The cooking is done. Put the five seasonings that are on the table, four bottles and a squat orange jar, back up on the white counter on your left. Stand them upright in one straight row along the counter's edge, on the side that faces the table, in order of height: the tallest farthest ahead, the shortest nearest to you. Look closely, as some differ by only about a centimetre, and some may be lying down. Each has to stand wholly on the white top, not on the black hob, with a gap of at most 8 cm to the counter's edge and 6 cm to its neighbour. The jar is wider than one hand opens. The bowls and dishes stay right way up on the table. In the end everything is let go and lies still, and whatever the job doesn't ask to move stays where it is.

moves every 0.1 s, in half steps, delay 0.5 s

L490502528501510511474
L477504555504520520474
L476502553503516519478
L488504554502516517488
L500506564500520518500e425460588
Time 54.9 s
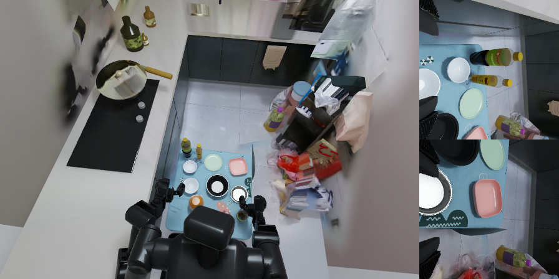C560 R571825336498560580600500502082e567774204 L457793349521561576596501473081e418777237

L497504567501518520500e424452591
L503504569500516516500
L511504571498516513500
L514500577497516511500
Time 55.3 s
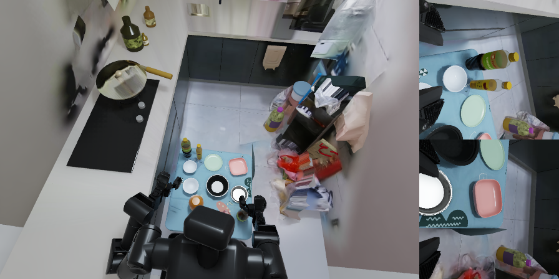C560 R571825336498560580600500502082e567774204 L454794358522562575592511463057e408773247

L509498552499512507500
L509498552497508504500e488468558
L516502560494508501500e495466571
L515496576494510501500
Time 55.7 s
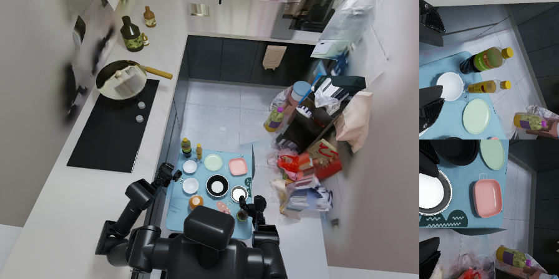C560 R571825336498560580600500502082e567774204 L455795374524566571584522451057e398766265

L511496551496506500500
L508494553495502496500
L512496561493502490500
L511492571493502490500
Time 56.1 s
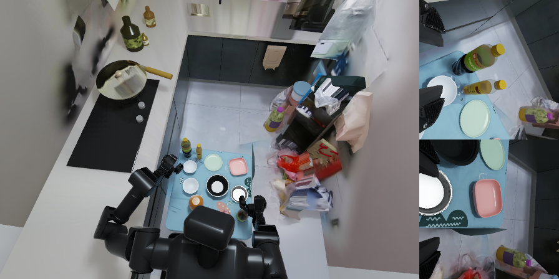C560 R571825336498560580600500502082e567774204 L457796383527568568581522446057e397761277

L509492552494502492500
L506496542495500491500
L507500539495500491500
L505502536495498491500
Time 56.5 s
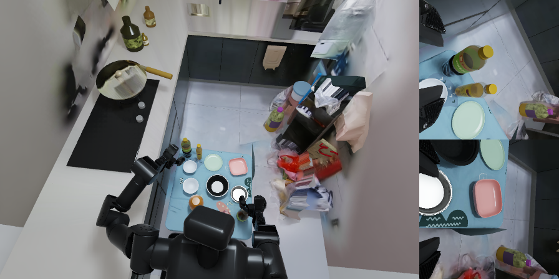C560 R571825336498560580600500502082e567774204 L459795397532571563580515442057e399756290

L504500529496498493500
L503502523496500493500
L503500519
L504500516498500496500
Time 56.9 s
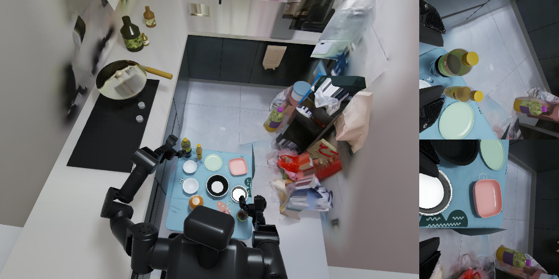C560 R571825336498560580600500502082e567774204 L460795405537571560580508441057e403753297

L505500513498500496500
L503502514496500497500
L503502514496500497500
L504500512
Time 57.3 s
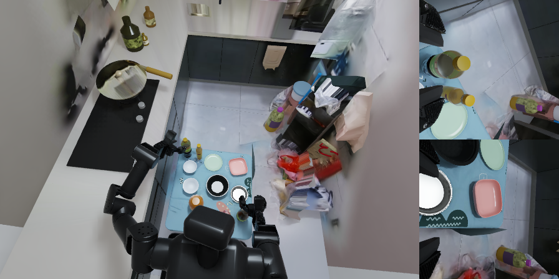C560 R571825336498560580600500502082e567774204 L460795409539571559581504441057e405752300

L503500505
hold
hold
hold
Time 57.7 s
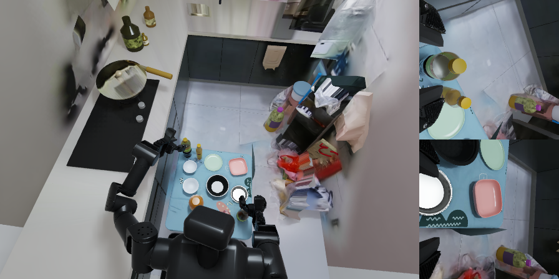C560 R571825336498560580600500502082e567774204 L461795412541571557581501441057e406751302

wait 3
L511518512
L519532524
L520534521
L514526518
L511520517
L512518514
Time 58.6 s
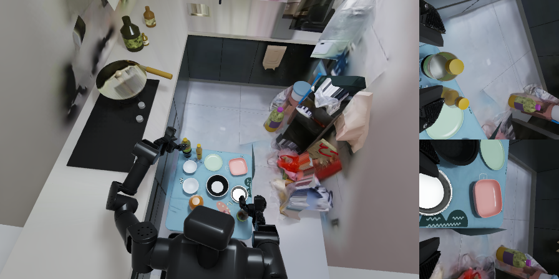C560 R571825336498560580600500502082e567774204 L462796414541571558581501441057e408751304

L511514512
L506510508
L506508506
L504508507
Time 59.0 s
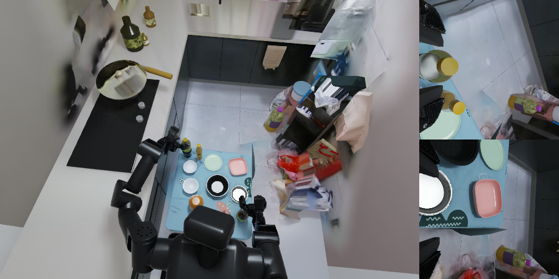C560 R571825336498560580600500502082e567774204 L465802418541571557581500441057e412752306

L506510508
L506510506
L506508506
L502504504
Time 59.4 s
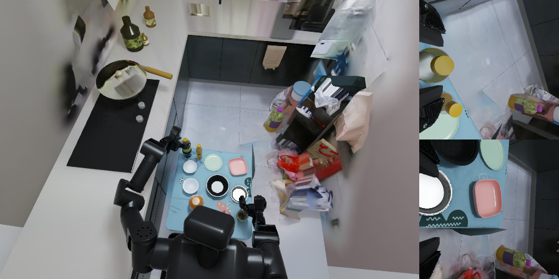C560 R571825336498560580600500502082e567774204 L467804420541571557581500441057e414752308

hold
hold
hold
L500500500499500498460
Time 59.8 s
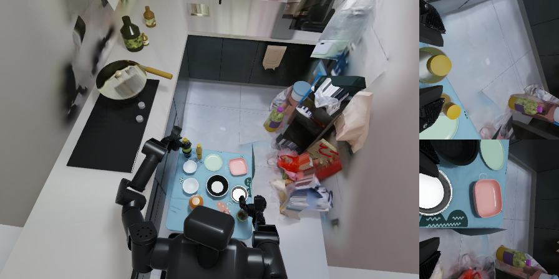C560 R571825336498560580600500502082e567774204 L468806421541571557581500441057e416752309

L500500500499500498460
L498500501500498500463
L500498500502500499481
L500498500502500499483
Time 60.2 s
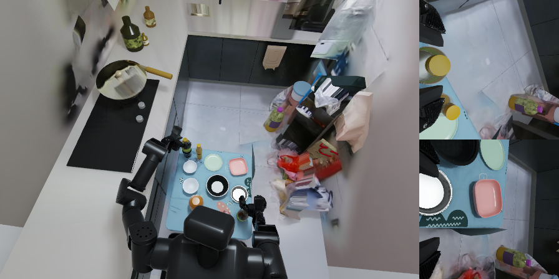C560 R571825336498560580600500502082e567774204 L468806421541571557581500441054e416752309

L500500500500500500483
L498500501500500500484
L498476501
L498452501
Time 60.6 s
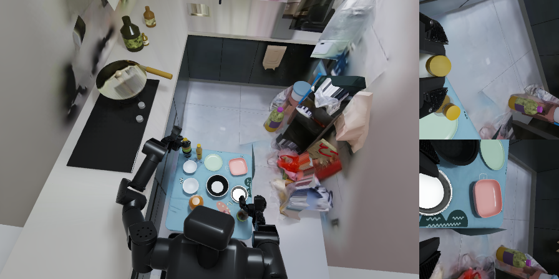C560 R571825336498560580600500502082e567774204 L468806421541571557581500441030e416752309

L498412505502502499490
L497384511504504498490
L497416511
L498462510
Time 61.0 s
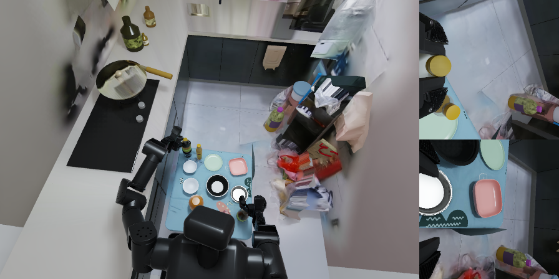C560 R571825336498560580600500502082e567774204 L468806421541571557581500441030e416751309

L499494503
hold
hold
L498496501
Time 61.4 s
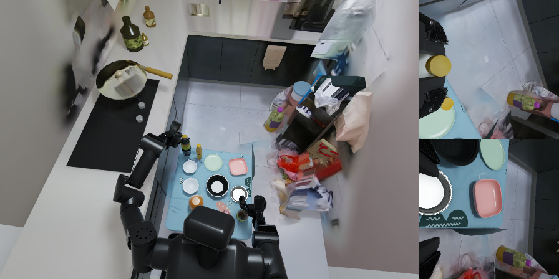C560 R571825336498560580600500502082e567774204 L468790421543571556580500440030e414747311

L498496501
L500496500
L500496500
L499496503
L499496503
L499496503
L501496502
L501496502
L494446501500504500490
L488398499500508500490
L480364504504508500490
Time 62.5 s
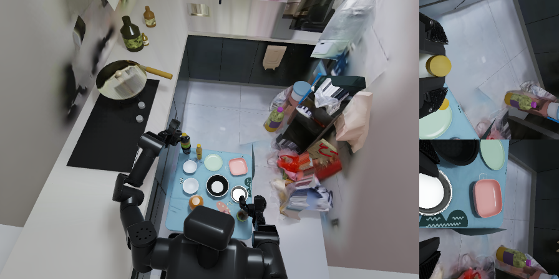C560 R571825336498560580600500502082e567774204 L467790421543571556580499440030e413744313

L474364502504508500490
L466374496503508501490
L459374495504508500490
L445382495504508500490
L437386493503508501490
L420398495504506503490
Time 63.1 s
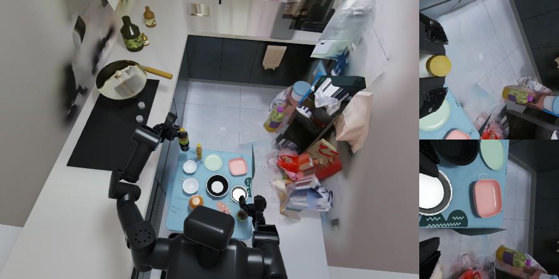C560 R571825336498560580600500502082e567774204 L465770420546572552576498435030e410735315

L411404495504506503490
L410436501503504501490
L418460503503504501490
L424474502
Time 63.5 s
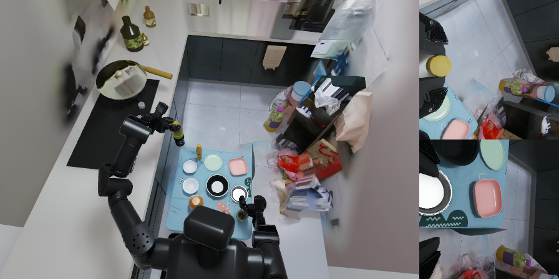C560 R571825336498560580600500502082e567774204 L454745417551571549570498429030e404720315

L446482501501502502490
L446492506
L438504508500504500490
L423506509500504500490
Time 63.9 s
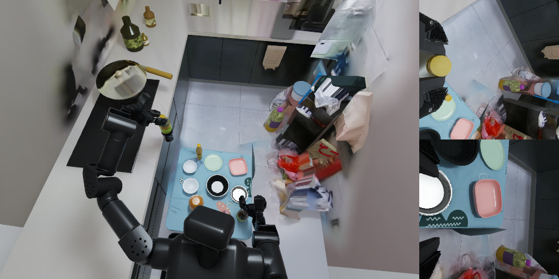C560 R571825336498560580600500502082e567774204 L440734417553570547567499426030e399711313

L445502507
L459508508
L465512507
L464514508500502500490
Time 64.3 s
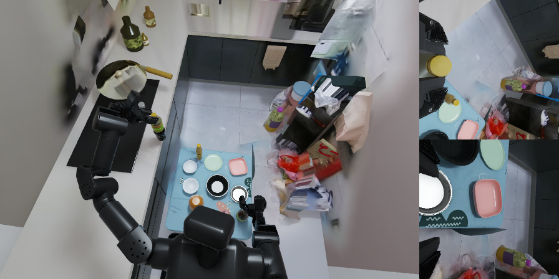C560 R571825336498560580600500502082e567774204 L428733417554571546565500424030e397708311

L472512508
L487504505
L495504503
L495508503
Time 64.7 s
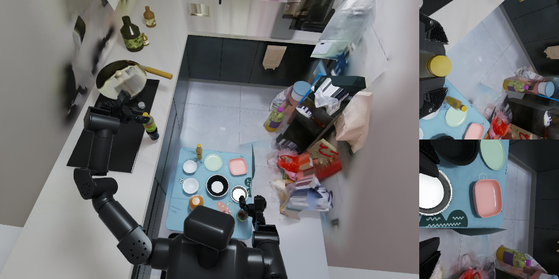C560 R571825336498560580600500502082e567774204 L417735419554571545564500423031e398707311

L493512504
L495512503
L498506501
L500506500
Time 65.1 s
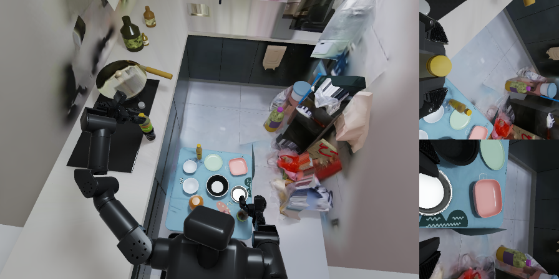C560 R571825336498560580600500502082e567774204 L414737420554571545564500423031e399707312

L501508502
L501510502
L500504500
hold
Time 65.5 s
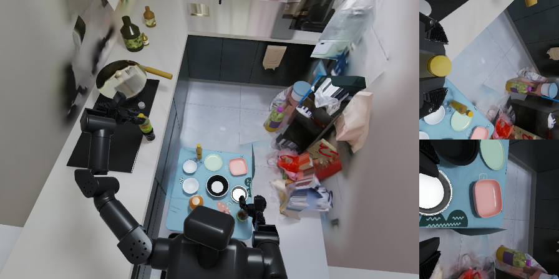C560 R571825336498560580600500502082e567774204 L413739420554571545564500423031e399708312

hold
hold
L500498500500500500525
L500498500500500500525
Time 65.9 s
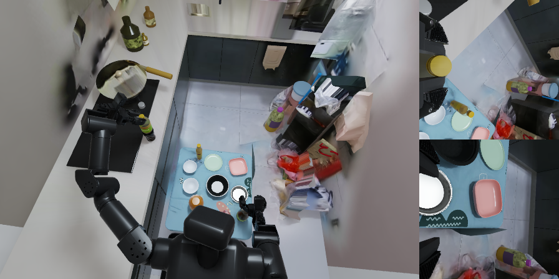C560 R571825336498560580600500502082e567774204 L413741420555571545564500423031e398709312

L497498499500500500522
L497498499500500500510
L484476486
L470456473
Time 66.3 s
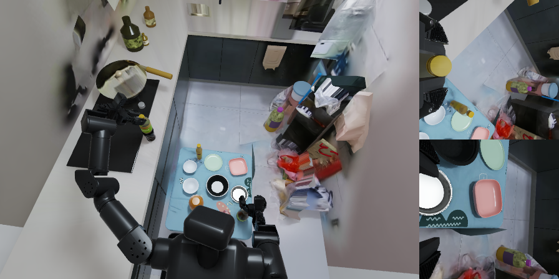C560 R571825336498560580600500502082e567774204 L413741420555571545564500423032e398709312

L503458480509502504500
L549474494515508508500
L577486495516512509500
L570506499516510509500
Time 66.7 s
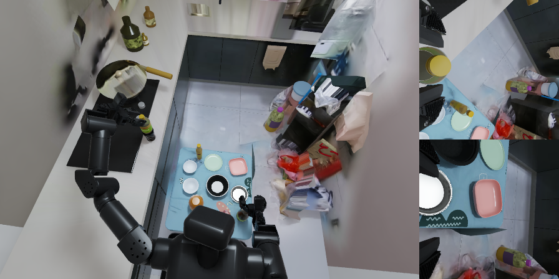C560 R571825336498560580600500502082e567774204 L413739419555571544563499422054e397709311

L567524503516510509500
L566538505514510509500
L548528501510508506500
L541534501510508506500
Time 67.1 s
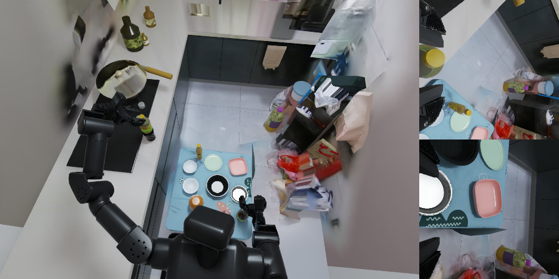C560 R571825336498560580600500502082e567774204 L419732417554569549560510420054e393710307

L546542505511508508500
L556556504511510508500
L541542501507506505500
L539546497504506503500
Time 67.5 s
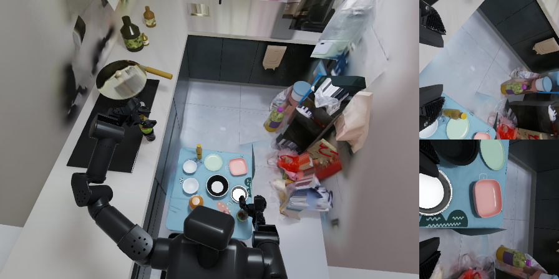C560 R571825336498560580600500502082e567774204 L431736418553567552554521418054e391714305

L544550502505506504500
L550564500503508505500
L538548498502508504500
L532552496499506503500
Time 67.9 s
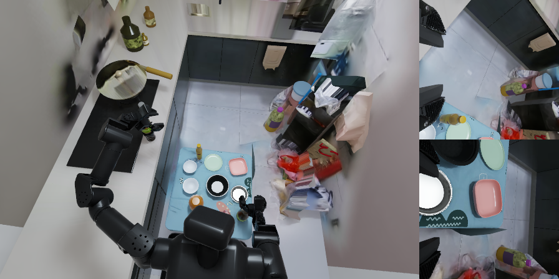C560 R571825336498560580600500502082e567774204 L440744419553565555548530418054e391719304

L537558496
L546570493496506502500
L535554493496506502500
L529552496494504501500
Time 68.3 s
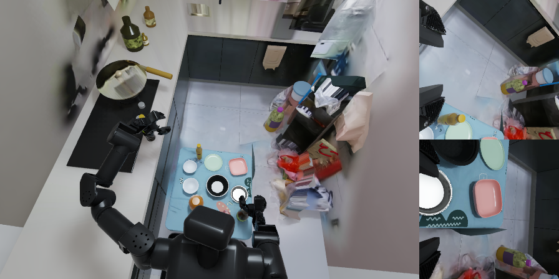C560 R571825336498560580600500502082e567774204 L448753419554564555544534417054e392723304

L531560495492502498500
L541572492489504497500
L528556492491502500500
L529552491490502498500
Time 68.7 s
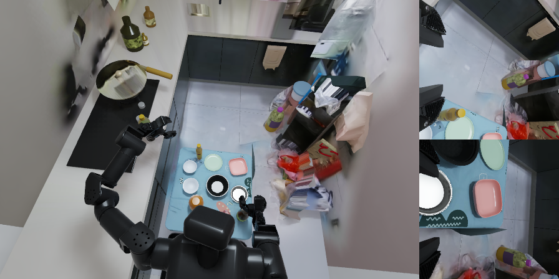C560 R571825336498560580600500502082e567774204 L455763419555565552541534415054e394727305

L533558489486500496500e526530511
L538572486484502495500e532536513
L528552489488502495500
L526548489488500495500
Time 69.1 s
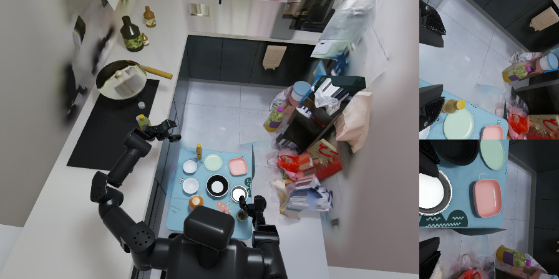C560 R571825336498560580600500502082e567774204 L461774418557567548539529413054e398731307

L532556488483498493500
L540564481480500492500
L528552485486500494500
L523544488489500497500
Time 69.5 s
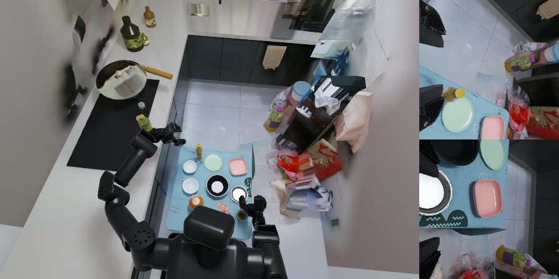C560 R571825336498560580600500502082e567774204 L468785416559569541539520410054e403736310

L522538490492500498500
L524536490492500498500
L520530491494500497500
L516526492
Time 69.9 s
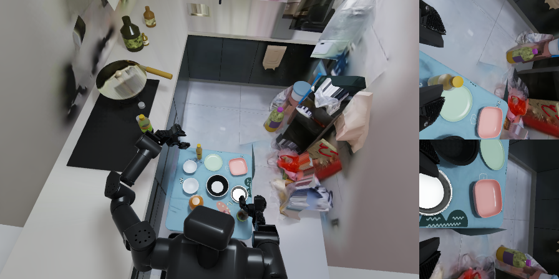C560 R571825336498560580600500502082e567774204 L474794414562570535540509409054e408739312

L512522493496500500500
L509518495
L509516495496500500500
L507514496
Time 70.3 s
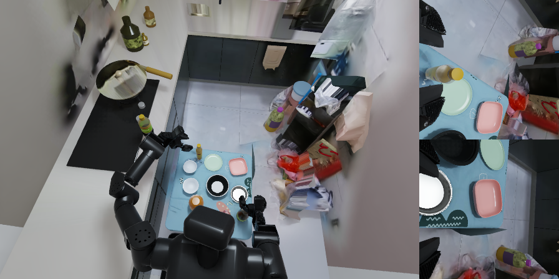C560 R571825336498560580600500502082e567774204 L478800412564570531541504409054e411741313

L509514495497500499500
L509514495
L504512495
L501508497
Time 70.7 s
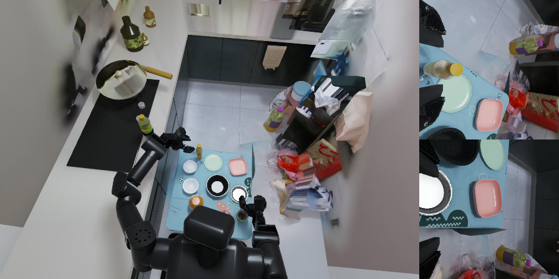C560 R571825336498560580600500502082e567774204 L480803412564571530541502409054e413743313

L501504497
L501504497
L499506498
L499506498
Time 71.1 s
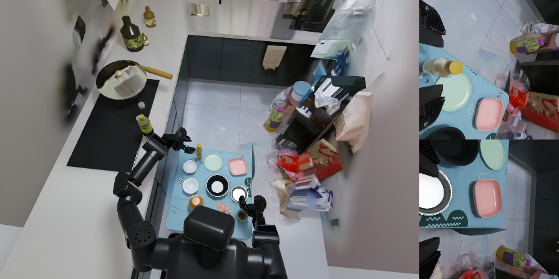C560 R571825336498560580600500502082e567774204 L481805411564571529541501409054e414743314

L499504498
L501504497
L501504497
L499504498
L499504498
L499504498
L501504497
L516522505
L531536511
L532536510
L525528509
L518522508
L517518507
L513516507
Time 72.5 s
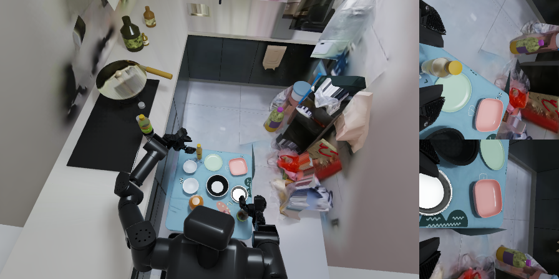C560 R571825336498560580600500502082e567774204 L484808412565570529541500409055e416744314

L510512506
L509510504
L509508504
L509510504
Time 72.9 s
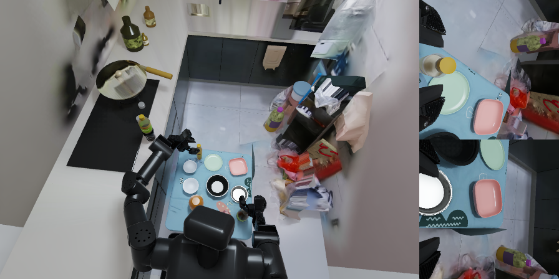C560 R571825336498560580600500502082e567774204 L488813414565571529541500409055e422746316

L509510504
L508510502
L505504502
hold
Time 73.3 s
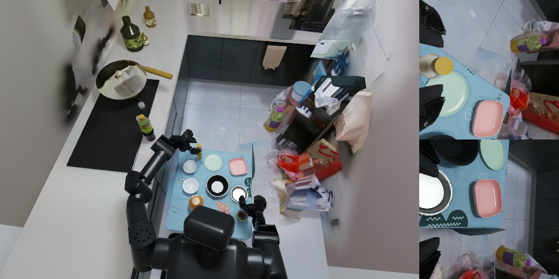C560 R571825336498560580600500502082e567774204 L490815415565571529541500409055e425746317

hold
hold
hold
L502502499500500500460
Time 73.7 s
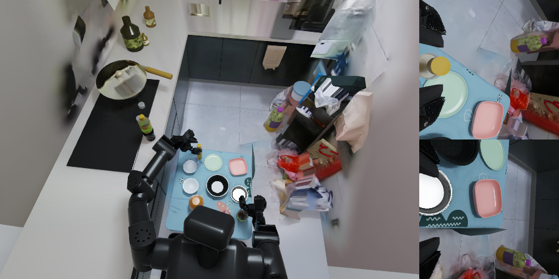C560 R571825336498560580600500502082e567774204 L491816415565571529541500409055e427746318

L502502499499500498460
L500500500499500498464
L500500500500500500482
L499500498500500500486
L500500500500500500486
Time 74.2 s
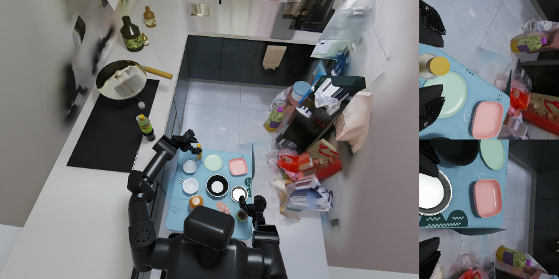C560 R571825336498560580600500502082e567774204 L491816415565571529541500409038e428746318

L500500500500500500486
L497478499
L496454500
L482420500
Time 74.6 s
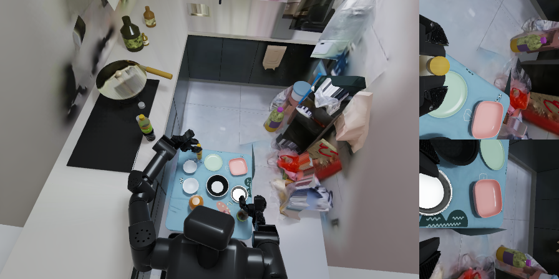C560 R571825336498560580600500502082e567774204 L491816415565570529541500409026e428746318

L470398500
L476430502
L491470505
L502496499
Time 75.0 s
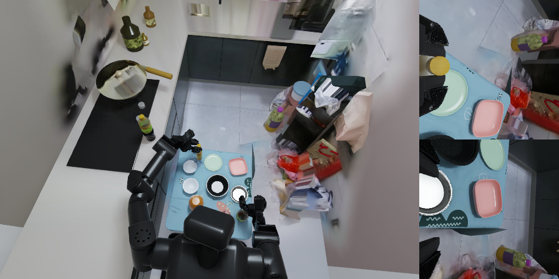C560 R571825336498560580600500502082e567774204 L491812414564571528541499409026e424744317

hold
hold
hold
hold
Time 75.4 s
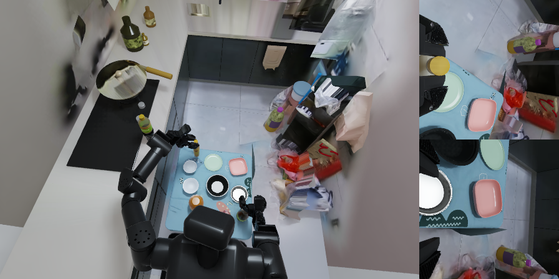C560 R571825336498560580600500502082e567774204 L487801415565571529541500409026e419741317

hold
L477456494500498500490
L454414490
L435386494502494499490
L434386492502492499490
L432394487503490501490
L430396488503490501490
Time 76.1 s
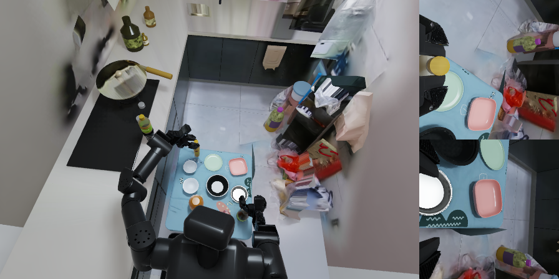C560 R571825336498560580600500502082e567774204 L485797412564571528541499409026e415739316

L424398486502490499490
L422400485502490499490
L415406484503490501490
L412410484503490501490
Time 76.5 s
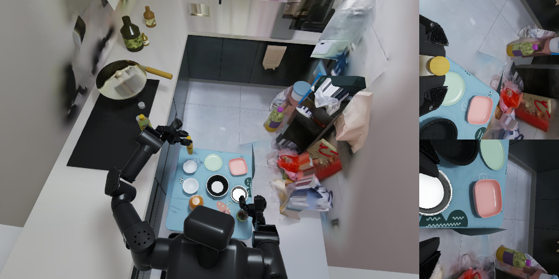C560 R571825336498560580600500502082e567774204 L473779410563571531545499411026e406733313

L404420481502490499490
L401426480502490499490e462474463
L410444485503490501490e469482467
L424460489503492501490
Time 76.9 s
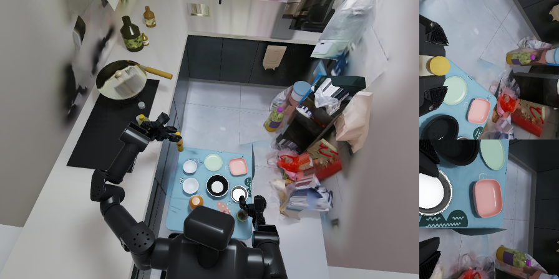C560 R571825336498560580600500502082e567774204 L458760406561571535551499414026e396725308

L430472488500494500490
L449478493
L447488494503494501490
L438496490
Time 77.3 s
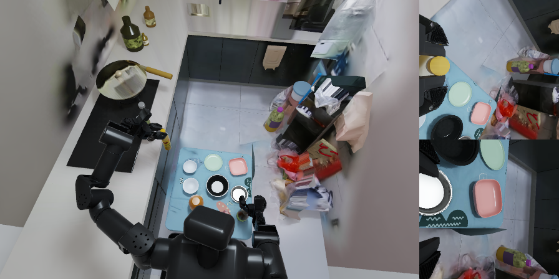C560 R571825336498560580600500502082e567774204 L439746402558571540557500418026e389719301

L425498488500494500490
L446500492
L459510495500496500490
L464516496
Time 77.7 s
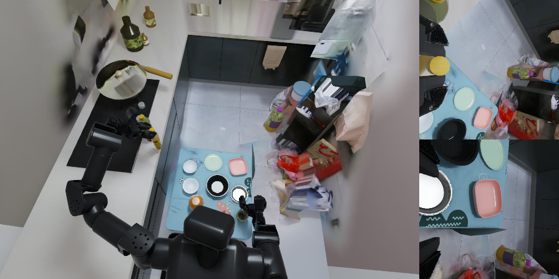C560 R571825336498560580600500502082e567774204 L427743400557571542559500420026e385716296

L461518496500496500490
L471512497
L481514499
L491516500
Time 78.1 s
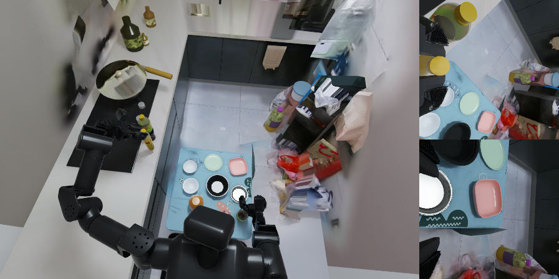C560 R571825336498560580600500502082e567774204 L417744398556571543561500421026e382716292

L493516499
L494512501
L494508501
L496508502
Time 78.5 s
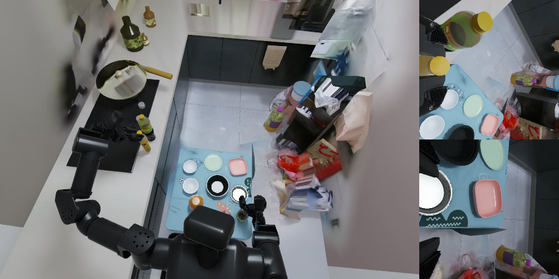C560 R571825336498560580600500502082e567774204 L412746397555571544562500422026e381716290

L496510502
L498510501
L496504500
L496502500
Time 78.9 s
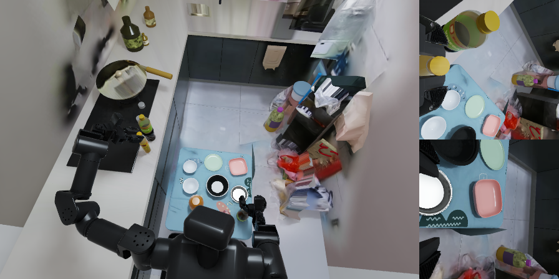C560 R571825336498560580600500502082e567774204 L412749397555571544562500422026e381717289

hold
hold
hold
hold
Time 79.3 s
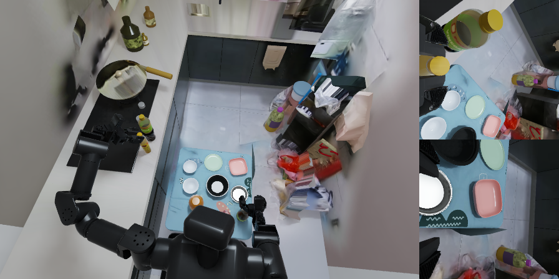C560 R571825336498560580600500502082e567774204 L412751397556571544562500422026e380717288

R520486482503496505500 L498500501500498500530
R541472467506490511500 L497500499500498500530
R563468457507490510500e561452449 L499500498500498500525
R544480472505496504500e559462466 L500498500500500500511
R544484468503492496500 L501498497
R540474460508486498500
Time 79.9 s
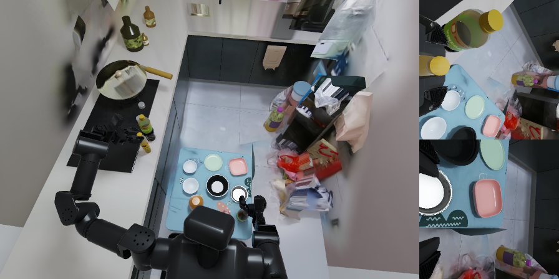C560 R571824336495559580600503504082e569772202 L411751398555571545563500422029e380717288

R556468452510486497500 L500498500
R537486467504492498500e541452471
R537484467503494494500e542448473 L491484491
R538474457504488491500 L482472483
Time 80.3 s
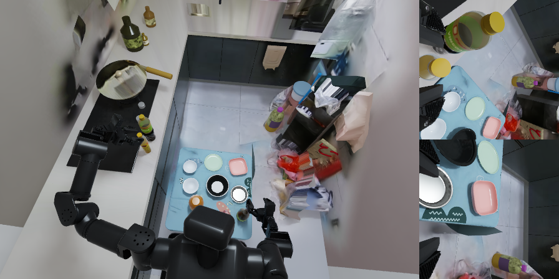C560 R579818329486555582599508511082e577765194 L411751397555571545563500423055e380717288

R549472447503488489500 L473464478
R535484468501494493500 L484476488
R516498487 L503482467
L517482443
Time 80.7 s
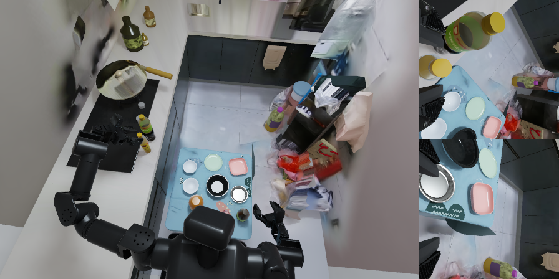C560 R587812323481550584598505519082e583756188 L410750397555571544563500422055e380716287

Re515486499 L515482435
Re517486498 L529502444
L545518449
L554526448496502497500
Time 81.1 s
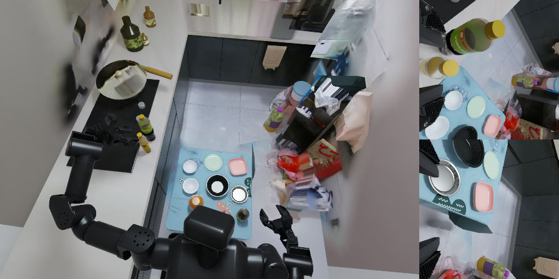C560 R593809316479550584597500524082e586749184 L408745392555570545563500422055e378713282

L537522462
L538524464494502494500
L548526463492502489500
L558534456489504488500
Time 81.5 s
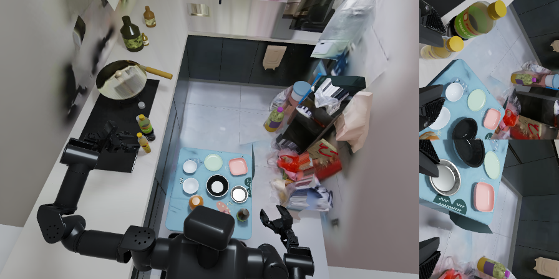C560 R593809316479551584597500524082e588747183 L415744380555570546564500423055e374708271

L538526469493502490500
Re509492500 L540524469493502490500
Re511490499 L547528466493502488500
L560534459492504486500
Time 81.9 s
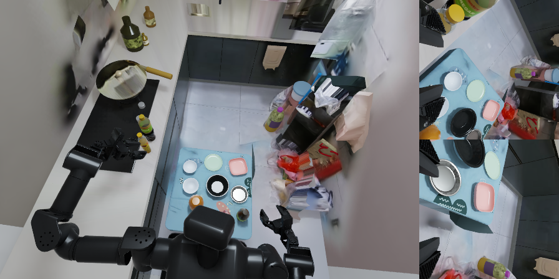C560 R593809316479551584597500524082e588747183 L422748374559569543563495422055e373705266

L538528469493502490500
L540528469493504490500
L551530468493504488500
L561536461492504486500
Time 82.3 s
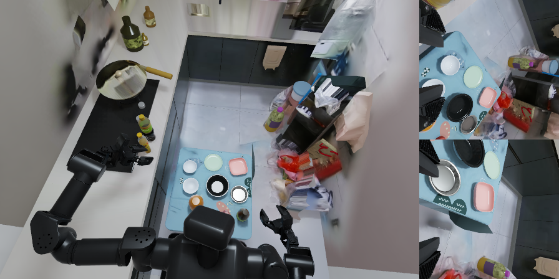C560 R593809316479550584597500524082e589747183 L433753367566565539560485422055e373703263

L540526469494502489500e500490496
L539528470495502491500
L549532469494504489500
L561536461493506488500
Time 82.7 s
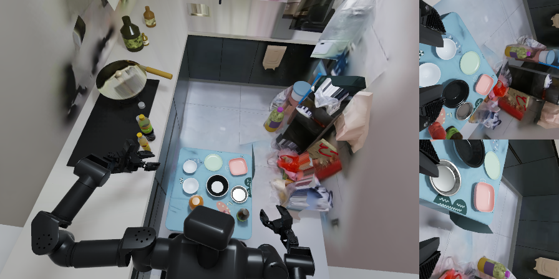C560 R593809316479551584597500524082e589746183 L441758362571562535558479421055e373702261

L544526472495504491500
L544526472495504491500
L552530470497504490500
L562538460496506488500
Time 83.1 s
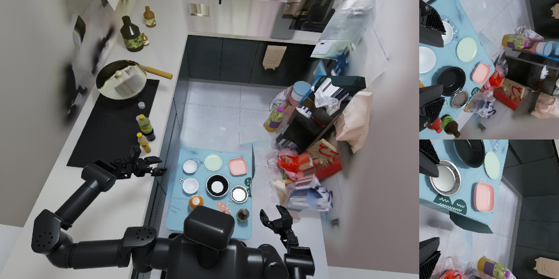C560 R593809316479550584597500524082e589746183 L450763356576557532555472421055e373702260

L543528470497504490500
L544528472498504492500
L552530470499504494500
L565536461497506490500
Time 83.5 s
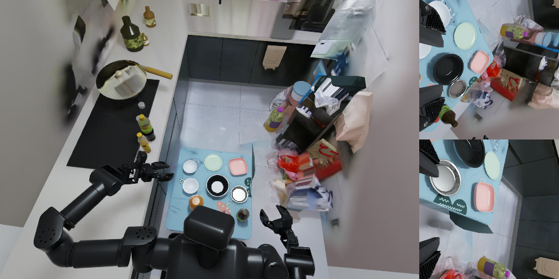C560 R593809316479550584597500524082e589746183 L461769350580552529550467420055e373703262

L544526472498504492500
L544526472499504494500
L552530470502506495500
L565536461501508493500
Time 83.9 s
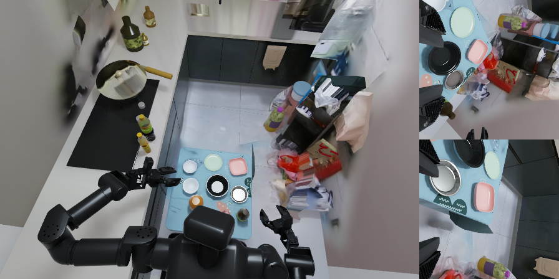C560 R593809316479550584597500524082e589746183 L469774345583548527547464419055e373706263

L544526472500504496500
L544524472501504497500
L553530472504506495500
L566534462503508494500
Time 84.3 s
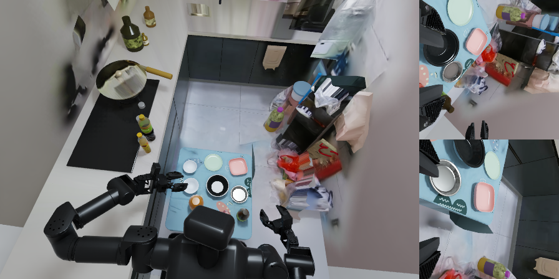C560 R593809316479550584597500524082e589746183 L478779340586544525543463418055e373711267

L544526472501506497500
L544524472502506499500
L553530472506506499500
L564536463505508497500
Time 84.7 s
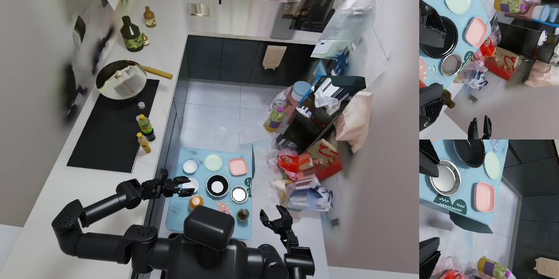C560 R593809316479550584597500524082e589746183 L490786335588541523539464415055e374718271

L545524474504506498500
L543524475504506500500
L552530474506506503500
L563536464505508502500e528566510
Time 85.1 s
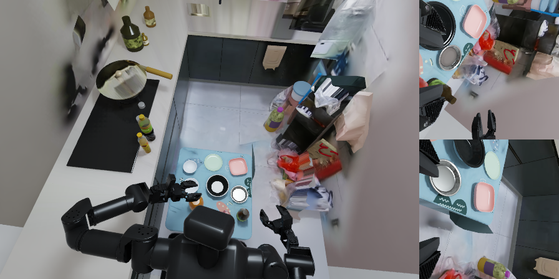C560 R593809316479550584597500524082e589746183 L498790331589540522536467413055e376725274

L543526475504506500500e522550502
L542526477505504502500
L551530477509506504500
L564534466509510504500
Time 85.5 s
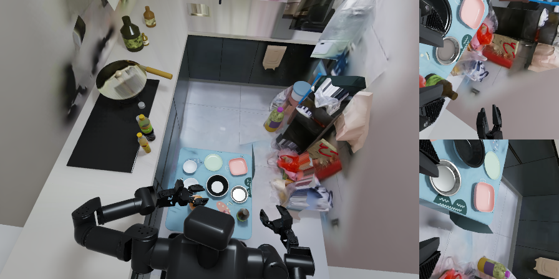C560 R593809316479550584597500524082e589746183 L508796326590539520533471410055e380733278

L544526476505506504500
L544526476505506504500
L552532474510508506500
L563536469510510506500
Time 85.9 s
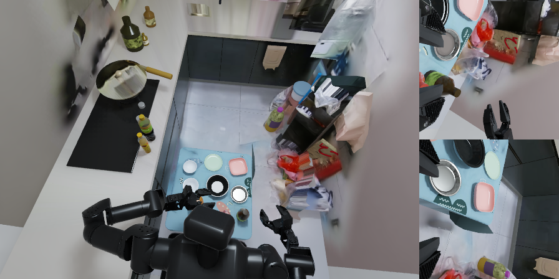C560 R593809316479550584597500524082e589746183 L519802320590540518529478407055e386744280

L543524479506506503500
L543524479507506505500e536538504
L551532477509508509500
L562532471508508507500
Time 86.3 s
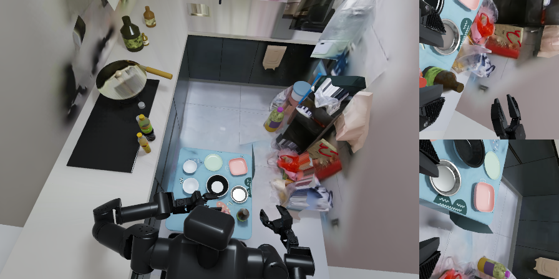C560 R593809316479550584597500524082e589746183 L529808316589543517525484405055e392752283

L544524481507506505500
L536522483506506503500
L535522488505504504500
L534520487505504504500
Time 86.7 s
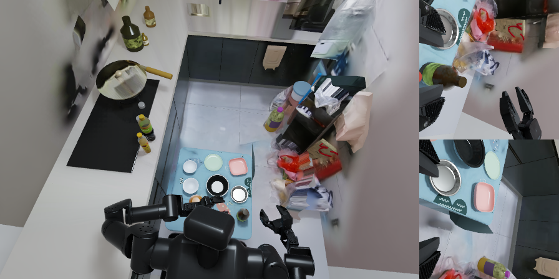C560 R593809316479550584597500524082e589746183 L537813312588545515522490403055e399759285

L527514490505504504500
L520512491
L517510493503502501500
L515510494503502501500
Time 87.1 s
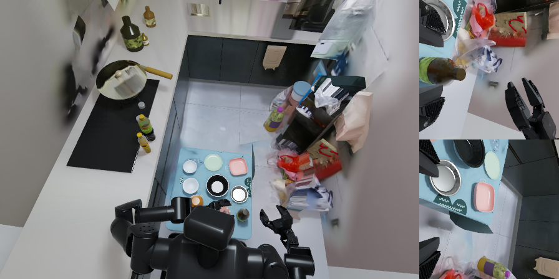C560 R593809316479550584597500524082e589746183 L545818309587547515519495402055e407765287

L512510493502502504500
L512508493
L513506495
L512506496503502501500
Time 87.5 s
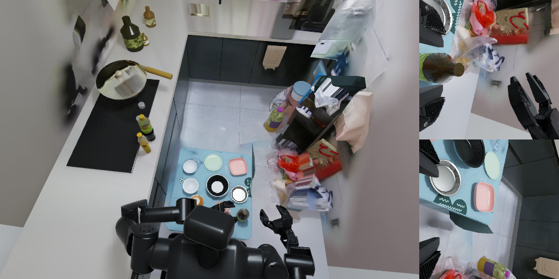C560 R593809316479550584597500524082e589746183 L549820308586549515518498402055e412768288

L507504496
L503504496
hold
hold
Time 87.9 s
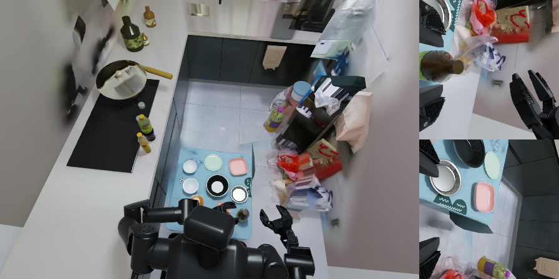C560 R593809316479550584597500524082e589746183 L551822307586549514517499401055e414768288

hold
hold
hold
hold
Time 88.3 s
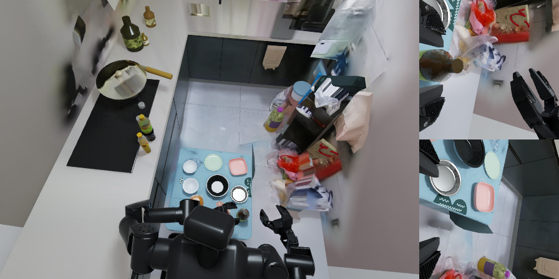C560 R593809316479550584597500524082e589746183 L552822307586550514517500401055e416769289

hold
L521514505
L537526510
L538524507
L530520505
L526516502
L523514501
L519510501
L512508501
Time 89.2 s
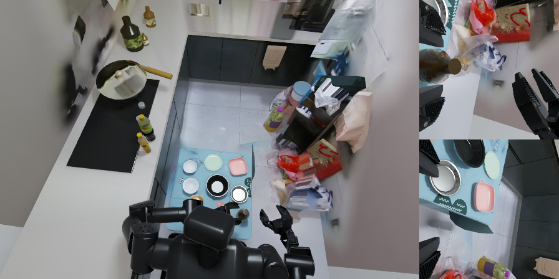C560 R593809316479550584597500524082e589746183 L557826308586550514516500401055e420771289

L511506499
L511506499
L512506498
L511508499
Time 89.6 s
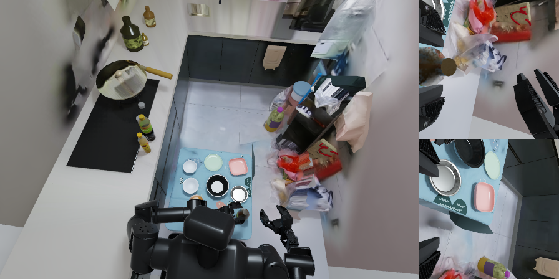C560 R593809316479550584597500524082e589746183 L562829309586550515516500401055e425773290

L511506499
L506504499
L503500496
hold
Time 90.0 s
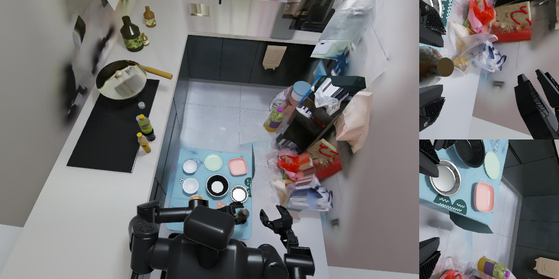C560 R593809316479550584597500524082e589746183 L564830309586550515517501401055e428774290

hold
L501500497498500501460
L501502497498500501460
L502500499500500500464
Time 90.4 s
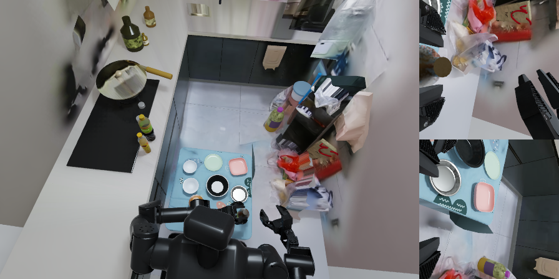C560 R593809316479550584597500524082e589746183 L565831310586550514516500401055e429774290

L500498500500500500482
L500498500500500500484
L500498500500500500484
L500498500500500500484
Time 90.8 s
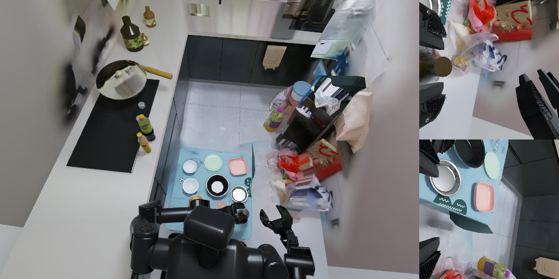C560 R593809316479550584597500524082e589746183 L565831309585550514516500401029e429774290

L499480507
L500460516
L486434546501496497490
L474418575502492495490
L451416583503490496490
L437414577504490498490
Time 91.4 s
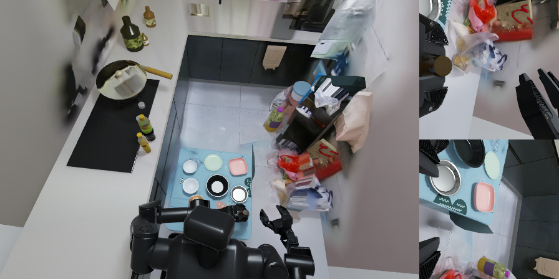C560 R593809316479550584597500524082e589746183 L565831309585551514516500401028e428773291

L461442546504494498490
L490470524
L503488501
L504490500
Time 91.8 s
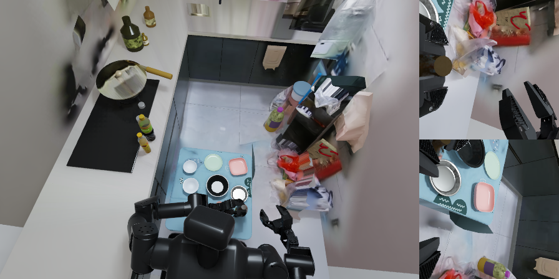C560 R593809316479550584597500524082e589746183 L559820319584551516520499402028e424770294

L503490501
L503490501
L503490501
L503490501
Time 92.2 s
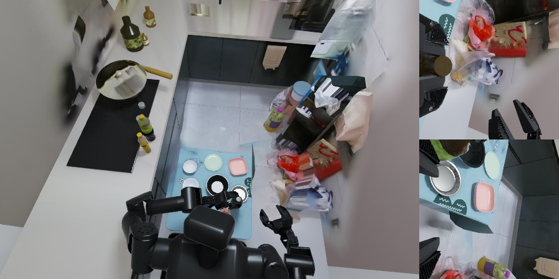C560 R593809316479550584597500524082e589746183 L553813324584551519522500403028e418766295

L503490501
L504492503
L502494504
L502496504
L501496502
L501496502
L501496502
L504496503
L502496504
L501498502
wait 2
L467472522499498498490
L432444543499494498490
L409430560503490501490
L407432554503488501490
L420446541502490499490
L432458534502492499490
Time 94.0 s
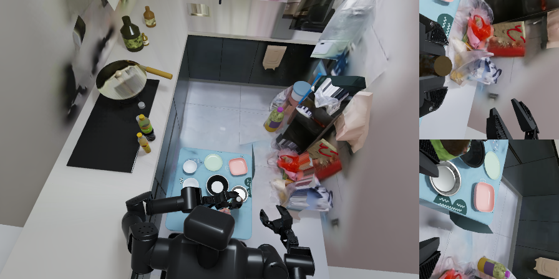C560 R593809316479550584597500524082e589746183 L552811324584550518522499402028e415764295

L440460528500494500490
L458472520e473482483
L457472521503496501490e471482479
L445472520500494500490
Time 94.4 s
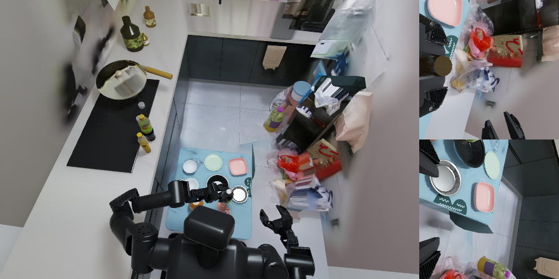C560 R593809316479550584597500524082e589746183 L532798335583550525530500405028e401755293

L434468526500492500490
L455474522
L455476517500496500490
L446472518500494500490
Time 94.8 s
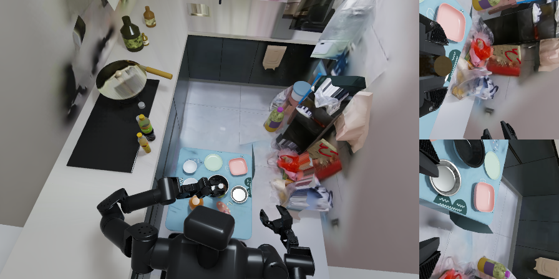C560 R593809316479550584597500524082e589746183 L523792339582550528532500405028e393748290

L434468526503492501490
L455476517
L454478516500496500490
L443474517500494500490
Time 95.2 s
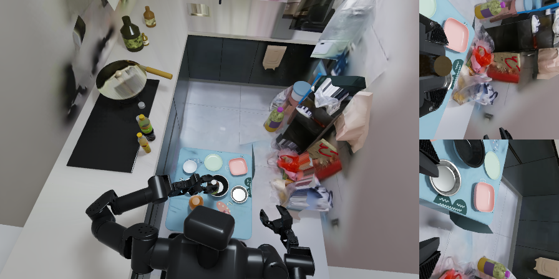C560 R593809316479550584597500524082e589746183 L514787342581550530535499406028e387742286

L430470526501492502490
L453480518
L453480518500494500490
L441476520500494500490
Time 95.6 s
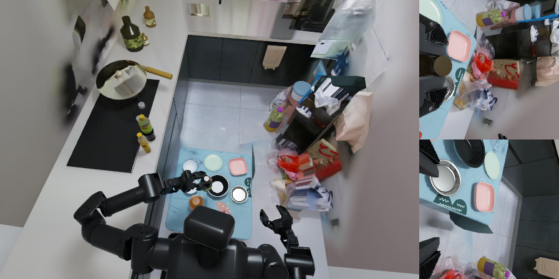C560 R593809316479550584597500524082e589746183 L504782346580550533538499408028e381733282

L427474525501492502490
L447482519500494500490
L449484518500494500490
L441480520500494500490
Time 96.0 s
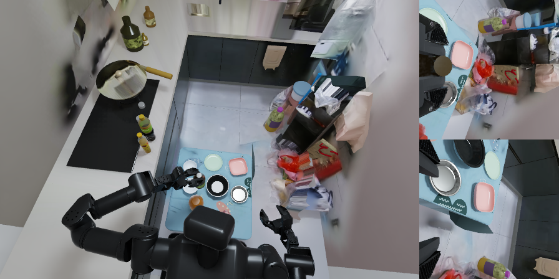C560 R593809316479550584597500524082e589746183 L494777349579550536542499409028e377723276

L427478525501492502490
L447486519499494503490
L446486518498494501490
L438480520500494500490e502448478
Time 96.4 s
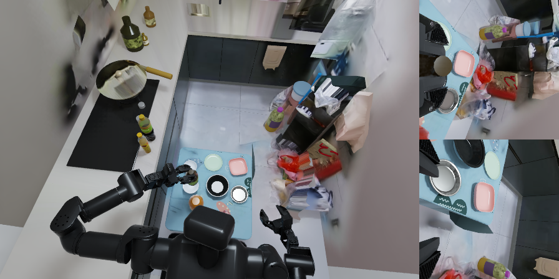C560 R593809316479550584597500524082e589746183 L483772352578549539545499410028e374713271

L424476527501490502490e504442478
L446488518501494502490
L446488518500494500490
L435486519498494501490
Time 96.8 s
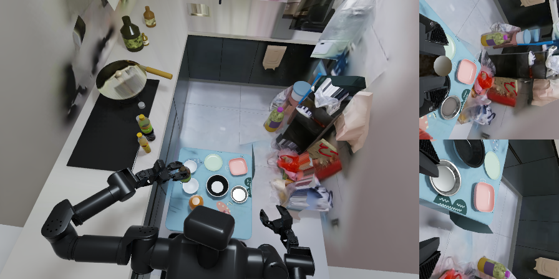C560 R593809316479550584597500524082e589746183 L470767356576550541548499412028e373703266

L421482526501490502490
L445484520500492500490
L446488518
L435486519500494500490
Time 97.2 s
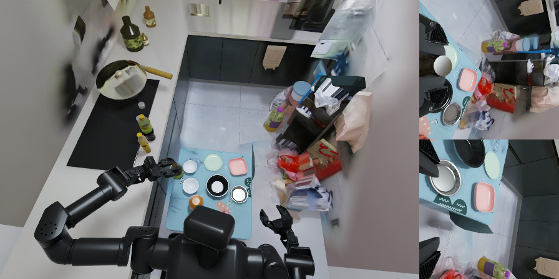C560 R593809316479550584597500524082e589746183 L461764359575549544551499414028e374696262

L419482527503490501490
L442488519501494502490
L444490518500494500490
L434490521500494500490
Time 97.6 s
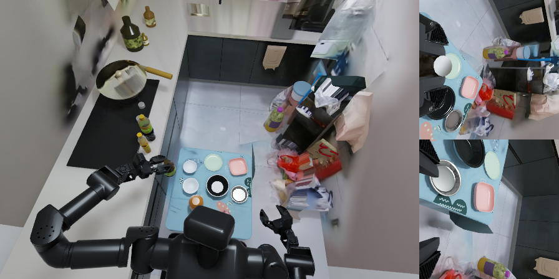C560 R593809316479550584597500524082e589746183 L450761362574550545553499415028e374692260

L419488527501492502490
L441490520501494502490
L442494519500494500490
L434498521500494500490
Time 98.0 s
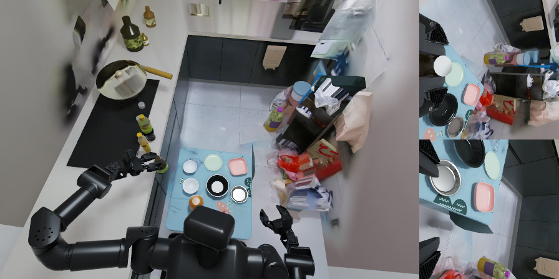C560 R593809316479550584597500524082e589746183 L438759365572550548556499417028e375690258

L423502525500492500490
L446502518
L457512514500496500490
L464520513
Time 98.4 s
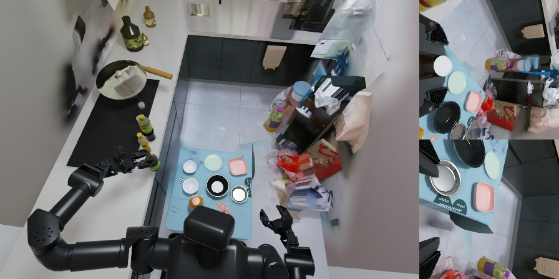C560 R593809316479550584597500524082e589746183 L424757370570550551559500419028e375690258

L463522511500494500490
L471516509
L480516506
L488518504
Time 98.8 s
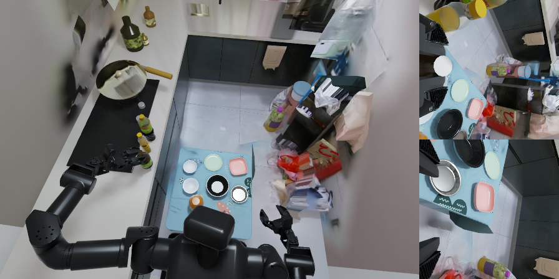C560 R593809316479550584597500524082e589746183 L415757373569550553561500421028e374692259

L494520501
L494518501
L492512502
L492512502
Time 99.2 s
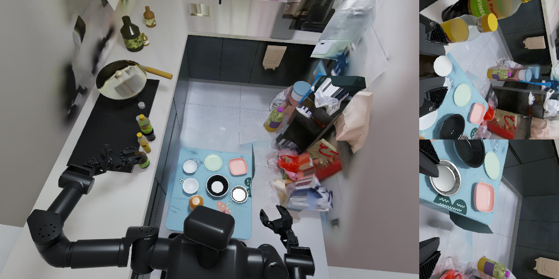C560 R593809316479550584597500524082e589746183 L410761374568550554563500422028e374695261

L494512501
L494514501
L494510501
L494504501
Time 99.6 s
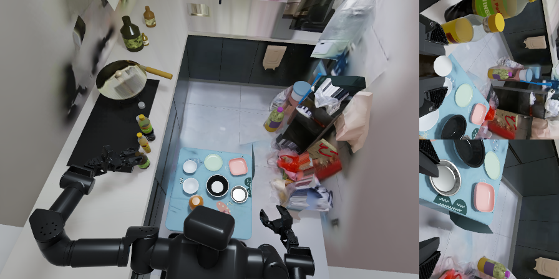C560 R593809316479550584597500524082e589746183 L410764374568550554562500422028e374696261

L494502501
L494504501
L494504501
L494502501
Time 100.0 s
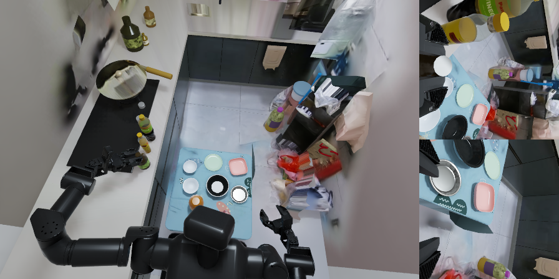C560 R593809316479550584597500524082e589746183 L410765374568550554562500422028e373697262

L494502501
L494504501
L494504501
L494502501
L494502501
L494504501
L494504501
L494502501498498501527
L493502499498498501527
L492502498498498501522
L491504496498498501510
L478492480
L466482462
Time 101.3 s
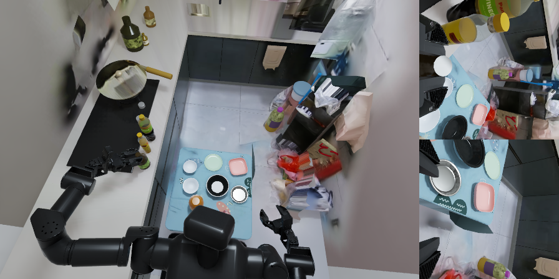C560 R593809316479550584597500524082e589746183 L410765374568549554562500422030e373697262

L481488442
L508502430
L521508425
L511506449
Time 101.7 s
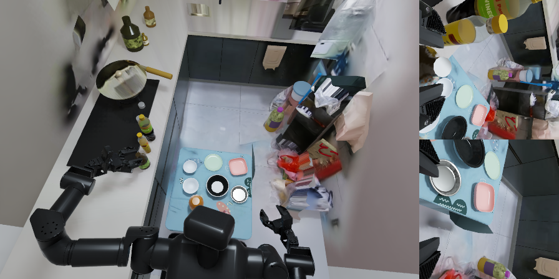C560 R593809316479550584597500524082e589746183 L409764373568549554563500422053e374695260

L517510450
L527512445498500501500
L535514434496504502500
L520512453
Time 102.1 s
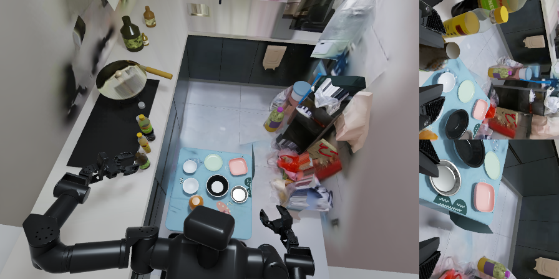C560 R593809316479550584597500524082e589746183 L410761361568549555563501422053e376686254

L525516457495508503500
L538520452493514504500
L548522445491518505500
L531518461493512504500
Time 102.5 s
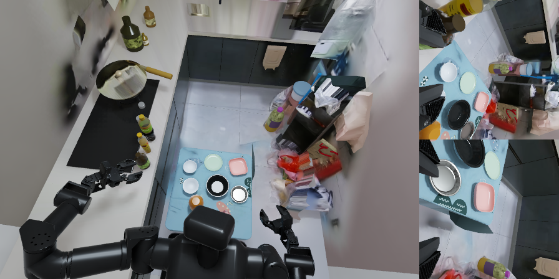C560 R593809316479550584597500524082e589746183 L416762351568550553561500421053e378681249

L532522467493512504500
L544528463494516506500
L554530457493520504500
L539522470495514503500
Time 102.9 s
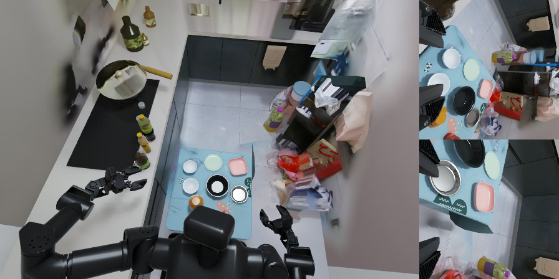C560 R593809316479550584597500524082e589746183 L425764341572553545553499415053e380678247

L539526475495516503500
L549532474496520505500
L561536470496522505500
L542526480496514505500
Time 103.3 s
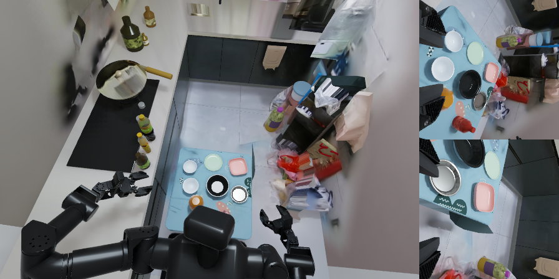C560 R593809316479550584597500524082e589746183 L433768335575555535544498410053e380678248

L541528483495516503500
L549534481497520504500
L560538477497522504500
L542526485497516504500
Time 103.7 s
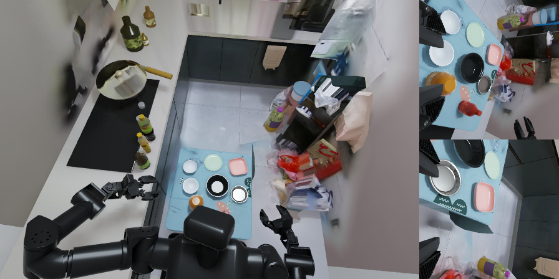C560 R593809316479550584597500524082e589746183 L443773330578558524531497405053e378681251

L543526486497516504500
L551536484497520504500
L562540480499524503500
L542528489499516503500
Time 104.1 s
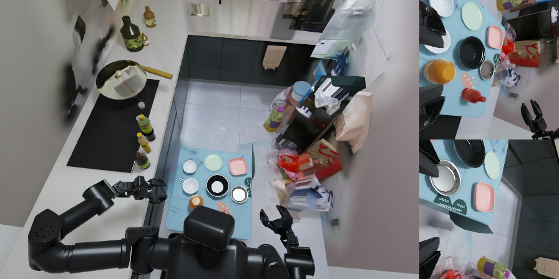C560 R593809316479550584597500524082e589746183 L454778326579560512518496402053e376687257

L543526491499514503500
L551536489499518503500
L564540484501522502500
L544528493501516502500
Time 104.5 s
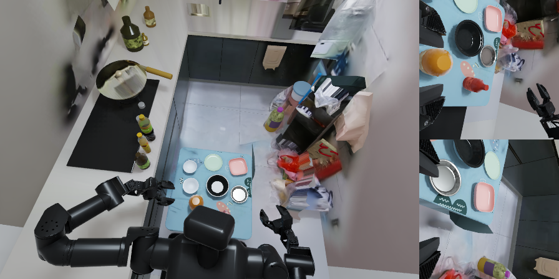C560 R593809316479550584597500524082e589746183 L465784322579561500503495400053e374698263

L544528493499514503500
L551536493500518504500
L562538492501520502500
L544526497503512501500
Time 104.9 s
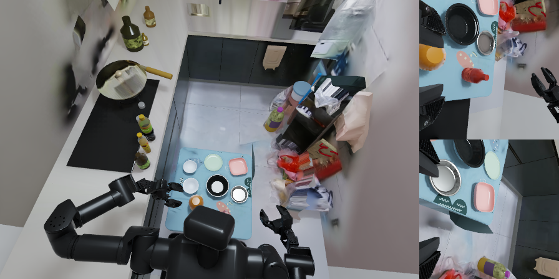C560 R593809316479550584597500524082e589746183 L475790320577563491491496400053e374710269

L543530495501512502500
L550540492500516504500
L562544489499518503500
L544532493501512502500e539562522
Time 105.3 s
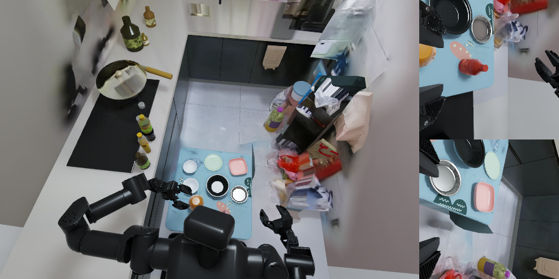C560 R593809316479550584597500524082e589746183 L485795318575564481478497402053e377726275

L542532494502512504500e543558520
L551540493500514504500
L562544489500516504500
L543534491499512503500
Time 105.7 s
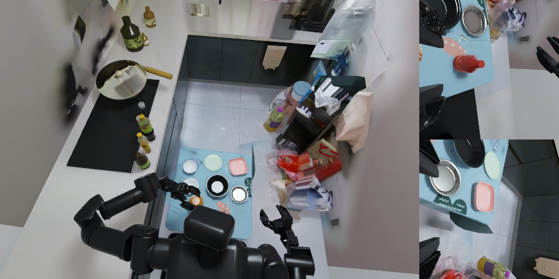C560 R593809316479550584597500524082e589746183 L496801317571565474467498406053e384740281

L543534491499510503500
L550542492502512504500
L559544487502514504500
L541534492500510504500
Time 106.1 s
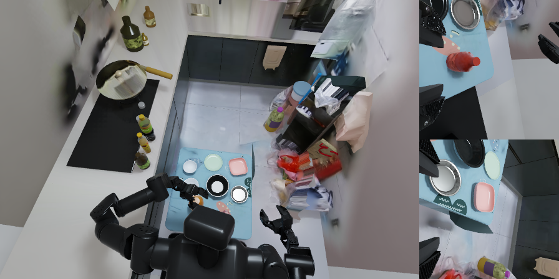C560 R593809316479550584597500524082e589746183 L506808315567567468458500409053e393751286

L532530492500508504500
L528530492500508504500
L528528489499508503500
L523524492
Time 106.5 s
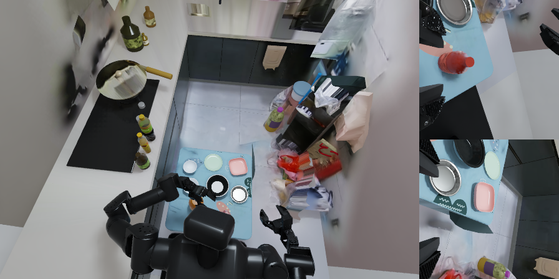C560 R593809316479550584597500524082e589746183 L517815314563568463449501414053e404759292

L517522493499504503500
L512518493
L509516495500502504500
L507516496
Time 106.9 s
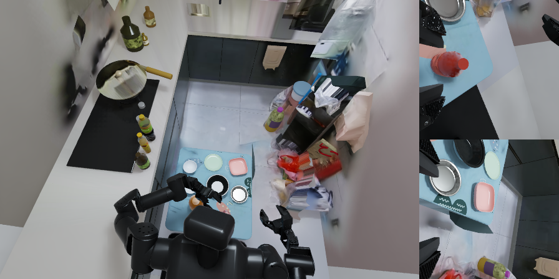C560 R593809316479550584597500524082e589746183 L523819312560569460445501417053e410762295

L507516496499502503500
L507516496
L507514496
L503510496
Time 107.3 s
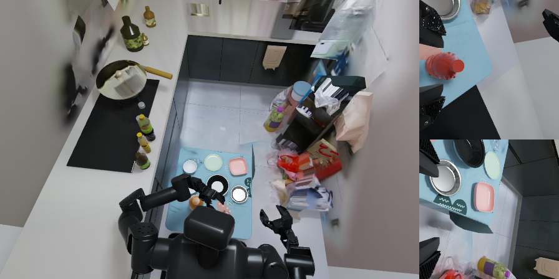C560 R593809316479550584597500524082e589746183 L526821312559570459443501418053e414763296

L499508498
L497508499
L497508499
L497508499
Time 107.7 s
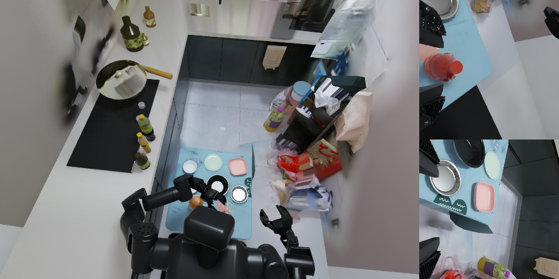C560 R593809316479550584597500524082e589746183 L528822311558570459442500419053e416764297

L497508499
L499506498
hold
hold
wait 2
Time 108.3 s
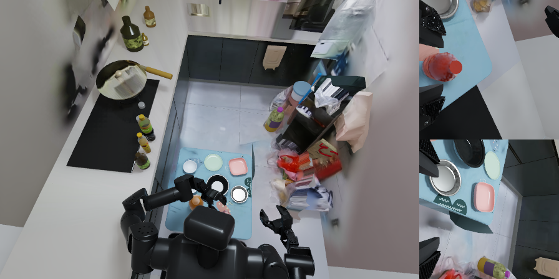C560 R593809316479550584597500524082e589746183 L528823311558570459442500419053e417764297

L512518489
L524532481
L524530476
L519524481
L518520486
L515518485
L512514489
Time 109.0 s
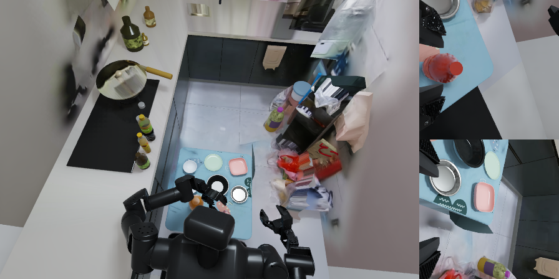C560 R593809316479550584597500524082e589746183 L530827310558571459442500418053e418765297

L509510491
L508508494
L508508494
L507510492
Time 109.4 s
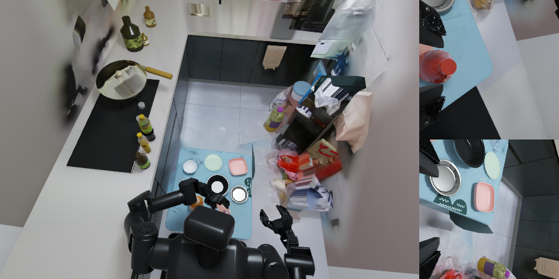C560 R593809316479550584597500524082e589746183 L534831307558571459442500418053e421768296

L507510492
L507508492
L504504495
hold
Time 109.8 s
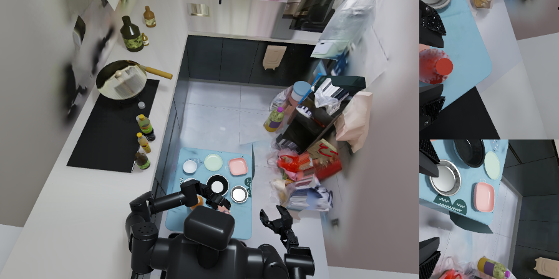C560 R593809316479550584597500524082e589746183 L535833306558571459442500418053e423769295

hold
hold
hold
L502498499500502500460
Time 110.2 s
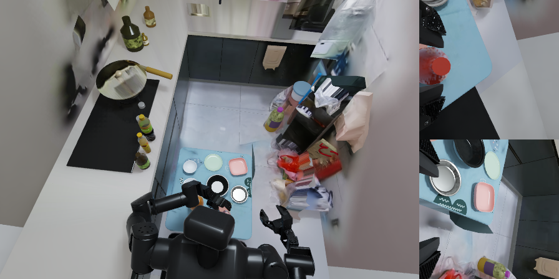C560 R593809316479550584597500524082e589746183 L536835305558571459442500418053e424769295

L502498499500502500460
L500500500500502500464
L498500501500500500482
L498500501500500500486
L499500503500500500486
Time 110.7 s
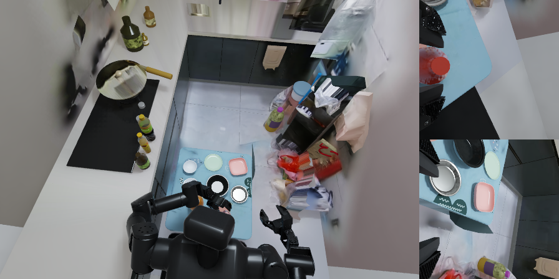C560 R593809316479550584597500524082e589746183 L536835304558570458442500419037e424769295

L499500503501500502486
L496478502
L493458504500498500490
L470434512501494497490
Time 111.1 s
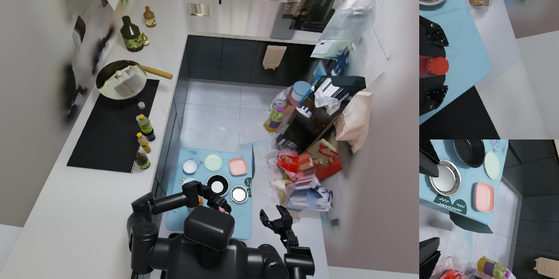C560 R593809316479550584597500524082e589746183 L536834304557571458441499419025e423769295

L450422520502488499490
L431416528502486499490
L426414526502486499490
L453448518502492499490
L486478508
L501494497
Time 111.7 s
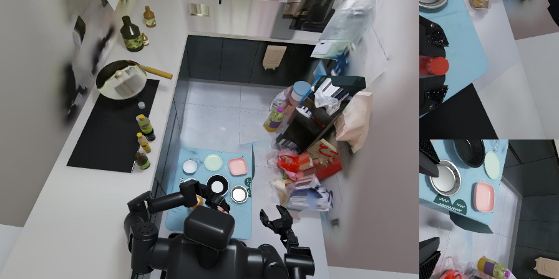C560 R593809316479550584597500524082e589746183 L531824306559571461445499416025e417766295

L500494500
L500494500
L500496500
L500496500
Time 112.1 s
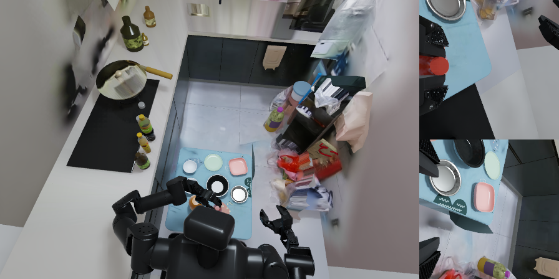C560 R593809316479550584597500524082e589746183 L521814309561571465450500413025e407761293

L500496500
L501496502
L501494502
L500496500
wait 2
L501496502
L468466512500492500490
L434436524500486500490
L414424535502484499490
L414426535502484499490
L412430535501482502490
L411432536501482502490
L409434537503482501490
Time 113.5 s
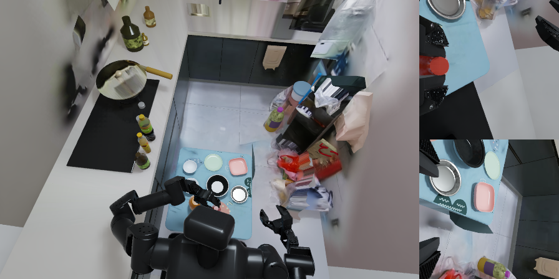C560 R593809316479550584597500524082e589746183 L513806311563570468455499411025e400755290

L409436537503482501490
L419446532501484502490
L431458528501486502490
L436464525500488500490
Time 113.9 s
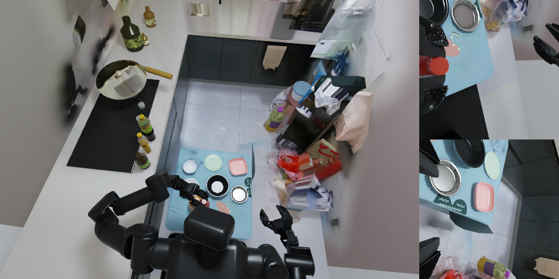C560 R593809316479550584597500524082e589746183 L498794317566570474465499407025e387743284

L458478518500492500490
L458478518501492502490
L449470518500490500490
L434466529503486501490
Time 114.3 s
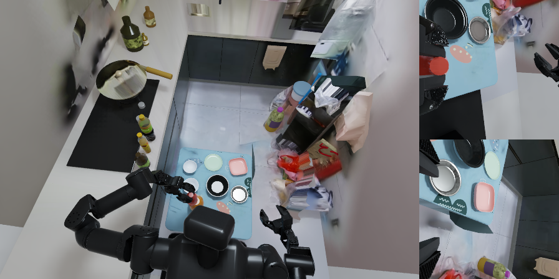C560 R593809316479550584597500524082e589746183 L482783322568571482475499403025e378727277

L456480519501490502490
L454484516499492503490
L446478518500490500490
L431472528501488502490e510422476
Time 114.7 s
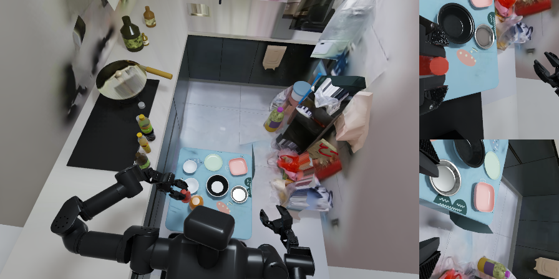C560 R593809316479550584597500524082e589746183 L473777326570570486481499402025e374713272

L455482517500492500490e507450487
L452486516498492501490
L444480518498490501490
L429476529501486502490
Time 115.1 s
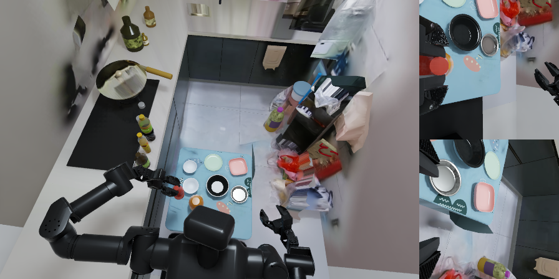C560 R593809316479550584597500524082e589746183 L463772330570570491487500401025e374700267

L455482517502492499490
L452486516500492500490
L442484519500490500490
L427482530501488502490
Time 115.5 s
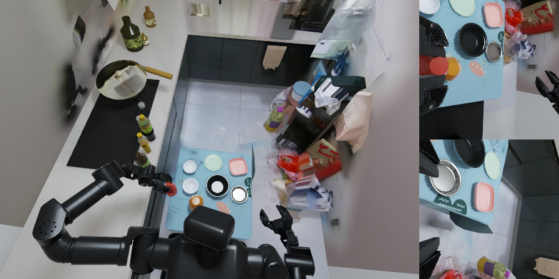C560 R593809316479550584597500524082e589746183 L451768334571571496494500400025e375690264

L453488518500492500490
L453490518500492500490
L440490519500492500490
L424490527501488502490
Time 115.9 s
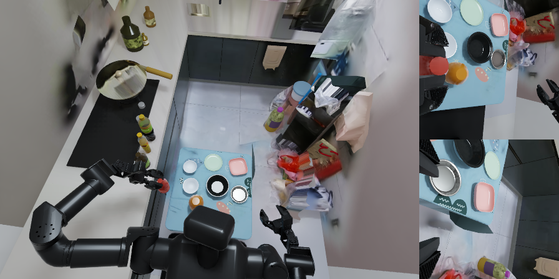C560 R593809316479550584597500524082e589746183 L440764337571571500500500400025e376686261

L452494516502492499490
L452498516502492499490
L441502518500492500490
L433504522500490500490
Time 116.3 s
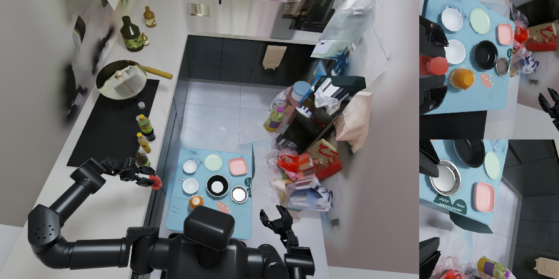C560 R593809316479550584597500524082e589746183 L431763340571571503505499400025e376685260

L457502514
L467506511500496500490
L469510510500496500490
L468512508
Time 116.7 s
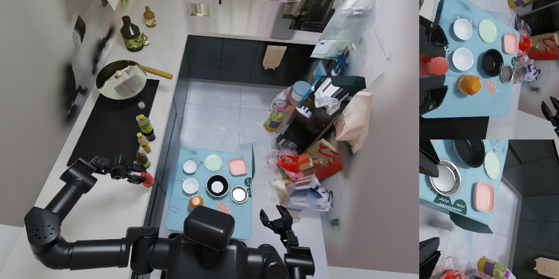C560 R593809316479550584597500524082e589746183 L419762344570571507511500401025e376686260

L473510505500496500490
L482512505
L490514503
L494514501
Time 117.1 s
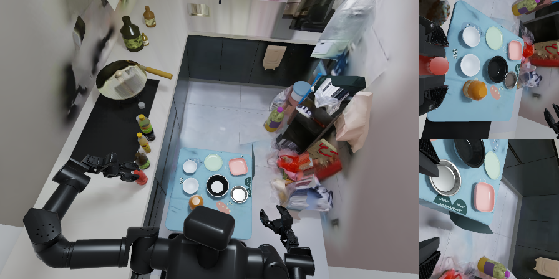C560 R593809316479550584597500524082e589746183 L412763347570571510514500401025e375689260

L494512501
L495512503
L498514501
L498512501
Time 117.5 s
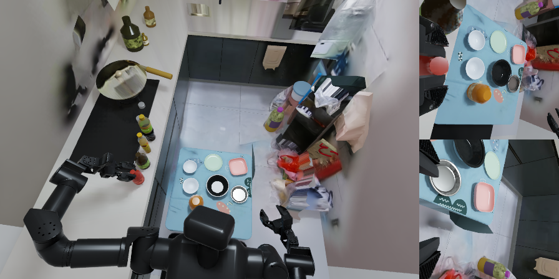C560 R593809316479550584597500524082e589746183 L408766347570571511515500401025e375690261

L498506501
hold
hold
hold
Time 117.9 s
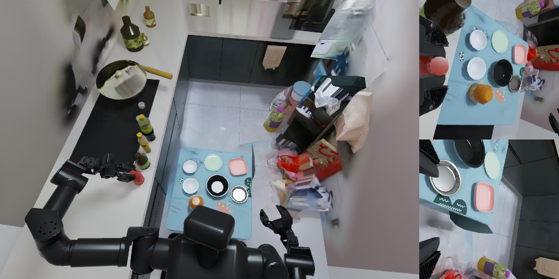C560 R593809316479550584597500524082e589746183 L407768347570571511515500401025e375692262

L497502499500498500540
L497500499500498500540
L496498497500500500540
L497496499500500500534
L480478497500500500522
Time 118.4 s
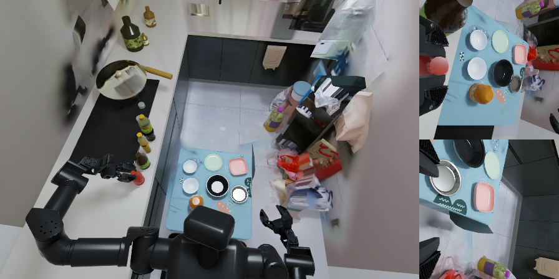C560 R593809316479550584597500524082e589746183 L407769347570571511515500401025e374692262

L462460493501502502513
L499464498511508503506
L549478503518516504500
L568488500516520505500
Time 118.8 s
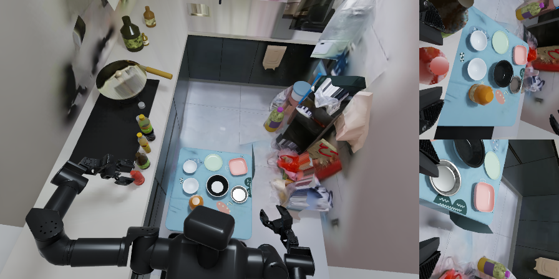C560 R593809316479550584597500524082e589746183 L407769348570571511516500401069e375692262

L565500499516518505500
L568510500519518506500
L568516495517518507500
L566522496515518508500
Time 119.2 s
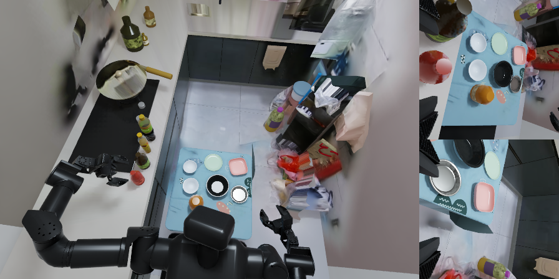C560 R593809316479550584597500524082e589746183 L408763347569571512510506401083e375690261

L566528496516520509500
L563532496516518509500
L560538493515518510500
L559544491513518511500
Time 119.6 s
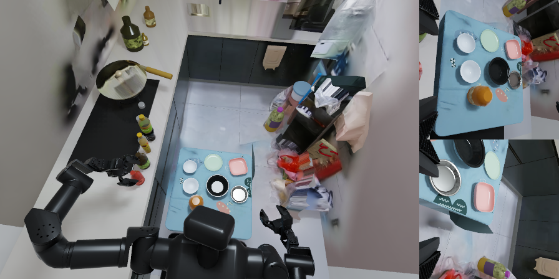C560 R593809316479550584597500524082e589746183 L421765347567573512498519402083e375690260

L560546493513518511500
L557548492512516514500
L554550491510516515500
L553552490510518515500
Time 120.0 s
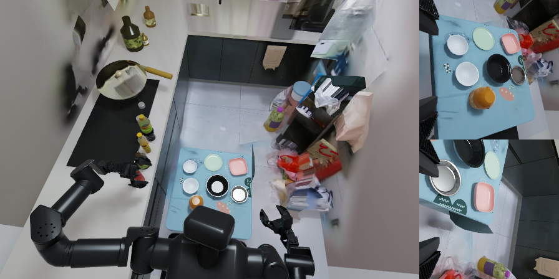C560 R593809316479550584597500524082e589746183 L434773347563577513482530406083e374693263

L536532495506510508500
L533534494503508510500
L536548495504512516500
L551556489504516516500
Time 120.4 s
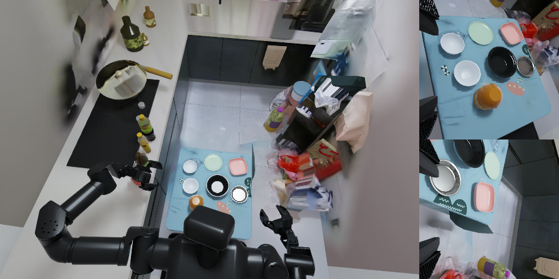C560 R593809316479550584597500524082e589746183 L444782346557581512470535411083e374698265

L533532494503508510500
L531534495503508510500
L531550495502510517500
L548560488500512516500
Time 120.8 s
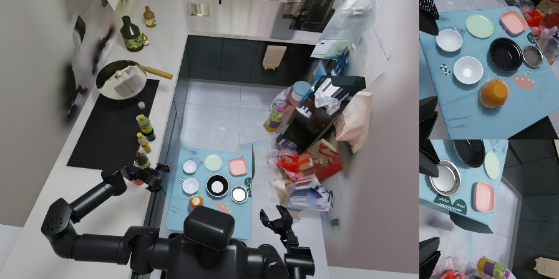C560 R593809316479550584597500524082e589746183 L452792344549587511457534416083e374709270

L534536491498508510500
L530536493497508511500
L529552496496510518500
L542564489494510519500
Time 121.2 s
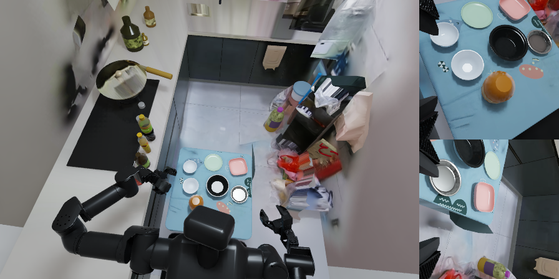C560 R593809316479550584597500524082e589746183 L457800344541591510450531419083e376721273

L527538495497506511500
L524540494496506509500
L523554497492508515500
L535562488491508516500e559562530
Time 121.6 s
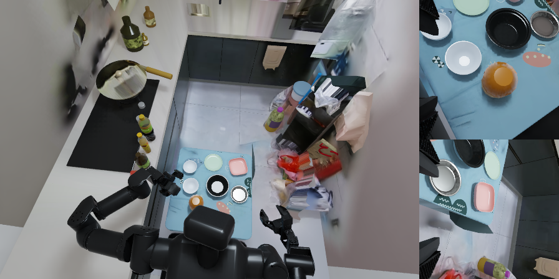C560 R593809316479550584597500524082e589746183 L463810342532595505441524423083e381736278

L524540494495506512500e542542519
L517534493495504507500
L512534496493502508500
L513532495495504507500
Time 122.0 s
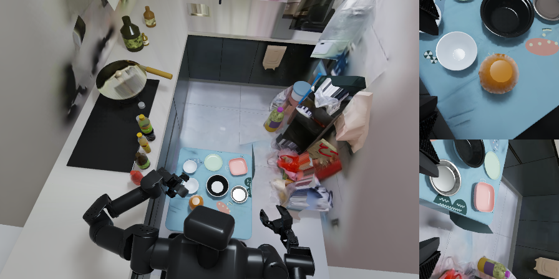C560 R593809316479550584597500524082e589746183 L468820340522598500435515425083e389747283

L512526496497504506500
L507522496497502506500
L505516497
L504514498499502503500
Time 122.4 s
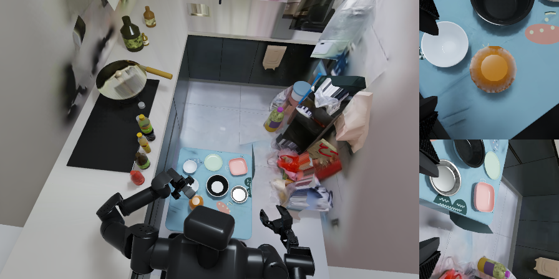C560 R593809316479550584597500524082e589746183 L472828339515599495432507427083e396755287

L504514498497502504500
L505512497e508496514
L504512500499500503500e506494515
L500510500
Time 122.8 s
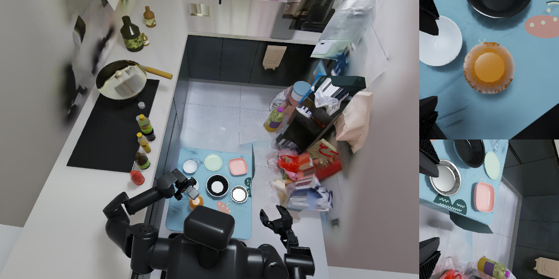C560 R593809316479550584597500524082e589746183 L474832338512599493431503428083e400758289

L500504500
L500500500
hold
hold
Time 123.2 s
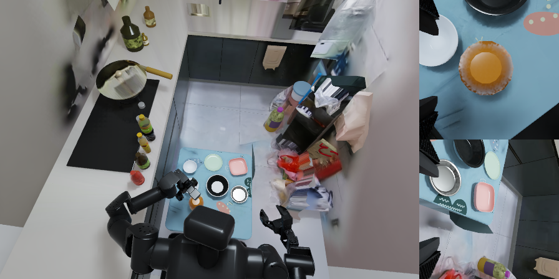C560 R593809316479550584597500524082e589746183 L475835338510599492430501428083e402758291

L502530495498496501500
L502556487498494501500
L502546483
L510536481
L518532483
L518534479
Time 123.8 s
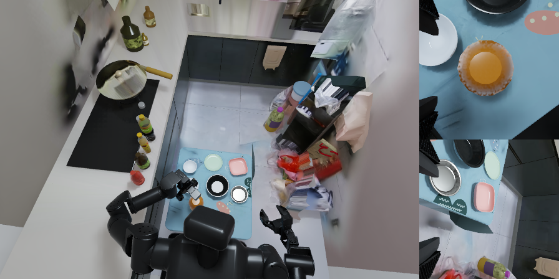C560 R593809316479550584597500524082e589746183 L475837339510599492431501427083e403758291

L509520486
L510514488
L511514487
L512514484
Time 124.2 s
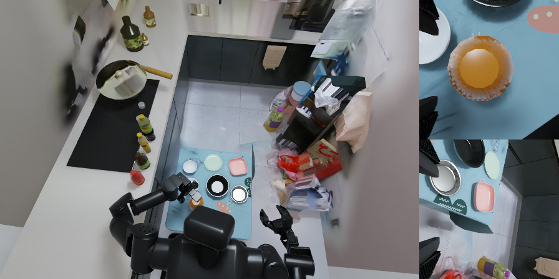C560 R593809316479550584597500524082e589746183 L478846335509599492432500426083e405761290

L510512488
L509510491
L505506493
L505506493
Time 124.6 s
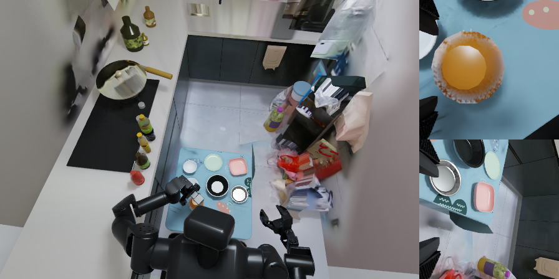C560 R593809316479550584597500524082e589746183 L480849333509599492432500426083e407763289

L507506492
L510508488
L505506493
L504504495
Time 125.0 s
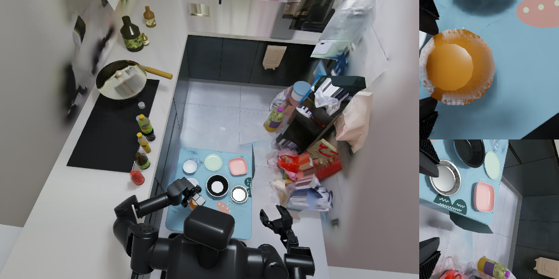C560 R593809316479550584597500524082e589746183 L481850331509599491432500426083e408764289

L503502496
hold
hold
hold
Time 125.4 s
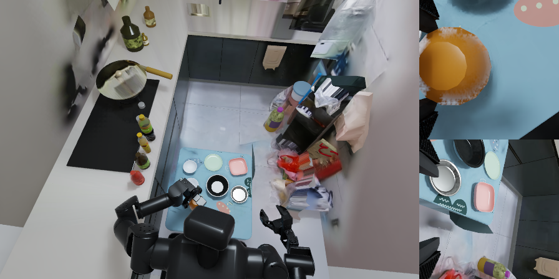C560 R593809316479550584597500524082e589746183 L482851330509599492432500426083e409765289

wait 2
L501502497500500500482
L502502499500500500482
L502500499500500500483
L501500497500500500483
L501502497500500500483
L498480496
L498460496
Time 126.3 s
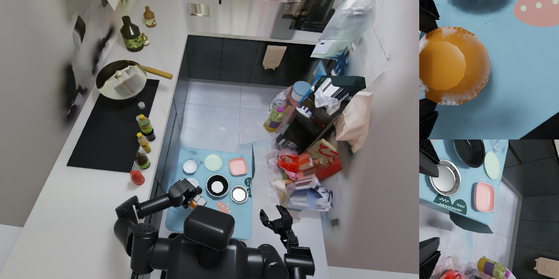C560 R593809316479550584597500524082e589746183 L482851330509599492433500426082e408765288

L484430491
L471412488
L479440495
L492478502
L498496505
L498496505
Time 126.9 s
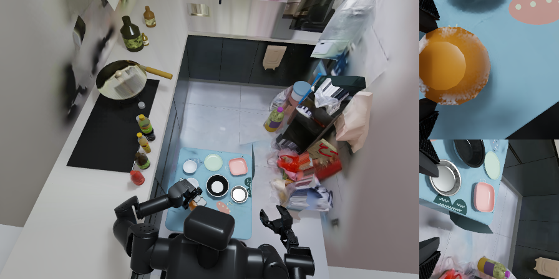C560 R593809316479551584597500524082e589746183 L481843327509599491432499426082e406763288

L498494505
L497494506
L497494506
L497496506
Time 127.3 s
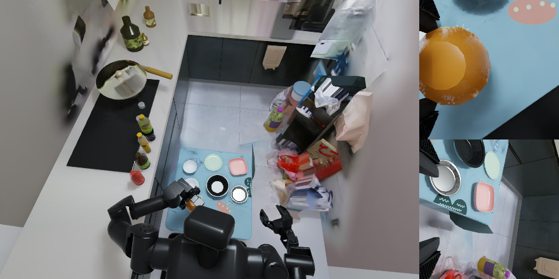C560 R593809316479551584597500524082e589746183 L479838326509599491432499426082e401759287

L499496507
L499494507
L498496505
L498496505
L498494505
L482454496502502499490
L463412486502506499490
L450392488503512501490
L449392489503518501490
L447392494504520500490
L444394496504522500490e440406494
L436396500504524500490e442396488
L431398503504524500490
L423404505504524500490
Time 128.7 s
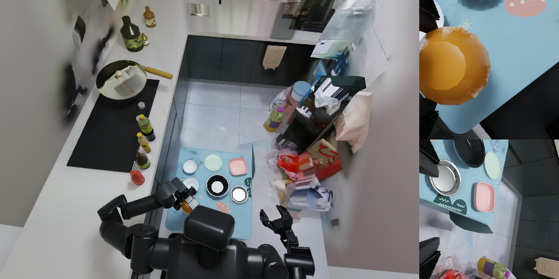C560 R593809316479551584597500524082e589746183 L471821321508599489426499432082e392750285

L420408507504524500490
L411416511504522503490
L406422514504522503490
L413442515505518502490
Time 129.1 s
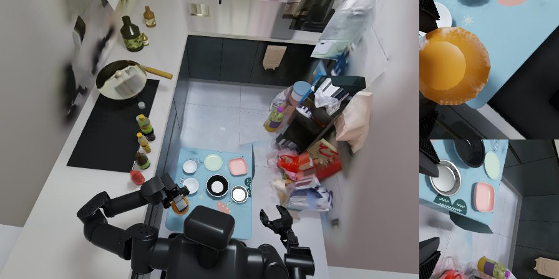C560 R593809316479551584597500524082e589746183 L459801318507599488416499446082e381732281

L422458515505514502490
L427464512503514501490
L454476511501508502490
L453484514503508501490
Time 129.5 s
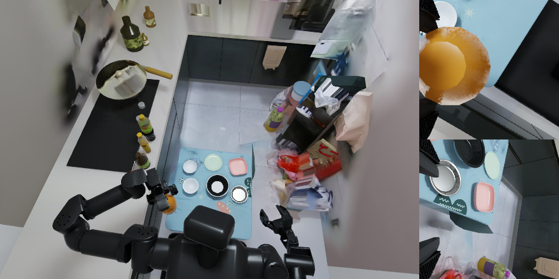C560 R593809316479550584597500524082e589746183 L441784318505599487407500463082e374713272

L440486511502512499490
L420486516501512502490
L449490511501506502490
L451500510501506502490e501486497
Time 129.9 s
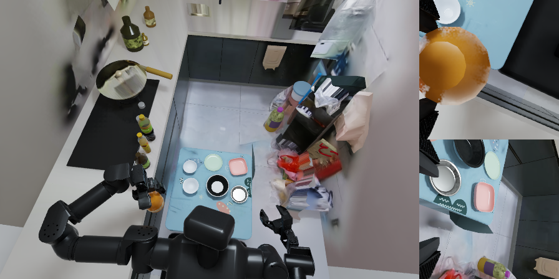C560 R593809316479550584597500524082e589746183 L429779319503599488404500472082e373705266

L440506511502510499490
L428506514501508502490
L456502510
L466508509
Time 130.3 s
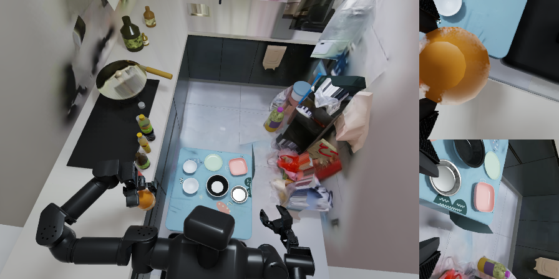C560 R593809316479550584597500524082e589746183 L418778321503599487402500479082e373702265

L471512509
L468512508
L476506506
L484508504
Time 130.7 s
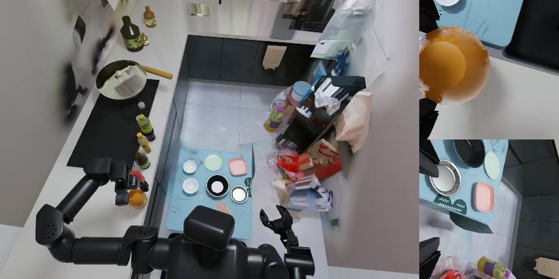C560 R593809316479550584597500524082e589746183 L408779323502599487401500483082e373702265

L493510504
L495512503
L495510503
L495504503
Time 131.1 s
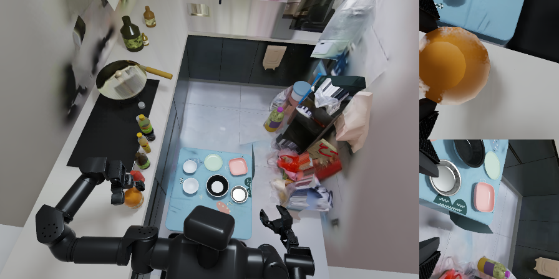C560 R593809316479550584597500524082e589746183 L402782324502599487401500484082e373703266

L496504502
L497506504
L499506503
L499504503
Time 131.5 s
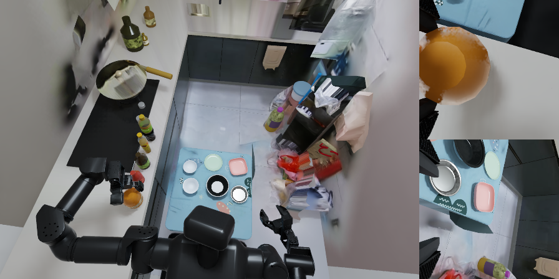C560 R593809316479550584597500524082e589746183 L402785324502599487401500484082e373704266

hold
hold
hold
L498502501500500500514
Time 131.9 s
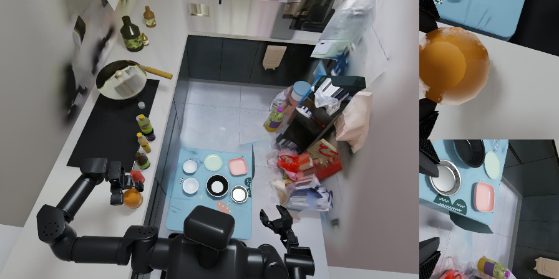C560 R593809316479550584597500524082e589746183 L402786324502599488401500484082e373704266

L499502503
L499500503
L497496504
L494480526
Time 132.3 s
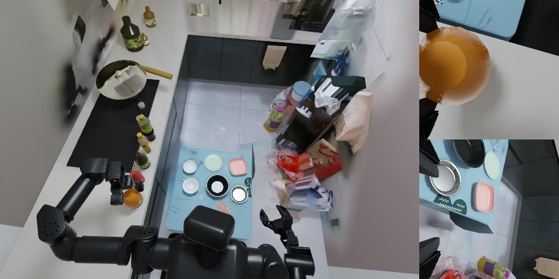C560 R593809316479550584597500524082e589746183 L402786324502599488401500484082e373704266

L490466549
L492426545503494501500
L494394526501492502500
L498400517504498500500
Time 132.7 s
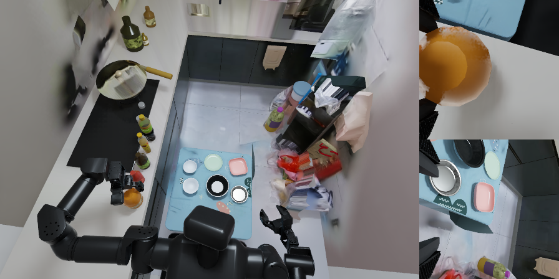C560 R593809316479550584597500524082e589746183 L402786324502599487401500484082e373706268

L506426511505508497500
L502462504502508499500
L499484503e504480507
L498496501
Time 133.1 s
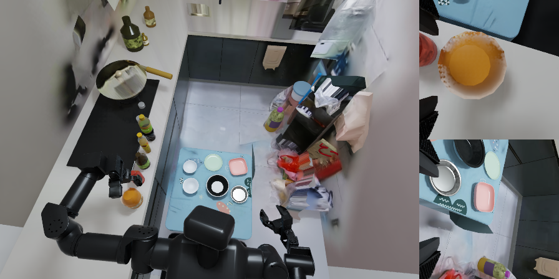C560 R593809316479550584597500524082e589746183 L399774330501599486402498481082e374709271

L498498501
L496496502
L496496502
L496496502
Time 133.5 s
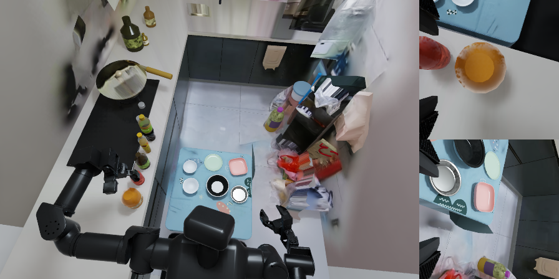C560 R593809316479550584597500524082e589746183 L401765332503599488401501484082e374705271

L496496502
L496496502
L496496502
L496496502
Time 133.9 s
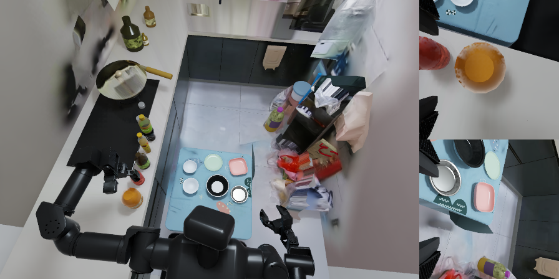C560 R593809316479551584597500524082e589746183 L401765332503599487401501484082e374704271

L496496502
L496494502
L496494502
L497496504
L499496503
L499496503
L498496501
L498496501
L496496502
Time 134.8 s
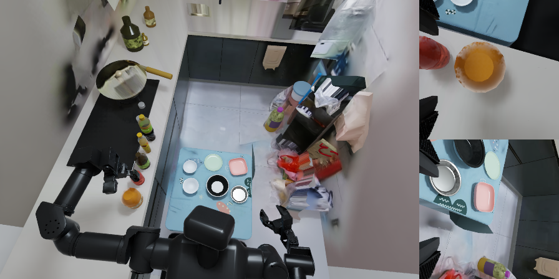C560 R593809316479550584597500524082e589746183 L400765332502599488401500484082e374704271

L496496502
L496496502
L497496504
L497496504
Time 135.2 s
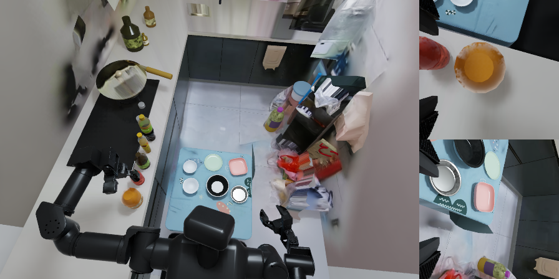C560 R593809316479551584597500524082e589746183 L401765332503599488401501484082e374704271

L499496503
L498496501
L498496501
L496494502
L497494504
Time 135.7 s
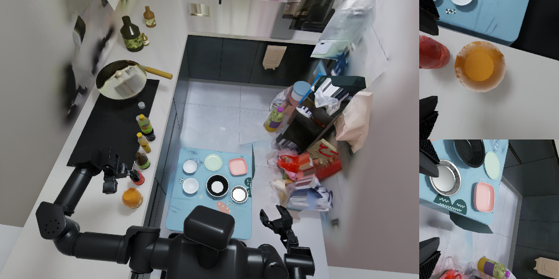C560 R593809316479550584597500524082e589746183 L400765332502599488401500484082e374704271

L497496504
L499496503
L498496501
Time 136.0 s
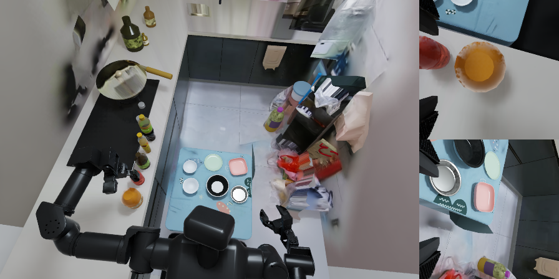C560 R593809316479550584597500524082e589746183 L400765332503599488401501484082e374704271

done
